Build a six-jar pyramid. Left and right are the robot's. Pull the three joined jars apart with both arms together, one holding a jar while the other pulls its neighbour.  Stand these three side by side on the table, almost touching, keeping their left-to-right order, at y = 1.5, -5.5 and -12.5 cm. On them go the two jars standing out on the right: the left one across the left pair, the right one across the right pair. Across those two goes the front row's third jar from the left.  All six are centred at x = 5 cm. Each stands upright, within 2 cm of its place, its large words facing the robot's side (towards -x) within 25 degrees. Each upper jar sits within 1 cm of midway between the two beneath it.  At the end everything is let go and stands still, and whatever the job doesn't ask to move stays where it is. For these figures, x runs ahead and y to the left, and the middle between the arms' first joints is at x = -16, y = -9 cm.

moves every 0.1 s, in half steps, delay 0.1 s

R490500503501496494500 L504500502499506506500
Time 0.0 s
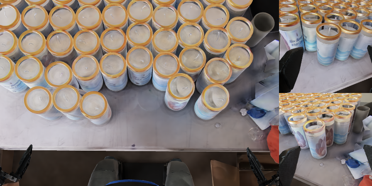C577 R573697267465528589594507534083e554705204 L428701269533527590594496467082e446708204

R479502505503492488500 L505500507499510510500
R469502506503490488500 L507502509497514512500
R467502506501488492500e499488476 L509502509493516507500e470474484
R465500508499488496500e505482472 L509502509491516505500e466468482
R461500507498486500500 L513500510494518503500
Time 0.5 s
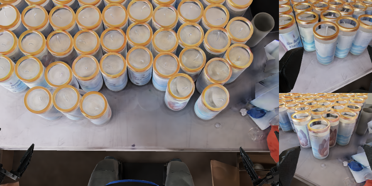C577 R568698268461530587591502540083e553704203 L430701270540534585590500457082e442706204

R465496510502488500500 L511498511498514502500
R469500506500488500500 L507500509496514503500
R469502506498490500500e508486485 L507500509494514503500e471470492
R465502506498488500500e510484483 L509500509494516503500e467464492
R461500505498486498500 L511500509494516503500
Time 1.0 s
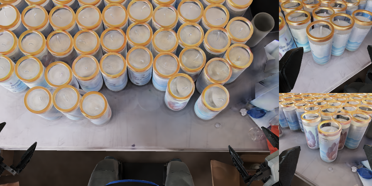C577 R561699270454531583588503548083e555702200 L432702272549539578585501447082e436701203

R461498507500486500500 L509496511496516501500
R473500505500492500500 L503498506498510502500
R475500505498492500500 L503498506498510502500
R471500506498490498500 L505498509497512506500e478470501
R467502506498488498500 L505498511495514507500e471464504
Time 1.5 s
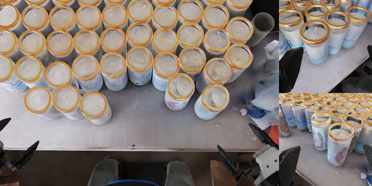C577 R554699272448532579584502555083e556701200 L434702274555543571579500438082e431696204

R465502506498488500500 L507496509495516505500
R467504506498490500500e512492498 L507494511498514504500
R475502505498492498500e513488496 L503496506498510502500
R471500504500490500500 L503496508498510504500
R469498506500490500500 L503496508498512504500e481470510
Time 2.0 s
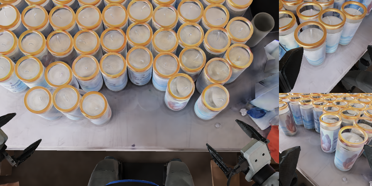C577 R548699273442534574579502561083e558700200 L436702276561549563572500431082e426691207

R465500506500488500500 L505496511497514508500e478464513
R465502506498488500500 L507494511497514506500
R465502506498488500500 L504494513500514504500
R475502505498492498500e518490502 L501494510500510502500
R475504505498492498495e518488502 L501494510500510504500
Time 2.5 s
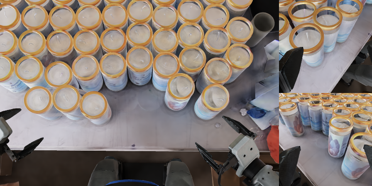C577 R541699275437535569574502567083e560700203 L437703278565554553563500423082e423685210

R469500506500490500495 L503494510499512506500e486470516
R465500508500490500500 L504494513499514508500e483464520
R463500505498488500500 L504492513499514506500
R463502503498488500500 L504492515499514506500
R473502503498492500500e517490510 L502492512501510504500
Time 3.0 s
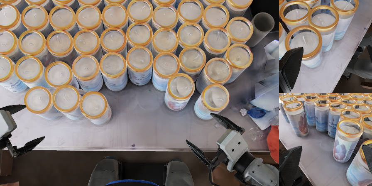C577 R535700276432536563569502573078e564699206 L439703280568559544554500416082e420680214

R475502503498492500500e521488511 L503492510501510504500
R471500504498490500500 L502492512501512506500
R467500508498490500500 L502490514501514508500e491464525
R465504508498492500500 L502492514499514508500e491462525
R463504503496490498500 L504492515499514506500
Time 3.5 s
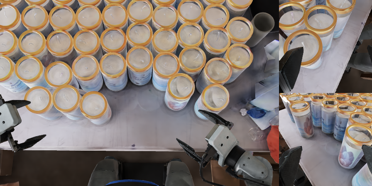C577 R528700278428538558564501577078e567698210 L441704281569564534544499410082e418676219

R475504503496494498500e516490518 L502490514504508502500
R474502501496494498500e520486521 L502490512504510502500
R468500502498494498500 L504490515503512504500
R463496505498494498500 L504488517503514506500e498464530
R461500503497494496500 L504492515501514508500e500460530
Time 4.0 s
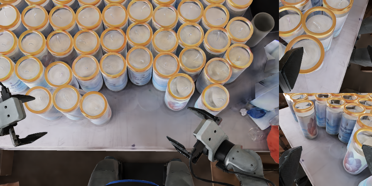C577 R523701280427541555561503579078e570697216 L442704283569568526535500406082e418672225

R458500499497492494500 L506492517501514506500
R466498496499492496500 L504490517504508502500
R467496494499492496500 L502492514501508504500
R466496498499494496500 L502492514501510504500
R460498499499494494500 L504490517503514506500
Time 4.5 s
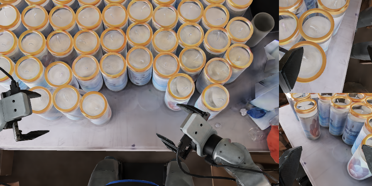C577 R517701282428546551559503581078e572696226 L445703286568571518524501403082e418667230

R460500497499494494500 L500498512499514508500
R462502497497494492500e495494554 L499502510499514510500
R472500495499494494500e501488538 L495500509499508510500e504498519
R474502497497494494500 L495500509499506510500e504494517
R473504507495498495500 L499494512501510508500
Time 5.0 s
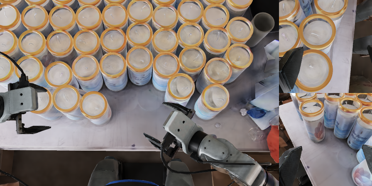C577 R509701281428550548556501583078e571695237 L446704287566575509514500401082e419669236

R468502510495498493500 L504492517503512508500
R469506506493498493500e488488551 L500494516503512510500
R469506506493498493500e490482547 L498494516503512510500
R477504505495498495500 L496492514503508506500
R475500507496498498500 L498492514505508507495
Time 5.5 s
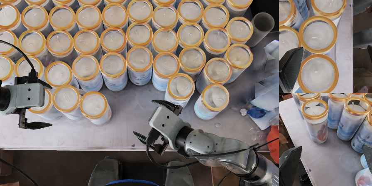C577 R503702283430556544554501584078e567693247 L448704289562578501502500400082e420670241

R473500509497498496500 L500492514505510507495
R467498510497498496500 L502490518505514509500
R468502510495498493500 L502492516503514508500
R468502510495498493500e479480540 L502494512503514508500
R479500507e488480529 L499498508501508504500
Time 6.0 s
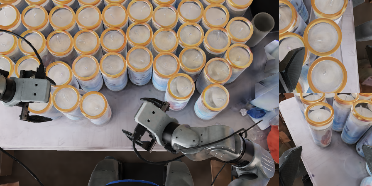C577 R496703284431560541552501585078e563692255 L449704291556582495491501400078e422667246

R477500509499500496500 L503494510503508504500
R472496511499500496500 L506490515505510505500
R466494514499498496500 L508488519507514505500
R468496512497498496500 L506490519505514505500
R472496513499500496500 L504492517505512505500
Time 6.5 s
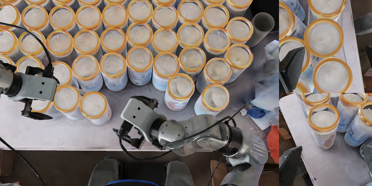C577 R490704285433564538550502586078e558689261 L450704293551585490481500402078e424664250

R474494511499500496500 L502492514503510504500
R476494511 L504492515506508503500
R476492511500500498500 L506488517508508503500
R478490511500500498500e481482520 L506488515508508501500
R480488512 L506484519508508501500
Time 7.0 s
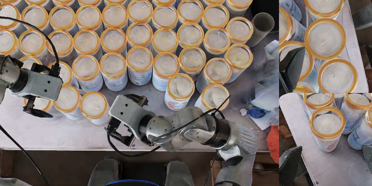C577 R486704286436568536550501587078e553687265 L451705294546587486473499404078e426662254

R483490510500500498500 L504484519508506501500
R483490510 L504484517508506501500
R483488510 L504486515508506501500
R485488510502500500500 L506484517508506501500
R484486512 L508484517508504499500
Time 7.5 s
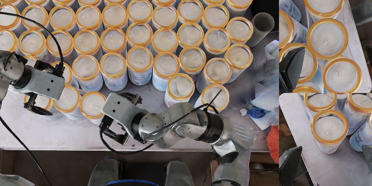C577 R483705287437570534549502587078e550685268 L452706294543589483467498406078e427661256

R484486512502500500500 L506482517508504499500
R485488508 L506484517508504499500
R485488508502498500500 L508482519508504499500
R485486508 L508484519508506501500
R485486510 L508482519510506501500
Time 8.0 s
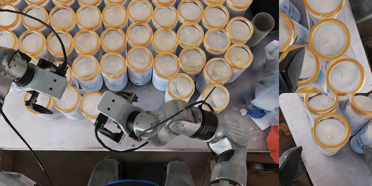C577 R481705287438571533549502587078e547684269 L452706295540590482463498407078e429660258

R485486510502500500500 L508484519510506501500
R485486510 L508482519510506499500
R487486510502500498500 L506482519510506501500
R489486507 L504482517508504499500
R491486507 L504482515508500497500
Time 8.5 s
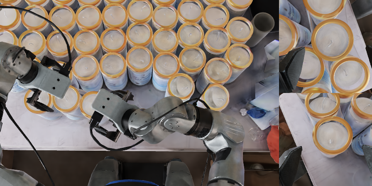C577 R479705288439573532548502587078e545683270 L453706296537591481458498409078e430659259

R493486505 L504482515508498497500
R495484505 L506482515508498497500
R495484505 L506482515508500497500
R493484505 L504486513506498497500
R495488505 L503490508
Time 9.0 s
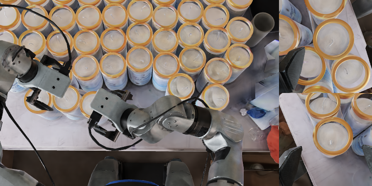C577 R478705288439572532548502588078e545683270 L453704297537591483458500409078e431658259

R497492506 L503494504
R500496504 L502496502
hold
hold
hold
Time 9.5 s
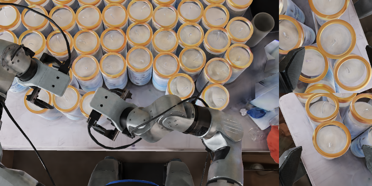C577 R478704289439572533548502588078e544682271 L453704298538591484458501409078e431658259

hold
R496506503 L500506498500504500500
R491514505 L500512496500506500500
R491522509 L501520494500508500500
R491528509 L501524494
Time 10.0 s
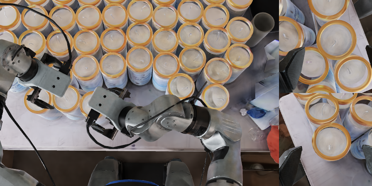C577 R477705289438571533548501588078e543683270 L454705297538591483456502410078e431658260

R491526509 L501524494
R491522507500500500500 L501524492500504502500
R493520505 L501524492
R494520503 L501522492e505494505
R494518503 L499520494e505492505
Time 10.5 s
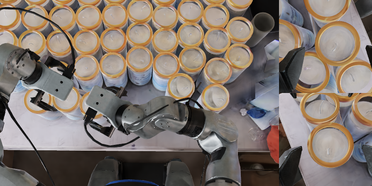C577 R475709291438572533548500588078e542685270 L455709297538591484455503411078e431659260

R494516501 L501520492
R494514501 L501522490
R494514501 L503518492
R494512501 L501518492
R494512499 L499518494
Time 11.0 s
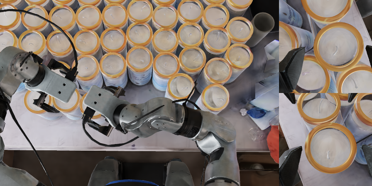C577 R474711292438572533548500588078e541686269 L456711296538591484455503411078e431659260

R496512500 L499518494
R496514500 L499518494
R496510500 L499516494
R496510500 L499516494e505494505
R496510500 L497516494e507494505
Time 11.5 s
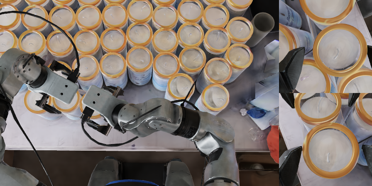C577 R473713292439572533548500588078e541686269 L456713296538591484455503411078e431659260

R494510499 L499516492
R494512499 L499516492
R496510500 L501512494
R498508498 L499510494
R499504496 L497508496
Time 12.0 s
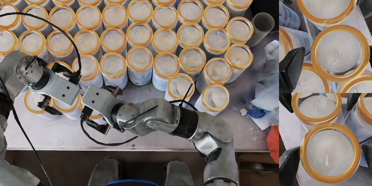C577 R472715293439572533548500588078e540687269 L457715296538591483454503411078e432658261

R499504496498500502495 L497508496498502502495
R499504496498500502495 L495508495498502502495
R499502496500500502495 L495508495498500502495
R498502498500498500495 L497506496498500502495
R498500498500498500495 L496504498498500502495
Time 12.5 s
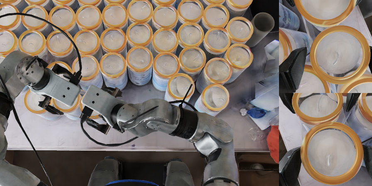C577 R472715293438571533548501588071e541687269 L457715295538591482454502411071e432659261

R500500500500500500495 L496502500498500502495
R500498502500500500495 L498502500500500502495
R500498502500500500495 L500500502500498500495
R500500500500500500495 L500500502500498500495
R500500500500500500495 L500498502500498500495
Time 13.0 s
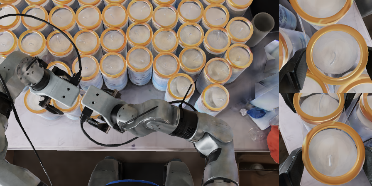C577 R472715292438572532548501588065e541687269 L456716295537591481453501412065e432659261

R500498500500500500495 L502498502500500500495
R500500500500500500509 L502498502500500500495
L502498502502500500509
hold
hold
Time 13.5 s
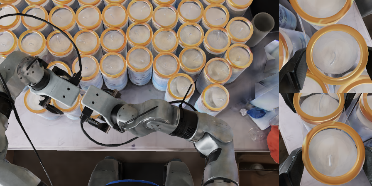C577 R472715293438572533548501588065e541687269 L456716295537591481454500411065e432659261

hold
hold
R502500498500500500490 L500500500500500498490
R504498499
R509498495
R513500494
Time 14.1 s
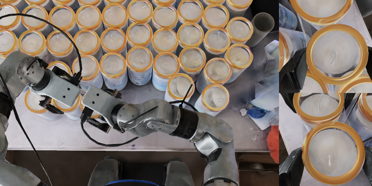C577 R473715292438572533548501588065e541687269 L457716295537591482453501412065e432659261

R515500492
R517500492
R517498490
R517498490
R521492491500498502490
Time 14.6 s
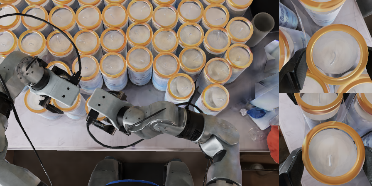C577 R476715291439572533548501588065e545687268 L456716295537591482454501411065e432659261

R523484491500496502490
R515484492
R509482489500490504490
R515480490500486504490 Le506490503
R521480493500484502490 Le505490505
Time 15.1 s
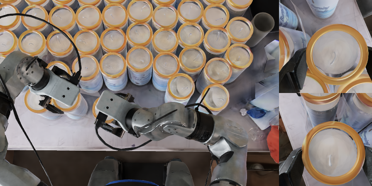C577 R481714288437573528542502591065e550686267 L457716295538591482454501411065e432659261

R523480497502478502490
R521484495501470504490
R521488497503472504490
R519490494503470504490 L500500500500500502514
R519490492503466506490 L500500500500500502513
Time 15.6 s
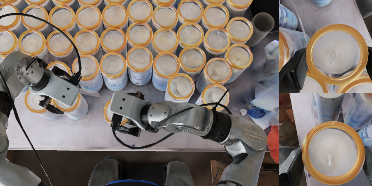C577 R488713287433573514525503597065e557681266 L457716295538591482454501411068e433658262

R519490496505468505490 L500500500500500502508
R519492496505468505490
R521492495503466504490
R522494499503470504490
R524494499503468504490 L498494502
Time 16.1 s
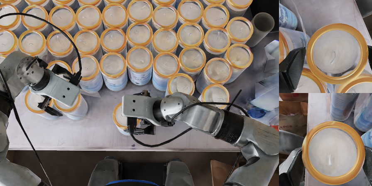C577 R493713285431572498501504600065e563677264 L457716295537591482454501411076e433657262

R525492497503466504490 L496488503
R524494501504470502490 L496484503
R522494501504472502490 L493478505
R522494501504474502490 L493470505
R526494501504474502490 L491466507
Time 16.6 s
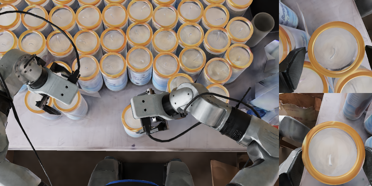C577 R498713283432571482478504597065e565675263 L455713296536591482455500411076e433656261

R520494502504478502490 L495472505
R522494501504478502490 L493472505502500496500
R524494499504474502490 L489470505500496496500
R526494499504472502490e498508500 L487466504500496496500e502486498
R520494502502480502490e498508500 L493474505e504486500
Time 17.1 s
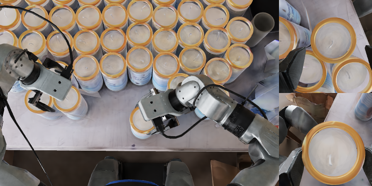C577 R503713282437571469459503591065e565675263 L453706297538591483456501410076e432655260

R522494501502478502490 L488486500499490494500
R528494499502474502490 L482494496495482491500
R528496499502472502490 L482492496497480490500
R528496499501470504490 L479498493495478489500
R532496498502468502490 L479502491494474487500
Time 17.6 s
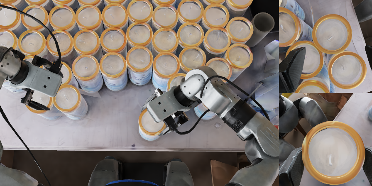C577 R508713280444570456441503581065e564676263 L449703297545588487467502405076e431654258

R530494500504472502490e493484511 L481502492496476487500
R528496499504474502490e493480511 L479502493496470485500
R527498495500474504490 L477504491496468483500
R519500496498484504490 L485504494496476487500
R510502501500492502490 L483504494498476488500
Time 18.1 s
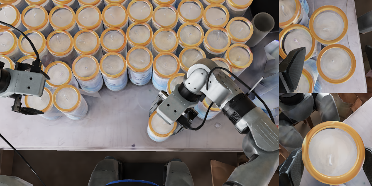C577 R514714279454571446425502566065e562674265 L444704295556583496490502401076e427655253

R504504502 L479504493498470484500
R501502504 L483504494500476488500
R500500504e495480507 L483504494500476486500
R500504504e495478509 L479504493500472484500
R500500504 L483502494500476488500
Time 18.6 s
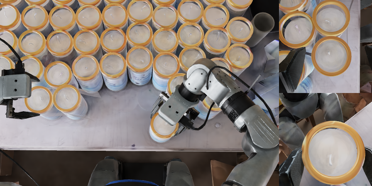C577 R514715279456572446423502564065e561673266 L439704293564577508510502401076e424656248

L483502494501476488500
R499498506 L479504493502470484500
R499498506 L482502496502476486500
R501498506500504502514e495484505 L484502496501478488500
R500498504500502502513e493480507 L479504493504474486500
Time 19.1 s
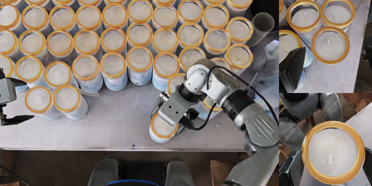C577 R514715279455571446424501565068e561671267 L434704293568570522529502404076e422657242

R502498502498502500509 L481504492504474486500
R504504499 L487504494503482490500
R505492505502504498500 L496502498501492494500
R509482509504506497500 L498504498
R505482507504506497500 L500504498
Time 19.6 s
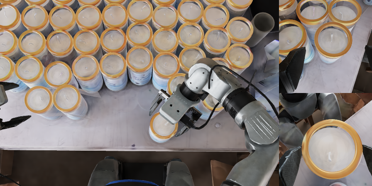C577 R515714280454572448426501567077e561668267 L431704292569565532542501409076e421658239

R501482504504504497500e502466500 L499504496
R503480506504504497500e500464500 L499504496
R505480505502506496500 L498504498
R506484503502506496500
R505484505502506496500
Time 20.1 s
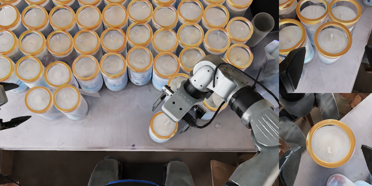C577 R516710281454574452428501570077e562662267 L431705292569565532542501409076e421658239

R505484507502504496500
R503486506502504496500
R503486504502504496500
R503488504
R503490504502504498500e496474500
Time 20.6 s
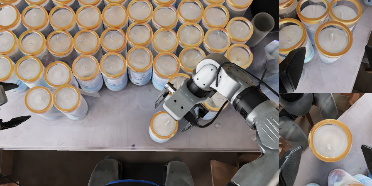C577 R517707282454576455431501572077e563659266 L431705292569565532542501409076e421658239

R503488504502504496500e496472500
R504488502
R504492502502504498500
R503490504502504498500
R503490506504504497500
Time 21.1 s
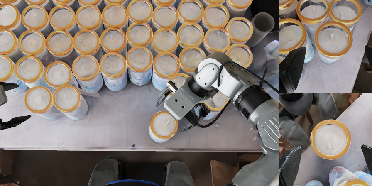C577 R518704283454578457432501573077e563656265 L431705292569565532542501409076e421658239

R503490506502504496500
R503488506502504496500
R505488507502504498500
R503492504
R502496502e494484499
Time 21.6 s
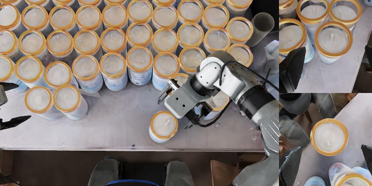C577 R519703284455579459434501575077e563654265 L431705292569565532542501409076e421658239

Re494484501
hold
hold
hold
hold
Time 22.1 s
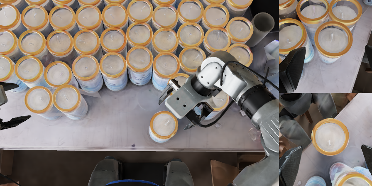C577 R519702284455579459434501575077e563653265 L431705292569565532542501409076e421658239

hold
hold
hold
R496498501502502500500e500498500
R487498506502504502500e498500502
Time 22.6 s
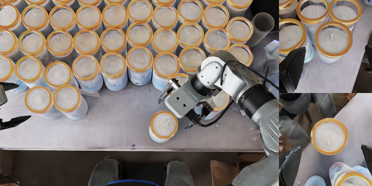C577 R519702284454579460434500575077e563653265 L431705292569565532542501409076e421658239

R474496513503510506500e493500505
R459492523504514513500e491502507
R444486531504520517500e489504511
R431482538505524521500e484506512
R424478545505532525500e484508512
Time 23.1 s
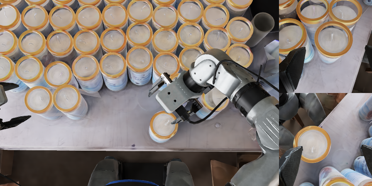C577 R509700289444576467442492581077e560653267 L431705292569565532542501409076e421658239

R417476550505536527500e482510514
R411470553502540529500e478512515
R408466559502542531500e474512517
R410464561500546530500e472514517
R413464564498550530500e470514516
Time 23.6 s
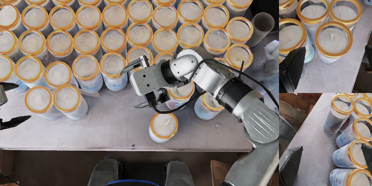C577 R490694300423562489471480593077e555655270 L431705292569565532542501409076e421658239

R417464564494552530500e470516516
R424466561491552527500e466516516
R432472558487554523500e466516514
R441478553486554518500e464516512
R448486546482552514500e464518512
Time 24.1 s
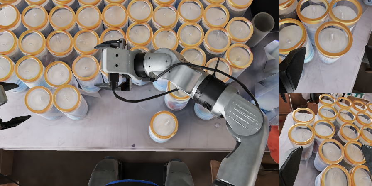C577 R473689312414548518512485598077e547659274 L431705292569565532542501409076e421658239

R455496537481550510500e463518509
R462504528479548505500e463518507
R470514514478546499500e463518505
R475520503476542495500e463518503
R481526492475536489500e464518501
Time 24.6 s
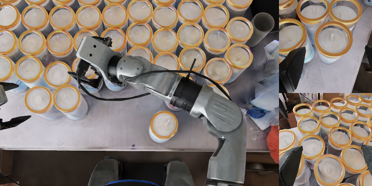C577 R464692316423551539545500589077e538663275 L431705292569565532542501409076e421658239

R484530480476530485500e464518500
R490532470478524481500e466518498
R495530463480520479500e468516498
R497528457480514479500e470516496
R498524453482510480500e470516494
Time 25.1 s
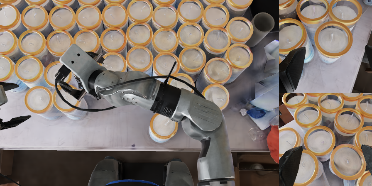C577 R461699309439567542562507578077e529666275 L431705292569565532542501409076e421658239

R502522454487506478500e472514495
R502516454491502479500e474512495
R503514456492498481500e477512493
R503510460492496483500e481512494
R504508466494496485500e483510494
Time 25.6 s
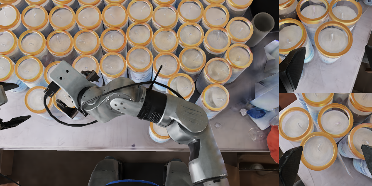C577 R460703299451579537564504577077e523669274 L431705292569565532542501409076e421658239

R504504470496494487500e487508494
R503502476499494490500e490508497
R502502480499494494500e492508497
R501502488e498506498
R501500492e500504500
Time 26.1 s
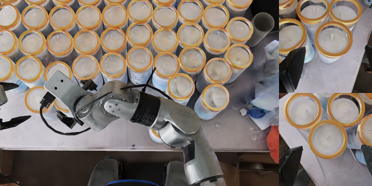C577 R460704294456584533562501579077e520670273 L431705292569565532542501409076e421658239

R500500496
hold
hold
hold
hold
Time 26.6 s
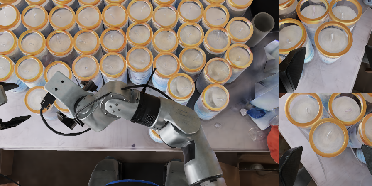C577 R461704294456584533561501579077e520670273 L431705292569565532542501409076e421658239

hold
hold
hold
R498502500500504498500 L506508501
R496504500 L512514503
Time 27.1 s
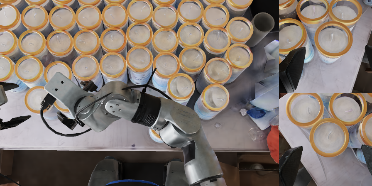C577 R460704294456583533561501579077e520671272 L431705292569565532542501409076e421658240

R496510501500506500500 L518522504
R494514501500506500500e487526490 L518528504
R494516503e483530488 L516530504
R495510505 L512522503
R500508512504504499500 L509518505
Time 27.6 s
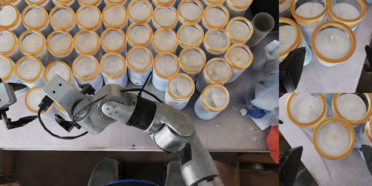C577 R459706294457584534564501577077e518675271 L435710293569565532541500409076e421659242

R495514505 L509518505
R492518501 L510520503
R494518503500502500500e489516491 L508518503
R494516503e489516491 L508518503
R498510504 L506512503
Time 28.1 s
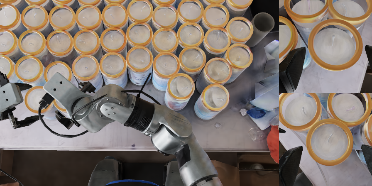C577 R458710294457584535565502576077e517676270 L437714294569565532541500409076e421661244

R497508506 L504510502
R496512501 L504512502
R496514501 L504514500
R494512499 L502512500e499508496
R494512499 L502510502
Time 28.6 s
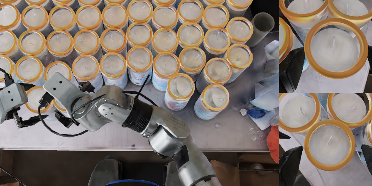C577 R458711296458584535565501576077e516677269 L438717294569565531542500409076e422662245

R494512499 L501508504
R494512499 L503504506
R494512499 L500508502
R494512499 L500508500
R494512499 L500506500
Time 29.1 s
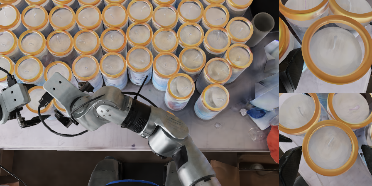C577 R457713296458584535565501576077e515677269 L439719294569565531541500409076e422663245

R494512499 L500504502
R494512499 L502504502
R494512501 L502506502
R494512501 L500506500
R496508500
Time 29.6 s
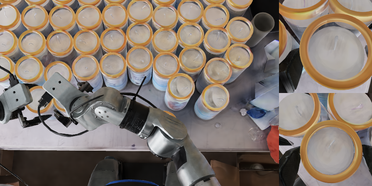C577 R456716297458584535565502576077e515678268 L440721295569565531541500409076e422664246

R496504498
R496502498502498498495 L498500502500498502495
R496502498502498500495 L498500500500498502495
R496502498502498500495 L498500498500498502495
R496500498502498500495 L498502498500500500495
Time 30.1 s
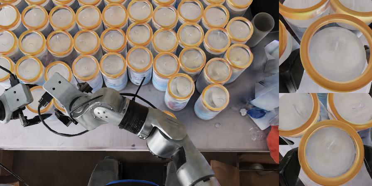C577 R456716297458584535565501576072e515678268 L440721295569565532542501409071e422664246

R498500500502500498495 L500500500500500500495
R498500498500500500495 L500498502500500500495
R500500500500500500495 L500498500500500500495
R500498500500500500495 L500500500500500500495
R500498500500500500495 L500500500500500500495
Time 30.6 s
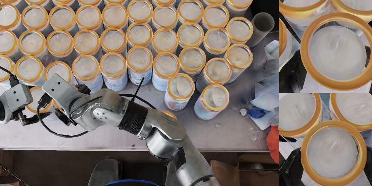C577 R456716296458584535565501576065e515678268 L439721295568565533542501409065e422664246

R502498502500500500495 L500500500500500500495
R500498502500500500495 L500500500500500500495
R500500500500500500509 L500500500500500500509
R502498502
hold
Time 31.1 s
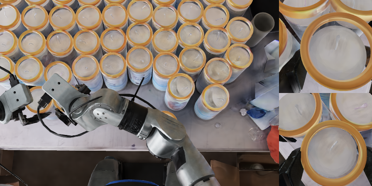C577 R456716296458584535565501576065e515678268 L439721295568565533542501409065e422664246

hold
R502498500500500500490 L500500500500500500490
R504500499
R508500497
R513498496
R515498494
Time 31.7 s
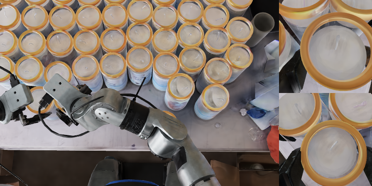C577 R457716296457584535565502576065e516679268 L440721295569565532541500409065e422664246

R517500492
R517500492 L496500501
R512498485
R514490484500490502490
R516484482500484502490
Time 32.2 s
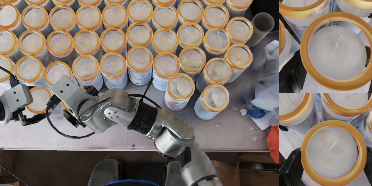C577 R462716295459584536565499576065e520681269 L439721295569565532542501409065e422664246

R514478482498474502490
R513476477496466503490
R506482481498472504490
R506488481500466504490
R508494483500460502490
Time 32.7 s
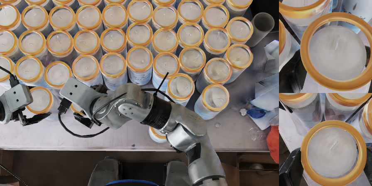C577 R466713293452584525549501587065e527678272 L439721295569565532542501409064e422664246

R514494484502452502490 L500500500500500500514
R514498484500452502490e538460515 L500500500500500500513
R510496481500452504490e535460510 L502500500500500500509
R506496481500450504490
R508498481499450506490 L498492498
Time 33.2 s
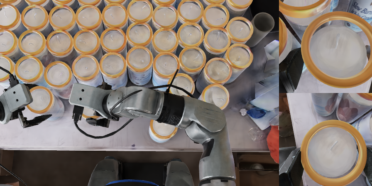C577 R471713290447585507516502599065e534672275 L439721295568565533542501409076e422663245

R510496485501450504490 L495484495498502502500
R507494491501458504490 L493476495498502504500
R503492492501466504490 L493474493498502504500
R504492497501472506490 L491474491496500503500
R504492500501478506490 L493478491496500503500
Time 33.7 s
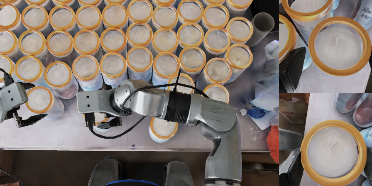C577 R474714287447584490486503599065e538668275 L437715294566567533543502410076e421661243

R504490502503478504490 L495476493496502503500
R502490500501478504490 L495474493495502505500
R504490502503478504490 L493472495497502506500
R504490502501478504490 L493472493495502505500
R501490504501484504490 L497482496
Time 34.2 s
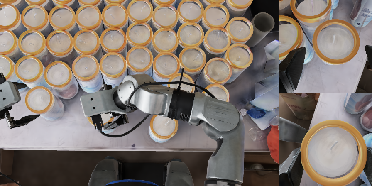C577 R476714286449584481470503595065e540667275 L434709293563570532543502410076e421658239

R504490502501480504490 L497480496495504505500
R508492501501474504490 L496476498495506507500
R510492499501470504490 L494472497497506510500
R514492500503464504490 L498480498492512519500
R517492496503460504490 L502488496489518527500
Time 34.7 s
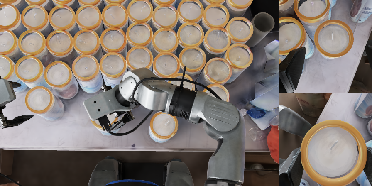C577 R478714284453583471451503587065e540667275 L432704292559575528541502409076e421656238

R519492494501454504490 L506494499488524533500
R521494495502454502490 L508500499487528537500
R521496495502452502490 L508502501489528539500
R523496495500454502490 L508500503491528539500
R523498493500454504490 L508500503493528539500
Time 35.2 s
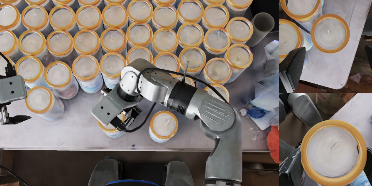C577 R483714282465583457424502564065e537668275 L433703292541591511522502403076e422654241

R525498493500454502490 L508500503493528539500
R529498492500456502490e480496500 L506498503495526540505
R529498492500460502490e484492500 L506498503497526538505
R521496495498474502490 L505498505501518526500
R515500494498482504490 L505498505501520526500
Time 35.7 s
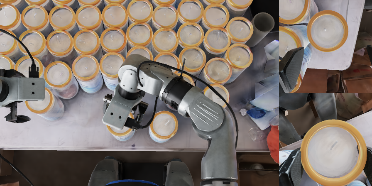C577 R488714279481583448407502537065e534668275 L435704292517598502504501400081e424652244

R515502496500486504490 L505496507502524531500
R510506497500490504490 L507496507504534531500
R506510501e494492501 L505498505503538525500
R502508502e490488501 L505498505504544515500
R498504502 L507496505503548508500
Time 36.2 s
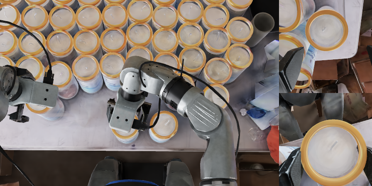C577 R491716278485583446404501529065e533668275 L436704292501600501481501402081e425650246

R496500501 L507496505503550506500
R495498505 L505496505503550504500
R495498505500502502514 L507496505503550504500
R497498506500502500513 L507496507502550502500
R500498504500504500509e492486501 L507496507502550502500
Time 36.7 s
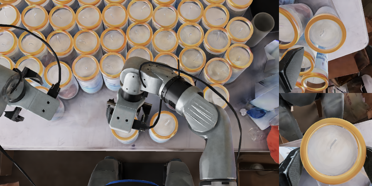C577 R490716278483583446404500530076e533667275 L437704292499600502449501414081e425651247

Re492484501 L507496507504550502500
R501490504502504500500 L509496507504550502500
R505482507504508499500 L509496505504552502500
R505472511508510497500 L507496505502542502500
R503470510509510495500 L507496505502532500500
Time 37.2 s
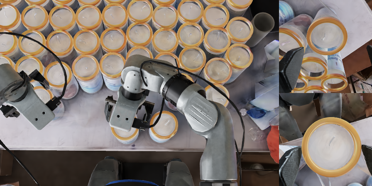C577 R491713279482584449406500533077e533662275 L438703292499600503422501437081e426651249

R503470508509510495500 L507498505502526500500
R503470508509510495500 L507498505502524500500
R505476509506510497500 L505498505502520500500
R509478505509506495500 L507498505502522500500
R517478506513504494500e505450489 L507498505502526500500
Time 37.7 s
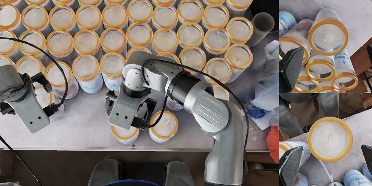C577 R492707281482588456408500538077e536654275 L438703292499600504414501449081e427651250

R521476507517502492500e506442487 L507498505502530500500
R520484502511502493500 L506496503502524500500
R524496499511500495500 L506496503502524500500
R529500498515496494500 L508498503502524500500
R536502499519490492500 L507498505502526502500
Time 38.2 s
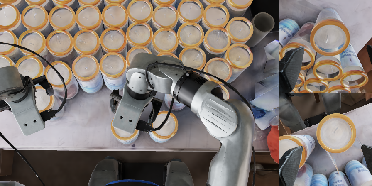C577 R496703281485593466407499537077e539646272 L439703292500600505406502466081e427651252

R537504497517490490500 L505498505502526500500
R536506499517490492500 L505498505502526500500
R534506498517490492500 L506498503502524500500
R534506498517490494500 L506498503502522500500
R531504498515492494500 L506498503502520500500
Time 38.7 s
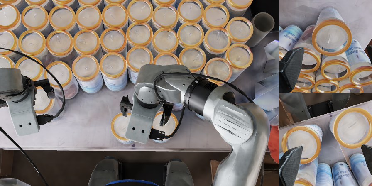C577 R503703280492597478404499528077e543641269 L439703293501600505402502482081e428651253

R529504498513494496500 L506498503502518500500
R522504499509496495500 L506498503502514500500
R520504500508496497505 L506498503502514500500
R520504500508496497505 L507498505502514500500
R522504501510496497500 L505498505502516500500
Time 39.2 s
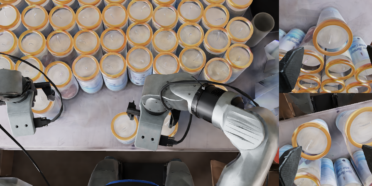C577 R507703279495599485403499522081e546638267 L440703292501600506400502492081e429652254

R520504500508498497500 L506498503502514500500
R518504500508498497500 L506498503500512500500
R516504502506498497500 L506498503500512500500
R516504502506498497500 L504498502500512500500
R518504502506498497500 L506498503502512500500
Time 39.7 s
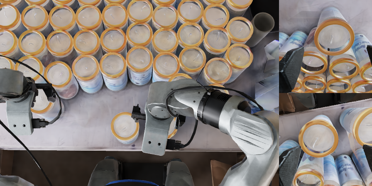C577 R510703279497599490402499519081e548636265 L440703293502600506400502500081e429653255

R518504500506498497500 L506498503502510500500
R514504500 L506500503502508500500
R514504500504500499500 L506500503502514500500
R516502502504500499500 L506498503502520500500
R516502500506500497500 L506498503502524500500
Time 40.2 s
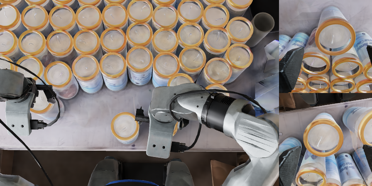C577 R512703278498600494401498516081e550635264 L441703293504600507400503508081e429652256

R516504500506498497500 L500498502501524504500
R514504500 L492506497497518508500
R512504501 L496506498497526506500
R508504501 L502502502500534504500
R506504501 L498500504501534506500
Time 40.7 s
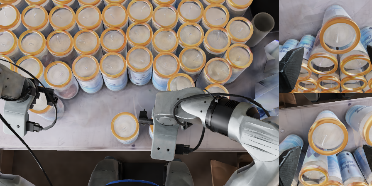C577 R513703278498600497401499514081e551635263 L442703292506600506403504525081e431649256

R506502503 L497498506503526504500
R506502503 L499498506504516502500
R504502502 L501498506502508502500
L501498506
L500498504
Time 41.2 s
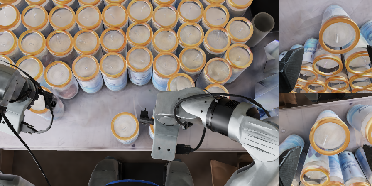C577 R514703278499600497401499515081e551634263 L442703292506600506406503535081e431648256

L500500504
hold
hold
hold
hold
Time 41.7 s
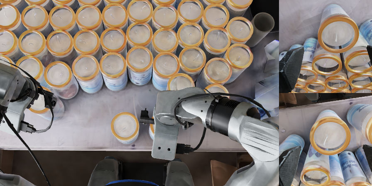C577 R514703278499600497401499515081e551634263 L441703293505600506407502536081e431648256

R500502500500504500500
R502504500500508500500
R502514498500512500500
R500522496500514500500
R500518496500512500500 Le504484497
R500520496498508500500 Le507480495
R500522496
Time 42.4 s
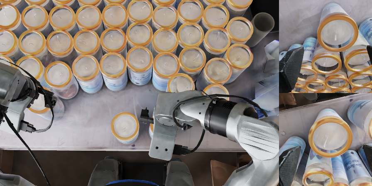C577 R514706279499600499403499523081e550635264 L442702293504600508407501536081e431648256

R502524496 L499506494
R502522496
R502520496 L502496502
R502518496 L500496502
R502516498 Le509478495
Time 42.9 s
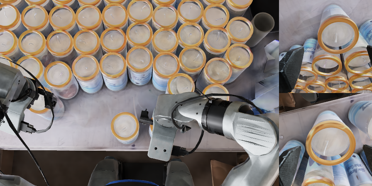C577 R514710278499600498403499524081e549637265 L441703293504600506407502536081e432646255

R502516498 Le511478495
R502516496
R502514498 L497508496
R502514496
R502516496 L501496504
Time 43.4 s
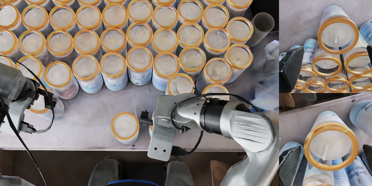C577 R514713278499600498403499524081e549638266 L441703292504600505407502536081e433644255

R502516496 L500496502
R502514496 Le508482497
R502510498 Le508482497
R502512496
R502514496 L499506496
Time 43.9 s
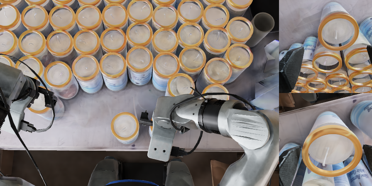C577 R514715278499600498403499524081e548639267 L441703293505600506407502536081e434642255

R502514498
R502512496
R502508498500500500469
R502506498500500500469
R502504496498500500481
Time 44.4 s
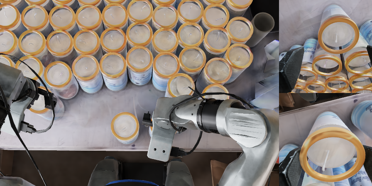C577 R514717278499600498403499524065e548640268 L441703293505600506407502536081e434642255

R502504496498500500486
R502504496498500500486
R502504496498500500486
R502504496
R502504496
R502504496
R500504496
R500504496
R502504496
R502504496
R500504496
R500504496
R502504496
R502504496
R502504496
R500504496
R500496496
R500488496
R499480496498490500490
R496472498500480500490
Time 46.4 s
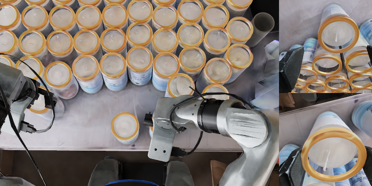C577 R515716278499600497403500523065e548640268 L441703293505600506407502536081e435642255

R490476501502466500490 L496506501498500502500
R489484505502458500490 L494512503494500503500
R492492503502460500490 L490522503491500505500
R492494503502464502490 L485530504491498505500
R492496503502466502490 L488532502494498503500
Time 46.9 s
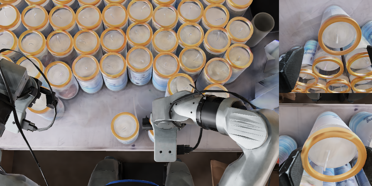C577 R513714277500600497400500496065e547639267 L441706293504600501407503537081e436643257

R490496503502468502490 L490534503
R492494503502472500490 L492534501
R494494501500474500490 L496534501
R494496501500476502490 L498530502
R492496503500472502490 L498530500
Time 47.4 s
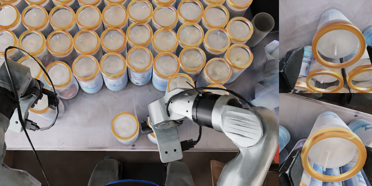C577 R512714277501600497403500475065e546640268 L440713293503600500407503536081e436646260

R490496503502468502490 L498532500
R492494503502470502490 L500528500
R492494501502464502490 L500518500500500500468
R490494501502458500490 L500508500500500500469
R488496500502454500490 L500504500500500500481
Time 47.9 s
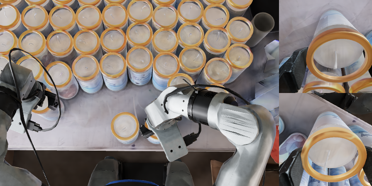C577 R511714276501600497413499451065e544641270 L440718294502600500407502536065e436648261

R489496505502454500490 L500504498500500500486
R489496505500454502490 L500496498498498500486
R489496505502452502490 L502488496498498500486
R491502505502460502490 L505480495498490500490
R494508503502468500490 L507472495500482502490
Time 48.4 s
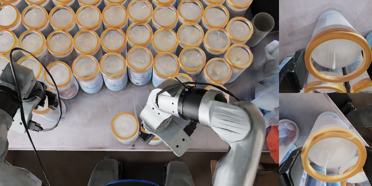C577 R509714276501600496434498425065e541644271 L441717293502600499407503535065e436648261

R496512503502482500490 L515478496502468500490
R495512505502492500490 L521484493502460500490
R495508505 L528492489500454498490
R495506505 L528492489500452498490
R498506502 L530494490502450496490e480504481
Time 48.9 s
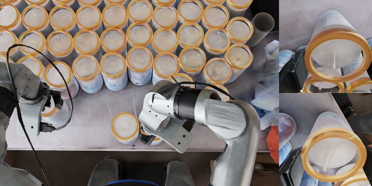C577 R509717276502600496441498419065e540646272 L445714291501600500400501508065e435646259

R498504502 L530496488502450496490e474508479
R498504502502500502519 L534496488500452496490
R498504502502502502519 L539494493502456498490
R498502500500500500513 L535494492502454498490
L530496490500452498490e480512481
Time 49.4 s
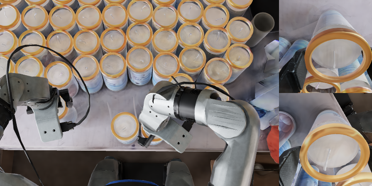C577 R509717276501600497441498420082e540646272 L451714289501600501404501473065e432646256

R500488500 L530496490500450498490e478518483
R500476500 L535492492502452496490
R498466500 L532488498504464499490
R498464500 L525492497502472498490
R498464500 L516492498502478498490
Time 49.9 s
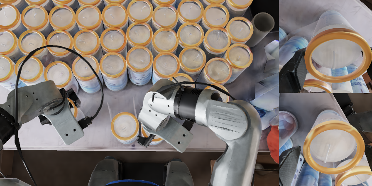C577 R509713276502600497441499420082e540644271 L455715286500600501417501444065e430648254

R498464500 L518492500502478498490
R496470500 L516492500502484498490
R498472500500504502500 L521494497502474498490e498504500
R502474502500506502500 L527492495502464498490e500504502
R509474505500516502500 L531492494502456498490
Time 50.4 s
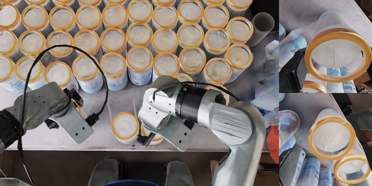C577 R509707276501600497439499420082e541640269 L459715285500600501429501430065e430647254

R519478508500524500500 L529492494502454498490
R515484508500520500500 L521494495502470498490
R517494508500524500500 L521494497504472499490
R523498513500530500500 L523492497504470500490
R521498513502528500500 L520492499504472500490
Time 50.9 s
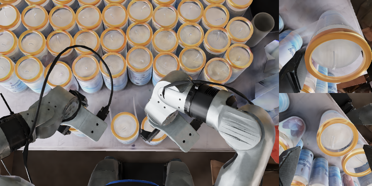C577 R513704278500600497426498432082e544637267 L463715283499600500450500413065e432647256

R523498511500528500500 L521492497504470499490
R525498513500532500500 L523492497504466499490
R521498511500530500500e507488489 L521494497502470498490
R521498513502530500500e507488489 L519494496502470498490
R526498515502534500500 L521494497502466498490
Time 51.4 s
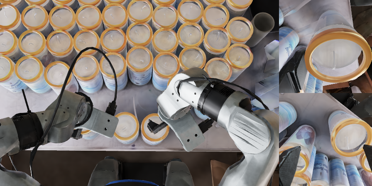C577 R518704281500600498414499449082e547636266 L466714281499600501471500404065e436646260

R523500509500530500500 L519494496502470498490
R523500511500530500500 L521496493502468498490e512514518
R524498515500534500500 L523496493502462498490e513518522
R519498512500524500500 L519494496502472498490
R513498510502518500500 L520490499502470498490
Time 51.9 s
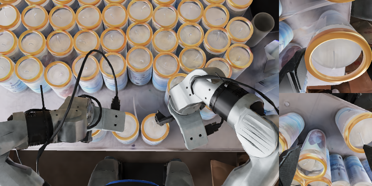C577 R523704283499600496404498471082e550635264 L471715278498600499495499400065e439648264

R511498509502514500500 L520496500506466499490
R507498507502512500500 L521504495502468498490
R503498504502506498500 L517510494500474498490
R501496504 L510512501502486498490
R500496502 L508512503502494498490
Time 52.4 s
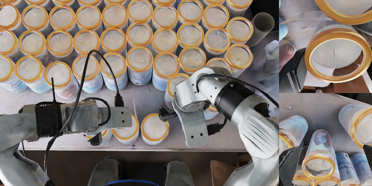C577 R524704284500600497403499476082e551635263 L473717278497600501514501401065e442650267

L505508505
L505504505
L505504505e502492498
L504504502e502492498
L504504502500498496519
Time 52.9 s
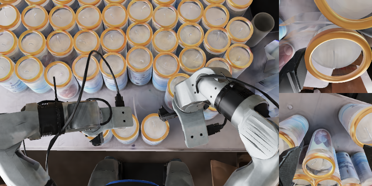C577 R524704284500600498403499477082e551635263 L474718278497600501514502401065e443651268

L502504500500498498519
L502502500500500498513
hold
hold
hold
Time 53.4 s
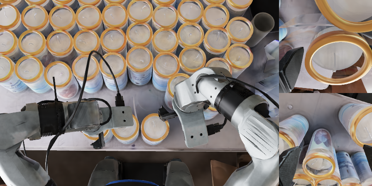C577 R524704284500600498403499477082e551635263 L474718278498600501515502401081e443650267

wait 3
L500488502
L500478502
L500480502
L500480500
L500480500
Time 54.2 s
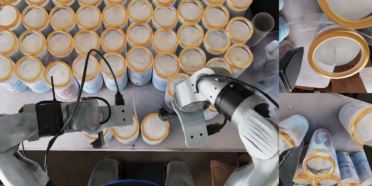C577 R524704284500600498403499477082e551635263 L474715278498600501515502401081e443648266

L500478500
L500480498
L500480498
L500482500e503478490
L500484500e505478491
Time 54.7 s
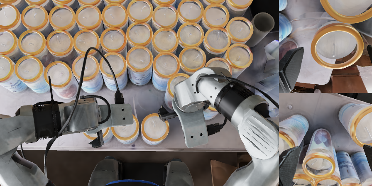C577 R524704284500600498403499477082e551635263 L474711279498600502514503401081e443646265

L500488498
L499492496
L498494498
L498492498
L498490500
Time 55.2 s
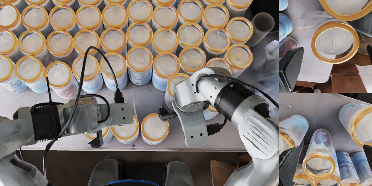C577 R524704284500600498403499477082e551635263 L474709278499600501515501401081e443643264

L498488502
L500488502
L500486504
L500486504e505482491
L500486504e505482491
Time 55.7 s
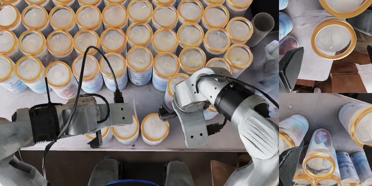C577 R524704284500600498403499477082e551635263 L474706278498600502514502401081e443641263

L500490502
hold
hold
hold
hold
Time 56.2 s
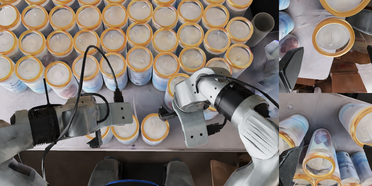C577 R524704284500600498403499477082e551635263 L474705278498600501514501401081e443639262

hold
hold
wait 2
R501500506 L493500507500498500500
R500500512 L488500517500494500500
R502502512500498502500 L483500524500492500500
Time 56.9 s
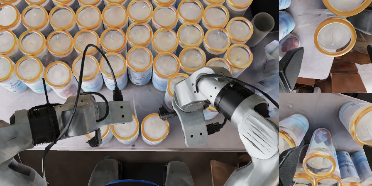C577 R524703285500600498403500477082e550635263 L473704280498600502516502401081e443640262

R503502510 L481502526500492500500
R503502510 L478502528500492500500
R501502510500496500500 L478502528500492500500
R499502506 L483502522500494500500
R501502508 L485504522500494500500
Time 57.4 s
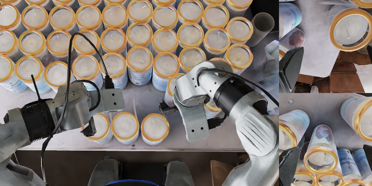C577 R524704288499600499403499475082e550636265 L468704285498600502522502403081e442641261

R503502510 L483504522500492500500
R502502512 L481502526500492500500
R502502514500496500500 L478502528500492498500
R502502514 L478502528500492498500
R503502510 L486502518
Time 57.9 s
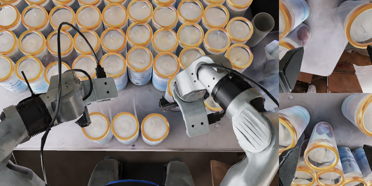C577 R525704291500600499403499474082e548638266 L464705290498600502528502404081e441641261

R503500510 L488502519500496500500
R502500512 L485502520500494500500
R502502514500498500500 L480502528500492500500
R504502515500496500500 L480502528500492500500
R504502515 L478502530500492500500
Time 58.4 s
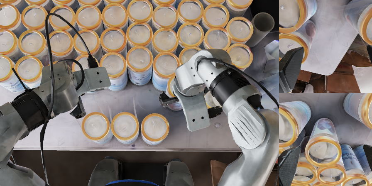C577 R525704293499600499404499473082e547639268 L461705295498600501534502406081e441642262

R503500510 L486500518
R503500510502498500500 L486500518500496500500
R502500512 L485502520500494500500
R504502515 L482502528500492500500
R504500515500498500500 L481500526500492500500
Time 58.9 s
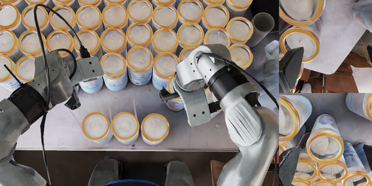C577 R525704296499600500404499471082e546641269 L457705300498600501538502408081e442643263

R504500513 L481500524500494500500
R505500511 L485500520500496498500
R503500508500498500500 L486500518502496500495
R503500506 L488500517502496500495
R503502504 L490500517
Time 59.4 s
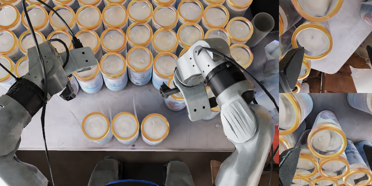C577 R525704299499600500405499470082e544643270 L454705304497600501542502409078e443644264

R503502504 L490500515500496500500
R503502504 L490500515
R503500504 L491500511500496500500
R506502503 L491500511
R506502503 L491500511500496500500
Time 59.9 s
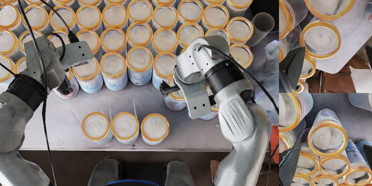C577 R525704300499600500405499470082e543643271 L452705307497600501544502410077e444645266

R504502502500498500500e492494499 L493502511
R504500502e490492499 L493500511
R508500503 L493500507
R507502505 L491500507500498500500
R505500507 L493502509500496500500
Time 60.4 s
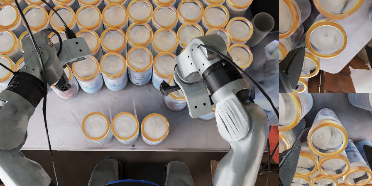C577 R525704300498600500405498469082e542643271 L451705308498600501546502411077e444646267

R505500507 L491500511
R505500505 L491500511
R505502505 L491500509502496500500
R507502505 L493500507
R508502503 L496500503
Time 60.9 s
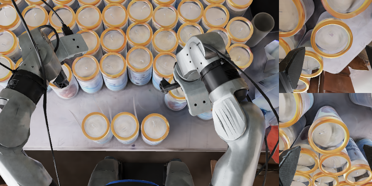C577 R525704301498600500405498469082e541644271 L449705310498600501548502412077e445647267

R506500501e494492497
R504500499e494492497
R508500501
R506500501
hold
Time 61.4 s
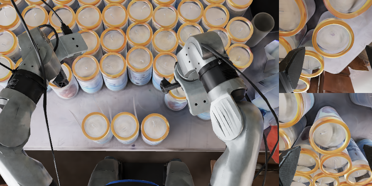C577 R525704302498600500405499469082e540643271 L449705310497600501548502412077e445647267

hold
hold
hold
hold
hold
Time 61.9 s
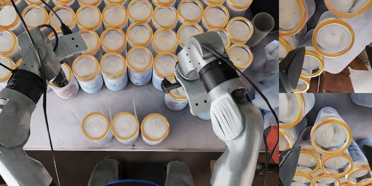C577 R526704301499600500405499469082e540644271 L449705310497600501548502412077e445648268

hold
R498508502 L500508502
R498518502 L500518502
R498528500 L500526502
R500536498 L506528503
R500538498 L508528503
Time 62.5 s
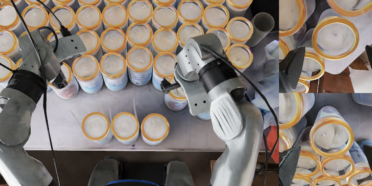C577 R526708302499600500405499469082e541645272 L448709310496600500549502413077e445649268

R500530500 L508522503
R498528500 L508522503
R500530500 L506524503
R498536498 L506528501
R498524498 L508518501
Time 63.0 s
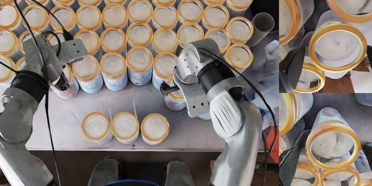C577 R526714302498600500405499469082e541648273 L448715310496600500549502413077e445653269

R498520500 L508514503
R498520498 L508514503
R498516498500498500468 L508510501500502498472
R496508498500498502468 L508502501500502498472
R498504498500498502481 L506500501500502498485
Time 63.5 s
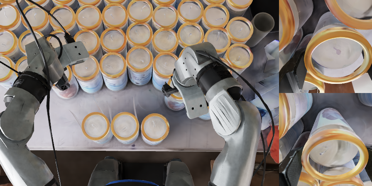C577 R526717302499600501405499469065e542650273 L448718310497600500548502412065e445654270

R500504498500500500486 L506500501500500498486
R500504498500500500486 L506500501500500498486
R498504498498500500486 L506500501500500498486
R500504498 L506500501
L506500501
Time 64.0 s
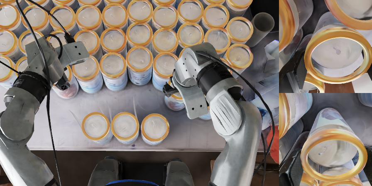C577 R525717302499600501405499468065e542649273 L448718310497600500548502413065e444654270

R500496498 L504492500
R500488498 L504484499500504498490
R500480498500510500490 L502476496500512498490
R499472496500518500490 L501470494500520500490
R495474495502530502490 L495476493502532502490
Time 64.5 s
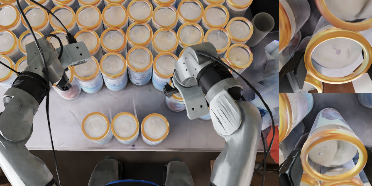C577 R527716301500600500404500473065e542649273 L450716310499600500543500410065e443653269

R491482495501538504490 L496484487502540502490
R491490493501544504490 L498490486502546502490
R491490493502546502490 L502492484504548502490
R491490493502546502490 L502494486504550502490e474500481
R491492493502546502490 L502494486504550502490e474504481
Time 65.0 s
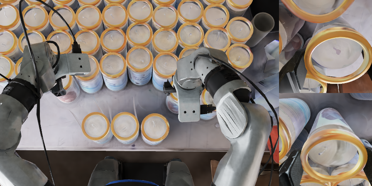C577 R526714299500600500400500503065e545645271 L449715306499600500513500401065e439651265

R493492493502546502490 L503492488504550502490
R493492493502548502490e526492489 L507490489504552500490
R493492495502548502490e530496490 L506492487502550500490
R487492494503546504490 L504492486502550500490
R483492494503544504490 L504494484502550502490
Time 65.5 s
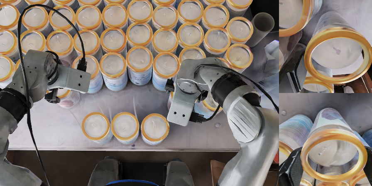C577 R527715298501600500408501538065e549643269 L450715302500600501477501403065e435651261

R487490492502544502490 L504494484502550500490
R489490495502546502490 L504494484502550500490
R491492495502546502490 L504492484502550500490
R491494495502544502490e511496493 L506494485504550500490
R491496495504542502490e511500495 L506496485502548500490
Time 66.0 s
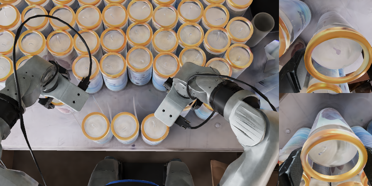C577 R526715295502600499425502566065e549641268 L451714298500600501444501417065e432651259

R490502499504532502490 L503504488502540500490e489512493
R488508499504524502490 L503510492502532500490e490516497
R488512502503512504490 L502512500504518500490
R490512503501504504490 L505510505506510501490
R489506505 L503508504
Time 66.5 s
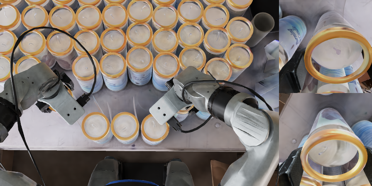C577 R526717295502600500438501579065e550642268 L451717296500600501428500431065e431653258

R489504505 L504506502
R490504503 L501502504
R492504501 L502500502
R492504501502498502519 L504500502500500498514
R492504501502498502519 L502500502500498498513
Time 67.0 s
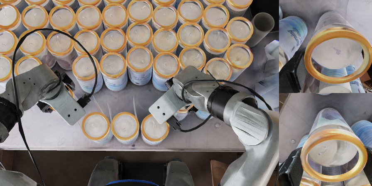C577 R526717295502600501438500579069e550642268 L451718296500600501427501431067e431654258

R492502499500498502513 L502500502500498500509
R494498499
R496498500
R496498501
hold
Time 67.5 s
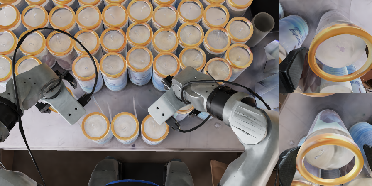C577 R525718295501600501438500578082e550642268 L452718296500600502428501431076e431654258

hold
hold
R500488500 L500488500
R500476500 L500476500
R500452500 L500452500
R498436498 L502434500
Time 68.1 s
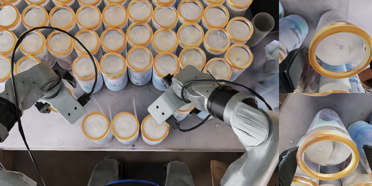C577 R525714296501600501438500578082e551641267 L451714296500600502428501430076e431653258

R498446498498500504500 L502444500500500498500
R499464496495500505500 L502462498499496496500
R500478498491500509500 L500482500
R500482504490500513500 L500488502
R500486504490500515500 L500494504
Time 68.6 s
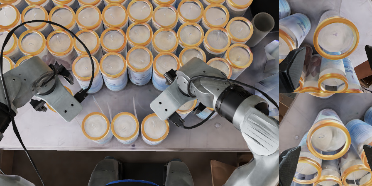C577 R525706296497600497438500578082e553638264 L452707296501600500429501429076e430650256

R502488502490502513500 L500494504
R500490502493500509500 L500496504
R500494504488500515500 L500496502
R501496504483500522500 L500496502
R501494506483502526500
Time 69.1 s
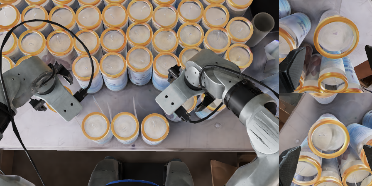C577 R527705296487598488438502578082e555642265 L451707296502600501430502429076e430650256

R501490510483500526500
R501490510482500528500 Le506488503
R501490510483500526500 Le508488503
R499488510484500528495 L498504498
R497486510484500528495 L499508496
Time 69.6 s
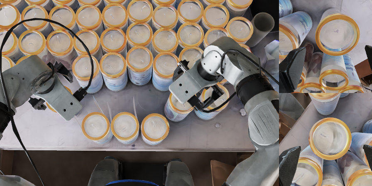C577 R528705297470591473438503578080e557650268 L451706296501600501430502429076e431649256

R497486510491502521500
R497486510499502512500
R497490506
R498496502
R496496501
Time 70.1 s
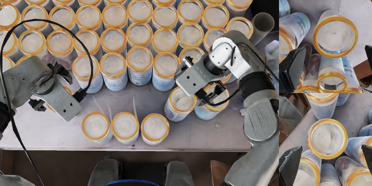C577 R528704298463588470438501579078e557655269 L451707296501600501430501429076e431649256

R496496500
R498498500
hold
hold
hold
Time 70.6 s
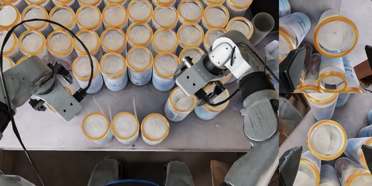C577 R528704298462587470438500579078e557655269 L451706296501600501430502429076e431649256

R500508498 L498494498495492495500
R503516494 L499486496491482491500
R501528490500498498505 L499488496489480489500
R503534488498498498505 L500494496491480489500
R501536488 L499498496493480489500
R499532490 L499500494493482491500
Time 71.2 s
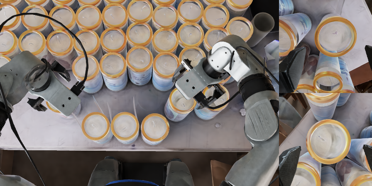C577 R528709297461587470439500579082e557656269 L451704296509600496439503421076e431649255

R497532490 L499502494491482491500
R495534489 L497504494491480489500
R495536489 L497504494491478489500
R497528492 L499502494493484491500
R497524492e491500505 L497504494491478489500
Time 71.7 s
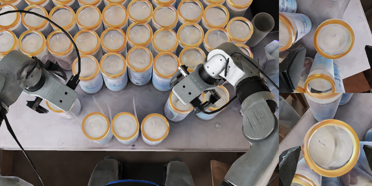C577 R527715295461587470439500579082e557658269 L451704295517598494451503413076e429650254

R497522492e491500505 L497504492490472483500
R497516494498500498468 L497504492489464478500
R498506498500500498468 L499502492489464478500e492502487
R500504498500500498481 L499502492491464477500
R500502498500500500486 L499502492493464477500
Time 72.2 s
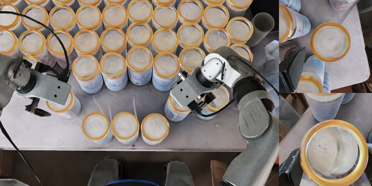C577 R526717295461587470438500579065e556658270 L450704294532594493473502404076e427651252

R496496498500500500486 L499502494495464477500
R492488497500500498486 L501504492495466477500
R488478497 L501504492495472479500
R486470498 L503504492496478483500
R484468498 L503504494498482486500
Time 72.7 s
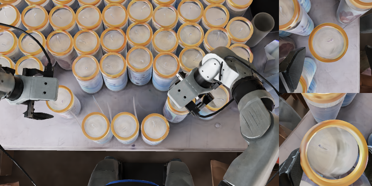C577 R524715294463588469438501579065e556655270 L449704293548588501498503400076e425652247

R484470496 L501504494498484488500
R488468499500504502490 L501504494497486490500
R490466499 L503504494497486492500
R492464499500506502490 L503504494499488492500
R492462499500506502490 L503504494499488492500
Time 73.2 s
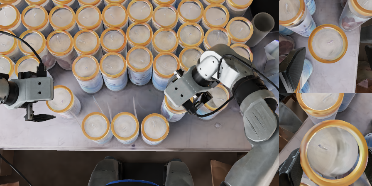C577 R522708293462587470440501580065e556651268 L449704292554584507510502401076e423653244

R492462499500506502490 L501504494499488490500
R492468499 L501504494499490492500
R494468499500506500490 L502504496499492492500
R496464501502506500490 L503504494499492494500
R496460501502508502490 L501504494499490492500
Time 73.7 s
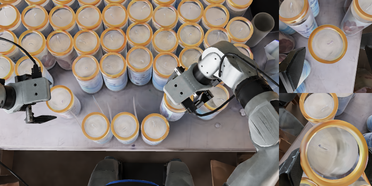C577 R522701293460588472444501583065e557646266 L449704292558581513518503402076e422654241

R496462500500508502490 L501504494499490492500
R496464500500508502490 L502502496499490492500
R496462501500506500490 L503504494499490494500
R496466501500506500490 L503506494499490494500
R496464501500506502490 L503504494499492494500
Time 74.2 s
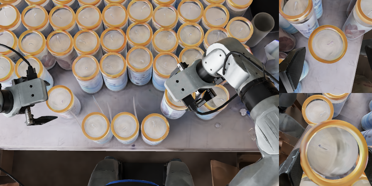C577 R522694293459588474449501586065e558642263 L448704292560578519526503404076e421655238

R496464500500508502490 L503502494499492492500
R496460500502508502490 L501504494499490492500
R494460501502508502490 L503504494499490492500
R496462501500508502490 L503506494499490494500
R496462501500506502490 L503506494499490494500
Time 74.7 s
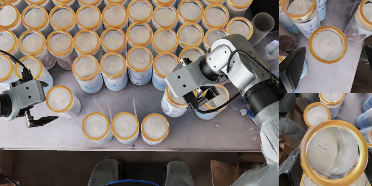C577 R522687293457587477454502589065e559638261 L448704292563574525534503406076e421655235

R496464501502506502490 L503506494499492494500
R490464501502508502490 L503504492501490492500
R484464498502510502490 L501504492501488490500
R481466494502510502490 L503504492501486490500
R482466496502510500490 L503504494501486490500
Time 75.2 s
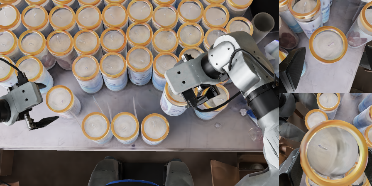C577 R520680293456587480460501592065e558635259 L448704291564570532543503410076e420656232

R484472498500508500490e489480489 L503506494501490492500
R478482495500508502490 L503506494501490492505
R473490493500508502490 L505504493501490490505
R469494490500510502490 L505502493503488490500
R467494490502508500490 L505504493503488490500
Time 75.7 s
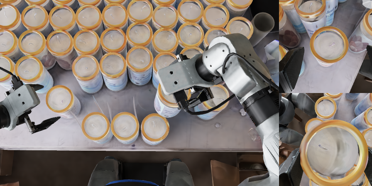C577 R516677291455587482466501594065e556631256 L447704291564565541552502415080e420658228

R469494490502508500490 L505504495503488492500
R469496490502508500490 L505504495503490492500
R467496490500508502490 L503504492503490492500
R463496489500506502490 L503504492503488490500
R463496489502506502490 L505504493503488490500
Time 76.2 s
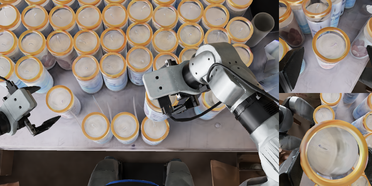C577 R510677289454587485472502596065e554628255 L446704291563559551561503421080e420659225

R465494492502508500490 L505504493503488492500
R475494493502506500490 L505504493501494494500e503490494
R474496495502506502490 L505504493501494494500e502488496
R471496492502506502490 L506496499507492493500
R465496492502506502490 L507486505513490492500
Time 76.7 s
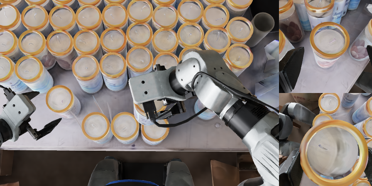C577 R504677287454588487477502597065e551626255 L446705290561555557567501426080e420658222

R465494490502506502490 L506496497507488493500
R467494492502508502490 L505504493503488492500
R474494495502506502490 L505504493501492494500
R474496495502506500490 L505504493503492494500
R470496494504506500490 L503504492503490494500
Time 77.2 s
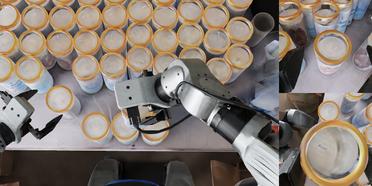C577 R498677284453588489482502598065e548625254 L446704290558550565574503432080e421658220

R467496492502506502490 L503504490505490493500e502488498
R469494492502508502490 L505504493503490492500e502486502
R471494492502508502490 L504498497507490493500
R474494495502506502490e495502505 L508488503511492493500
R476496497502506502490e499506510 L505500495505492495500
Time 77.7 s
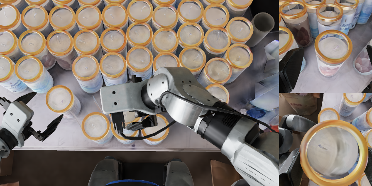C577 R492677282453588492486502599065e544623254 L446704290554544572579503439080e421657219

R478494497 L503504490500494496500
R480492500504504502490 L503504490500494496500
R480494500502504502490 L503506490500494496500e501488506
R482494502504504502490 L503506490e501488508
R482492502504504502490e501508510 L505500495502496496500
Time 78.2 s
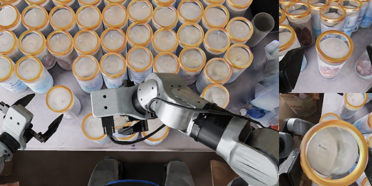C577 R488678280454588492489503599065e543624256 L446706288551543574582501443080e421657219

R484492502503504504490e505510511 L506490501506496497500
R486492502 L505500495502496496500
R487490506506504503490 L505504493
R485492504 L503506490500498498500
R486492502 L505506491500498498500
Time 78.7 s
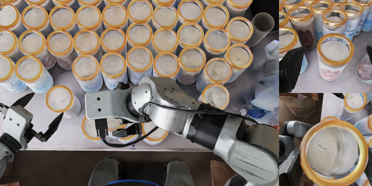C577 R486678279454588494492503600065e543625257 L446704290549539578584502446080e421656220

R486492502e502510512 L505506491500496498500
R486492502503504504490e504512515 L505504493e501492510
R485492504503504504490 L503502494502496498500e500492512
R485488506506504503490 L502496500504496497500
R484490502 L501486506509494495500
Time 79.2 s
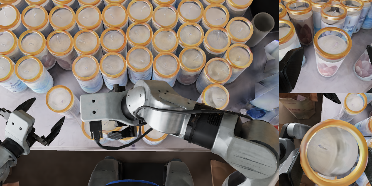C577 R484678278453588495493502600065e542626259 L446705288548538579585502448080e421655221

R488492502 L500496500504494497500
R489490505e503510510
R493490507e505510511 L499502496
R495492507 L500504496
R497490510506502503490 L500504496
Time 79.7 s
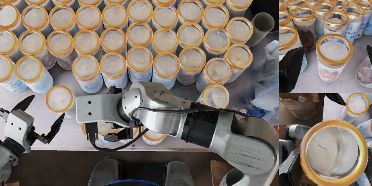C577 R482678277454588494494503600065e541627260 L446704289546535581587501450080e421655221

R495492509 L500502496
R497492508
R498494504
hold
hold
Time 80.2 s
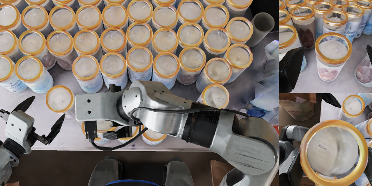C577 R482677278452588496494501600065e541627260 L446705288546536581587501450080e421655221

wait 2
R500504502
R502510502
R502516500
R502518498
R500518498e508520517
R500516498e508522519
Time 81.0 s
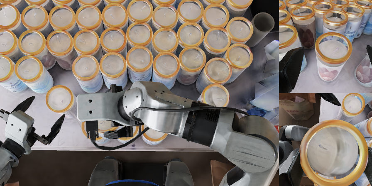C577 R482679279452588496495501600065e542628261 L446705288546536581587501450080e421655221

R500510498
R499504496
R499504496
R499504496
R499502496500498500519
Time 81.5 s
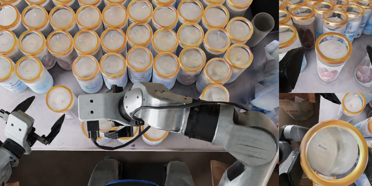C577 R482681279452588497495501600065e543631263 L446705288546536581587501450080e421655221

R499502496500498500519
R500504496498498500513
R502506496
R502506496
R502504498
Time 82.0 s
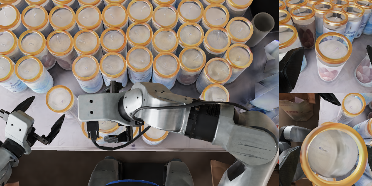C577 R482681279451587497495500600082e543631263 L446705288546536581587501450080e421655221

hold
hold
hold
R504490500
R508478501
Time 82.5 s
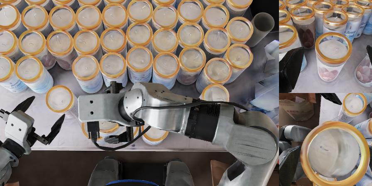C577 R482681279452588496494502600082e543631262 L446705288546536581587501450080e421655221

R516454502
R522434505e514488484
R522432505e514488486
R522438505
R514462504
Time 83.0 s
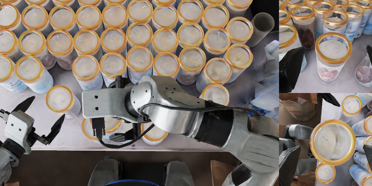C577 R486669279452588495494502600082e545629260 L446705288546536581587501450080e421655221

R506480503
R502494500
R500496500
R500496500
R500496500
hold
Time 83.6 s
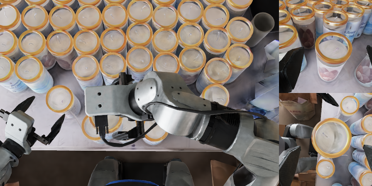C577 R487667279452588496494502600082e546628259 L446705288546536581587501450080e421655221

hold
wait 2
R510504503500504498500
R517510506500508496500
R525516507501512494500
R527522507499512492500
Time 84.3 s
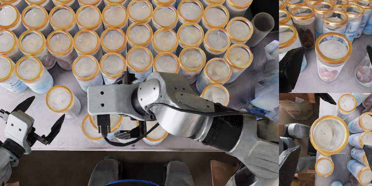C577 R489668280453588499498500600082e547628258 L446705288546536581587501450080e421655221

R530524506497512492500
R531524508497512492500
R528522505497512492500
R526522505497512492500
R528522505497512492500
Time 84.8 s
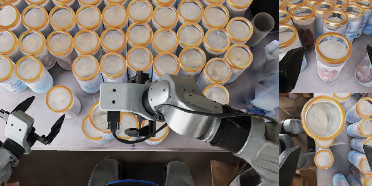C577 R495671282458591503507499600082e550628258 L446705288546536581587501450080e421655221

R529522508497512492500e513516510
R531524508497512492500e513518510
R529522508497512492500
R521512507501508494500
R522516505499508494500
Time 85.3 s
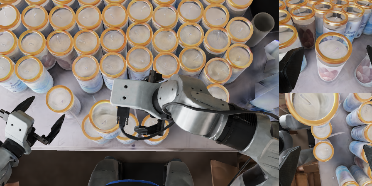C577 R501674284463593506516500599082e553630258 L446705288546536581587501450080e421655221

R526520505497510494500
R530524506495514491500
R530524506495514491500
R530524506497512492500
R522520503497508494500
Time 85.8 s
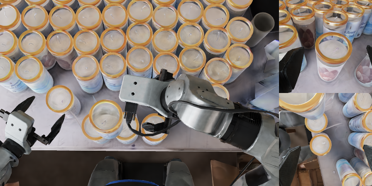C577 R507678286468594509525499597082e554631258 L446705288546536581587501450080e421655221

R522520503497508494500
R526520503495510493500
R530522506495512493500
R532524506495512491500
R532524506495512491500
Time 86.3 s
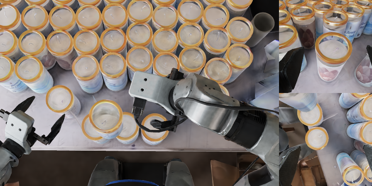C577 R512681287472596510532500595082e556632258 L446705288546536581587501450080e421655221

R522518503497510494500
R522518503497510494500
R524520503495510493500
R530524504495512493500
R532524506495512493500
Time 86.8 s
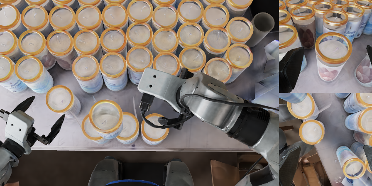C577 R518684288477597510540500592082e557633258 L446705288546536581587501450080e421655221

R532522506495512493500
R522518503495508493500
R521516507497510494500
R525518507497512494500
R530522506495512493500
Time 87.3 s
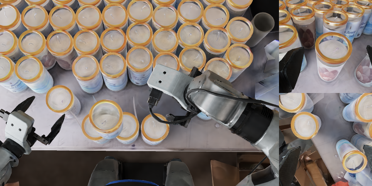C577 R523687290482598510548500588082e559635258 L446705288546536581587501450080e421655221

R530522506495512493500
R529522508495512491500e500498500
R523516507497510494500e498496498
R523516507497510494500
R522518505495510495500
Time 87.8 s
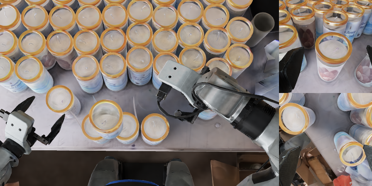C577 R529691291487599509555500583082e559635258 L446705288546536581587501450080e421655221

R527518507495512495500
R530522506495512493500
R531520508495512493500
R524516505497508494500
R524516505497508494496
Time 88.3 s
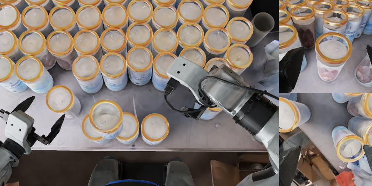C577 R534694293491599507562500578082e560637259 L446705288546536581587501450080e421655221

R526518505495510493500
R529520508495512493500
R529520508495512493500
R526518505495510495500
R524516503495508495500
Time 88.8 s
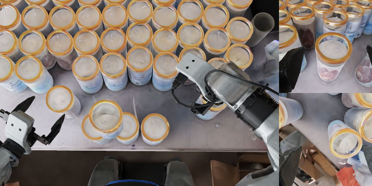C577 R540697295495600505569500573079e560638260 L446705288546536581587501450080e421655221

R522514503497508496500
R520514504497506496500
R518514504497506496500
R518514504497506496500
R514512502497504496500
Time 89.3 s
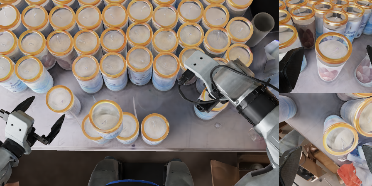C577 R544700296498600503573500568079e560639260 L446705288546536581587501450080e421655221

R512510501497504496500e491496505
R512510501497504496500e492496503
R510510501
R508510501496504500500
R508508501
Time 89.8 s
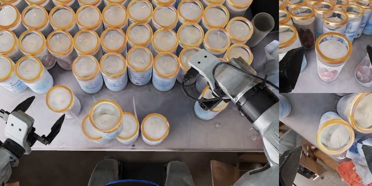C577 R546701296499600501575500566079e559639261 L446705288546536581587501450080e421655221

R510508501496504498500
R510508501
R512510501497504496500
R512510501
R512510501496504498500
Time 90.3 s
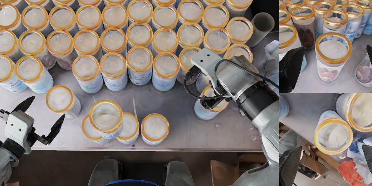C577 R548702297500600500577500563079e559640262 L446705288546536581587501450080e421655221

R512510501
R510508501498502498500
R506506501
R504504499
R502506498
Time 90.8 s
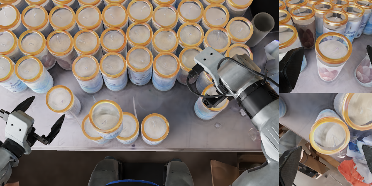C577 R549703297501600499578500562079e559641262 L446705288546536581587501450080e421655221

R502506496
R502504498
hold
hold
hold
hold
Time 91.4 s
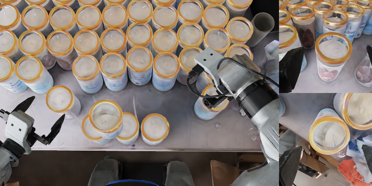C577 R549703297501600499578500562079e559641263 L446705288546536581587501450080e421655221

R498508500
R498516500
R496526500
R492530501
R492530501
R492528501
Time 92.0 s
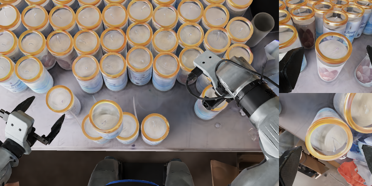C577 R550709297502600498578499562079e559643264 L446705288546536581587501450080e421655221

R492528501
R494526501
R494522501
R494516503
R494508503500500502471
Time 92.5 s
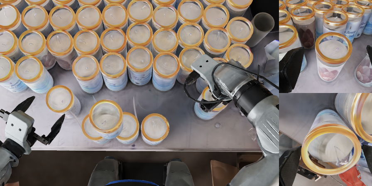C577 R549715297502600498578499562079e560647265 L446705288546536581587501450080e421655221

R496502501500502502471
R498500502502502500484e506508499
R498500500502500500486
R498498500502500502486
R498498502500500502486
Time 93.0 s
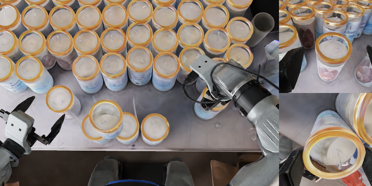C577 R549715297502600498578499562065e560648265 L446705288546536581587501450080e421655221

hold
hold
R494492497
R491486495
R483470490500498500490
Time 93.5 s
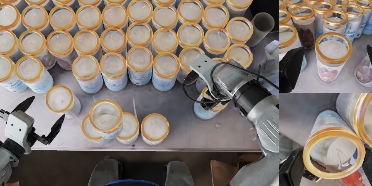C577 R548715297501600498578500562065e560647265 L446705288546536581587501450080e421655221

R477454489502496500490
R475448491502486500490
R475452489500478500490
R483458490500466498490
R489460495502458498490
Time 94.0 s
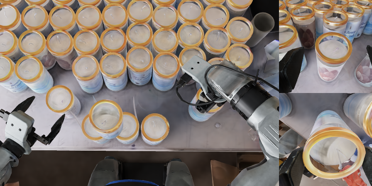C577 R543706294501600498570501571065e559642263 L446705288546536581587501450080e421655221

R490462497502454498490
R490464501502452498490
R492466499502454498490
R492466499502454498490
R492464499502454498490
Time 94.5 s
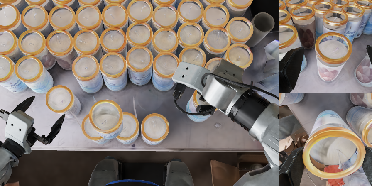C577 R540699293501600498542501591065e559637260 L446705288546536581587501450080e421655221

R492464501502452498490
R492464501502452498490
R492466501502452498490
R490464499502452498490
R490464499504452499490
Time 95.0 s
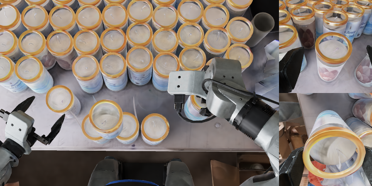C577 R537692292501600498507502600065e560634256 L446705288546536581587501450080e421655221

R488464500504452499490
R488464500504454499490
R488462500502454498490
R490460503504454500490
R488460502504452500490
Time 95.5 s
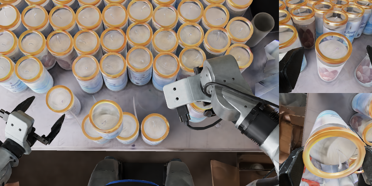C577 R534685291502600498472502596065e561632254 L446705288546536581587501450080e421655221

R488460502504452500490
R486458502504454500490
R486458502506454503490e491484491
R484460500506454503490e487482490
R484466498502454502490
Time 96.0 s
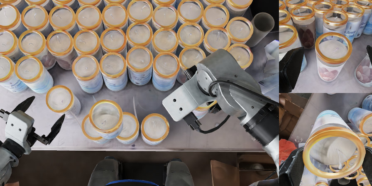C577 R531677290501600502439499579065e561631253 L446705288546536581587501450080e421655221

R481478494498456502490
R474480495500454502490
R469488492502454502490
R467492490502454502490e479486503
R477494493502470502490e480482498
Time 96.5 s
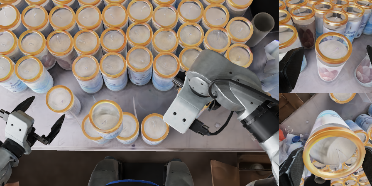C577 R526674288502600501415501553065e558630254 L446705288546536581587501450080e421655221

R477496493500472504490
R475500493498468504490
R476498495500476504490
R474494495501472504490
R470494494501466504490e478488501
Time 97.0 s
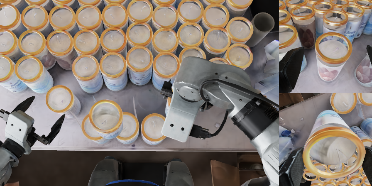C577 R521675286501600501406501533065e554628255 L446705288546536581587501450080e421655221

R476496495501472504490e476484499
R476496495500474504490
R475496493500470504490
R478496495500476504490
R476494495501472504490
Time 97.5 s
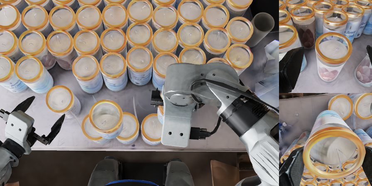C577 R516675283500600500400500508065e550626255 L446705288546536581587501450080e421655221

R472496495502468502490e473492505
R478496497502474502490e472488501
R480496498500476504490
R480496496500474504490
R476496495500474504490
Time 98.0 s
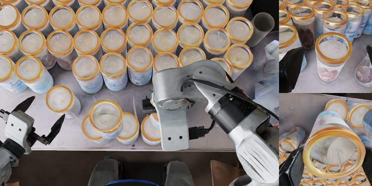C577 R512675281501600500401501486065e545625257 L446705288546536581587501450080e421655221

R476496495501474504490
R478496497501476504490e476494501
R478496497501476504490e474494501
R484494500501484504490
R488496500500486502490
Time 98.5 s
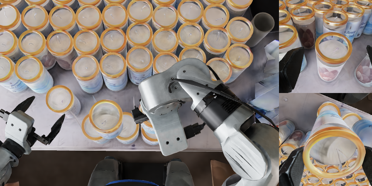C577 R508675279500600500406500466065e541625258 L446705288546536581587501450080e421655221

R486496500500486502490
R484496498500484504490
R486496500501486504490
R488496500502488502490
R490496501502492502490
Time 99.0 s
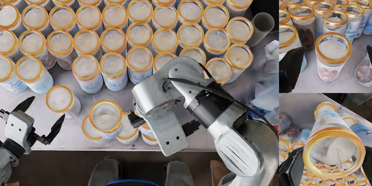C577 R505675278500600500411500454065e539626259 L446705288546536581587501450080e421655221

R488496500500490504490
R488498500500490504490
R486496500501488504490
R488496500502488502490
R486496500502488502490
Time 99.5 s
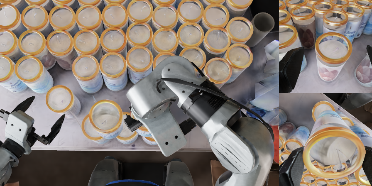C577 R503675277500600500416500445065e537627260 L446705288546536581587501450080e421655221

R488496500500490502490
R490496501501492504490
R490496501500490504490
R490496501500492504490
R494496501
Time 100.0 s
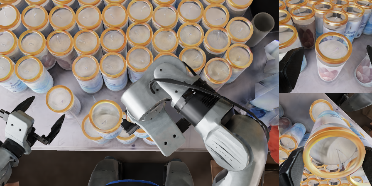C577 R502675277500600500422500437065e535627261 L446705288546536581587501450080e421655221

R496496501
R496496501
R498496502
R498496502
R498496502
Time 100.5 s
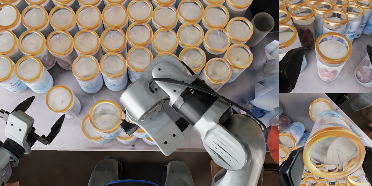C577 R501675277499600500423499437065e535628261 L446705288546536581587501450080e421655221

hold
hold
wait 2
R498504500
R498508498
R498516498
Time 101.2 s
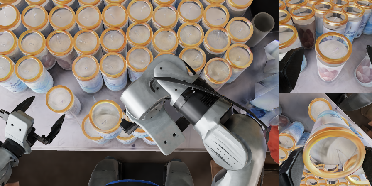C577 R501675277498600500422498437065e535628261 L446705288546536581587501450080e421655221

R497520496
R496518498
R498516498
R500512500
R500508500
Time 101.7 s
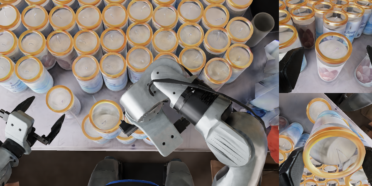C577 R501678276498600499422498438065e536629262 L446705288546536581587501450080e421655221

R498504498
hold
R498502498500500500514
R498502500500500500513
R500502500500500500509
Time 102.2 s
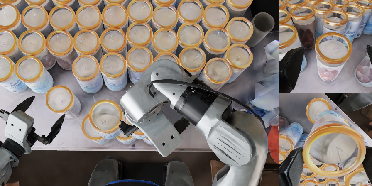C577 R501679276498600500422498438076e536629262 L446705288546536581587501450080e421655221

hold
hold
hold
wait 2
R500490500
R500478500
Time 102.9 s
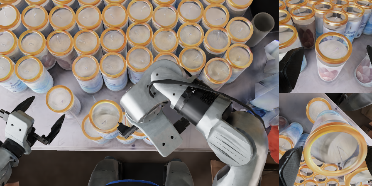C577 R501679276498600500422498438076e536628262 L446705288546536581587501450080e421655221

R500454500
R500440498
R498444498
R500456500
R500476502
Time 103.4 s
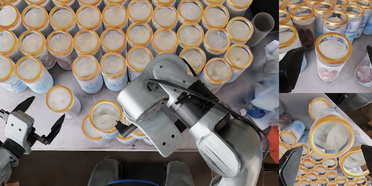C577 R500669276499600500422499437076e532625259 L446705288546536581587501450080e421655221

R500488502
R502496502
R502498502
R502498502
R501498504
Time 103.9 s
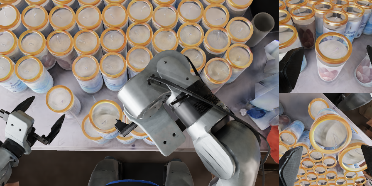C577 R500668276498600499422498438076e532625258 L446705288546536581587501450080e421655221

R502498502
hold
hold
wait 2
R510498503502504498500e506498499
R533494508504514497500e523494493
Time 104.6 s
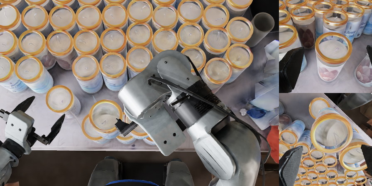C577 R501667277498600500422499438076e534624257 L446705288546536581587501450080e421655221

R567490514504526497500e546488484
R595492514502538496500e565488476
R608498505500544496500e576492469
R610508494497544496500e579498465
R599516484494540497500e573504465
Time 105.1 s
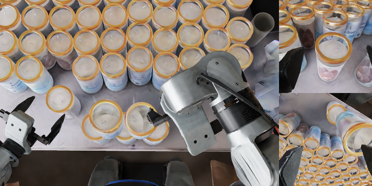C577 R520664279498600504407500462076e546623252 L446705288546536581587501450080e421655221

R579520482492530499500e558508471
R550518484494520499500e537508480
R521512491496508498500e513504492
R504506497
hold
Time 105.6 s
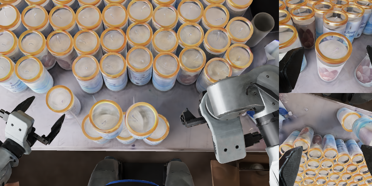C577 R531667277497600502403498477076e556624247 L446705288546536581587501450080e421655221

hold
hold
L503510504
L505520507
L508536513
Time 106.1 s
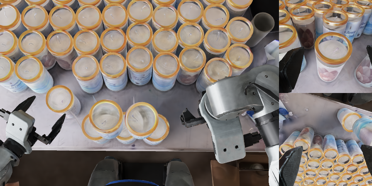C577 R531667277498600502403498477076e555624247 L447706289547536581587501450080e420657225

L510548517
L510554519
L506554519
L501550520
L501548520
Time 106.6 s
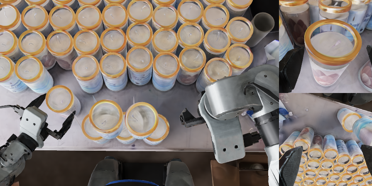C577 R531667277498600501403498476076e555624248 L451718293548536580586500449080e419664237

L498536520e503536521
L496526516e503528508
L498508514504498502469
L502494516506500503469
L499498506502500502481
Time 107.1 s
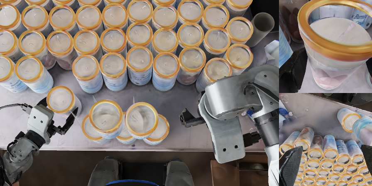C577 R531667277498600501403498476076e555624248 L451724295546536581587501451064e420670242

L500498504500502500486
L500498502500502500486
L500498502500500500486
hold
hold
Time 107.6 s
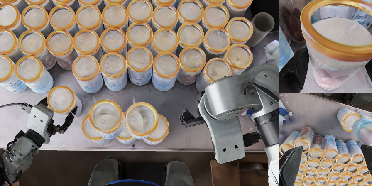C577 R531667277498600501403498476076e555624248 L451724296546536581587501450064e420669242

L504490500
L508484497
L521464495502504500490
L533444494504506499490
L537418493504516497490
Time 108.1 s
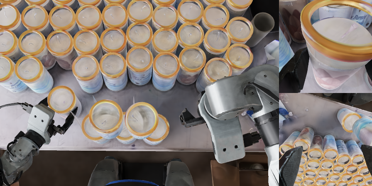C577 R531667277498600501403498476076e555624248 L453720295545538581587502450064e420665238

L542408489500526496490
L540392489500538496490
L540388489499544494490
L536384488499548496490
L535380490499548496490
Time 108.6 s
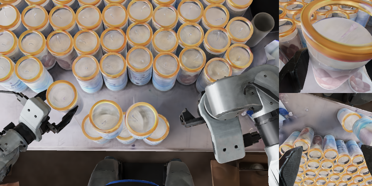C577 R531667277498600501403498476076e555624248 L458698293564538567572502431064e420656226

L531376492500548496490
L525372493502546496490
L521370495504544499490
L521368497504544497490
L519366494502544496490
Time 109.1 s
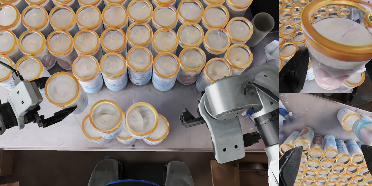C577 R531667277498600501403498476076e555624248 L465674291584538539542500409064e421654227

L515364494504542497490
L517372490504538497490
L520384488504534497490
L535414480502524496490e517490555
L549440476502514496490e512496536
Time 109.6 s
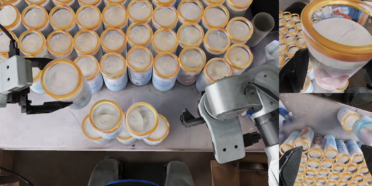C577 R531667277498600501403498476076e555624248 L471650289592538512514499401064e423651241

L565466466505508495490
L571472461509506495490
L557482465505506495490
L550486472502504496490
L545486475504502497490
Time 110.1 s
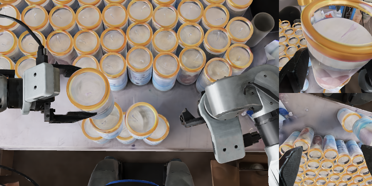C577 R531667277498600501403498476076e555624248 L483648284592538510511499401064e424651244

L543486475504504497490
L537486478505504495490
L526484485505504495490
L522484487505504495490
L519484490505502495490
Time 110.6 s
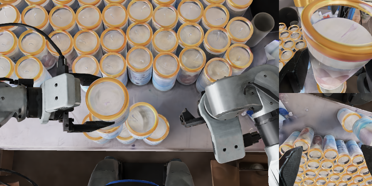C577 R531667277498600501403498476076e555624248 L489649280592538509510499401064e424650245

L519484490503502494490
L517482490503502494490
L515482490505504495490
L513484492505502495490
L513484492505502495490
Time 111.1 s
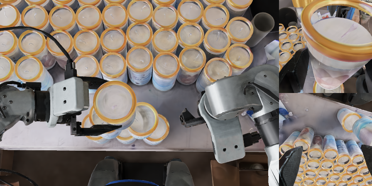C577 R531667277498600501403498476076e555624248 L492649279592538509510499401064e425650246

L513482492505502495490e504506515
L509482495505502495490e504506515
L504482497505502495490
L502478498507502495490
L502482500505500495490
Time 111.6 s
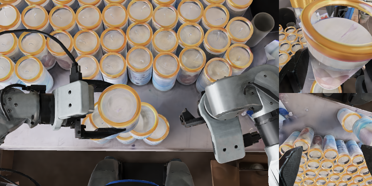C577 R531667277498600501403498476076e555624248 L494649277592538508509499400064e425651247

L502482502505500495490
L500486502504500497490
L502490500
L500494500
hold
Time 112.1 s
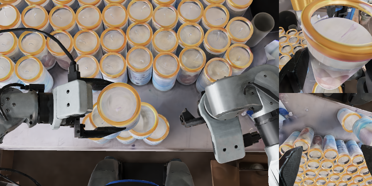C577 R531667277498600501403498476076e555624248 L494647278593537509509500400064e425651247

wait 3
L500504502
L500508502
L501516504
L501522504
L500522504
L500520502
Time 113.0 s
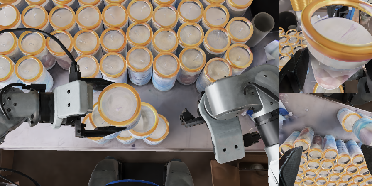C577 R531667277498600501403498476076e555624248 L494649278593536509509501400064e425652247

L500516500
L502512500
L500508500
L500506500
L500506500498500500519
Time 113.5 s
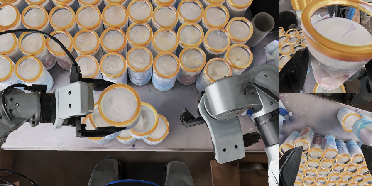C577 R531667277498600501403498476076e555624248 L494650278593536509509502400064e424652246

L500506500496500500519
L500508500496500501513
L500510498
L498510500
L500506500
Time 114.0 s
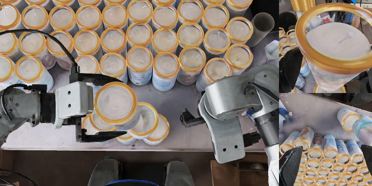C577 R531667277498600501403498476076e555624248 L494650278593536509509502400081e424653246

hold
L490496499
L482488498
L460472499
L446458499
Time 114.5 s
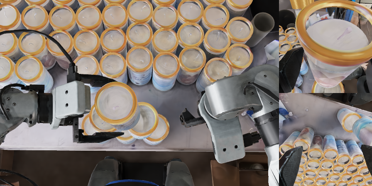C577 R531667277498600501403498476076e555624248 L491649278593536507508500400081e424652245

L432448500e500496496
L428446499e502494500
L428446499
L430450499
L445466503
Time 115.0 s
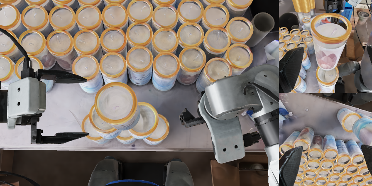C577 R531667277498600501403498476076e555624248 L476637276593535508508502400081e424650243

L459480507
L479494507
L489506507
L499516510492502503500
L499510506
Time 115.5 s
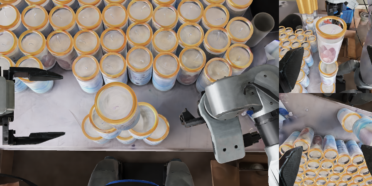C577 R531667277498600501403498476076e555624248 L471634277593535510510502401081e424646241

L502504502e499506508
Le499508508
hold
hold
Le499506506
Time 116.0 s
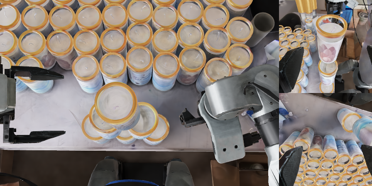C577 R531667277498600501403498476076e555624248 L471634277593535509509501400081e424646240

Le499508508
Le499508508
Le499508508
Le499508508
Le499508508
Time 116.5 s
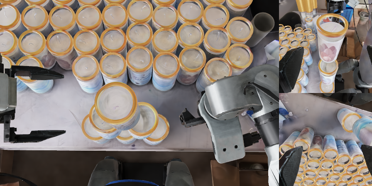C577 R531667277498600501403498476076e555624248 L471634277593536509510501400081e425646240

Le499508508
Le499508508
Le499508508
Le499508508
Le499508508
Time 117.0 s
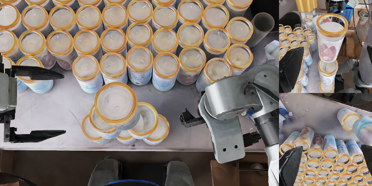C577 R531667277498600501403498476076e555624248 L471634277593536509509501400081e425646240

Le499510508
Le499510508
Le499510508
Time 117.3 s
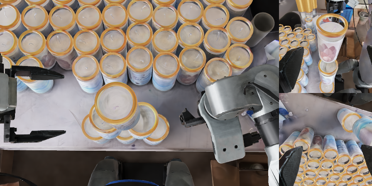C577 R531667277498600501403498476076e555624248 L471634277593536509509501400081e425646240

done
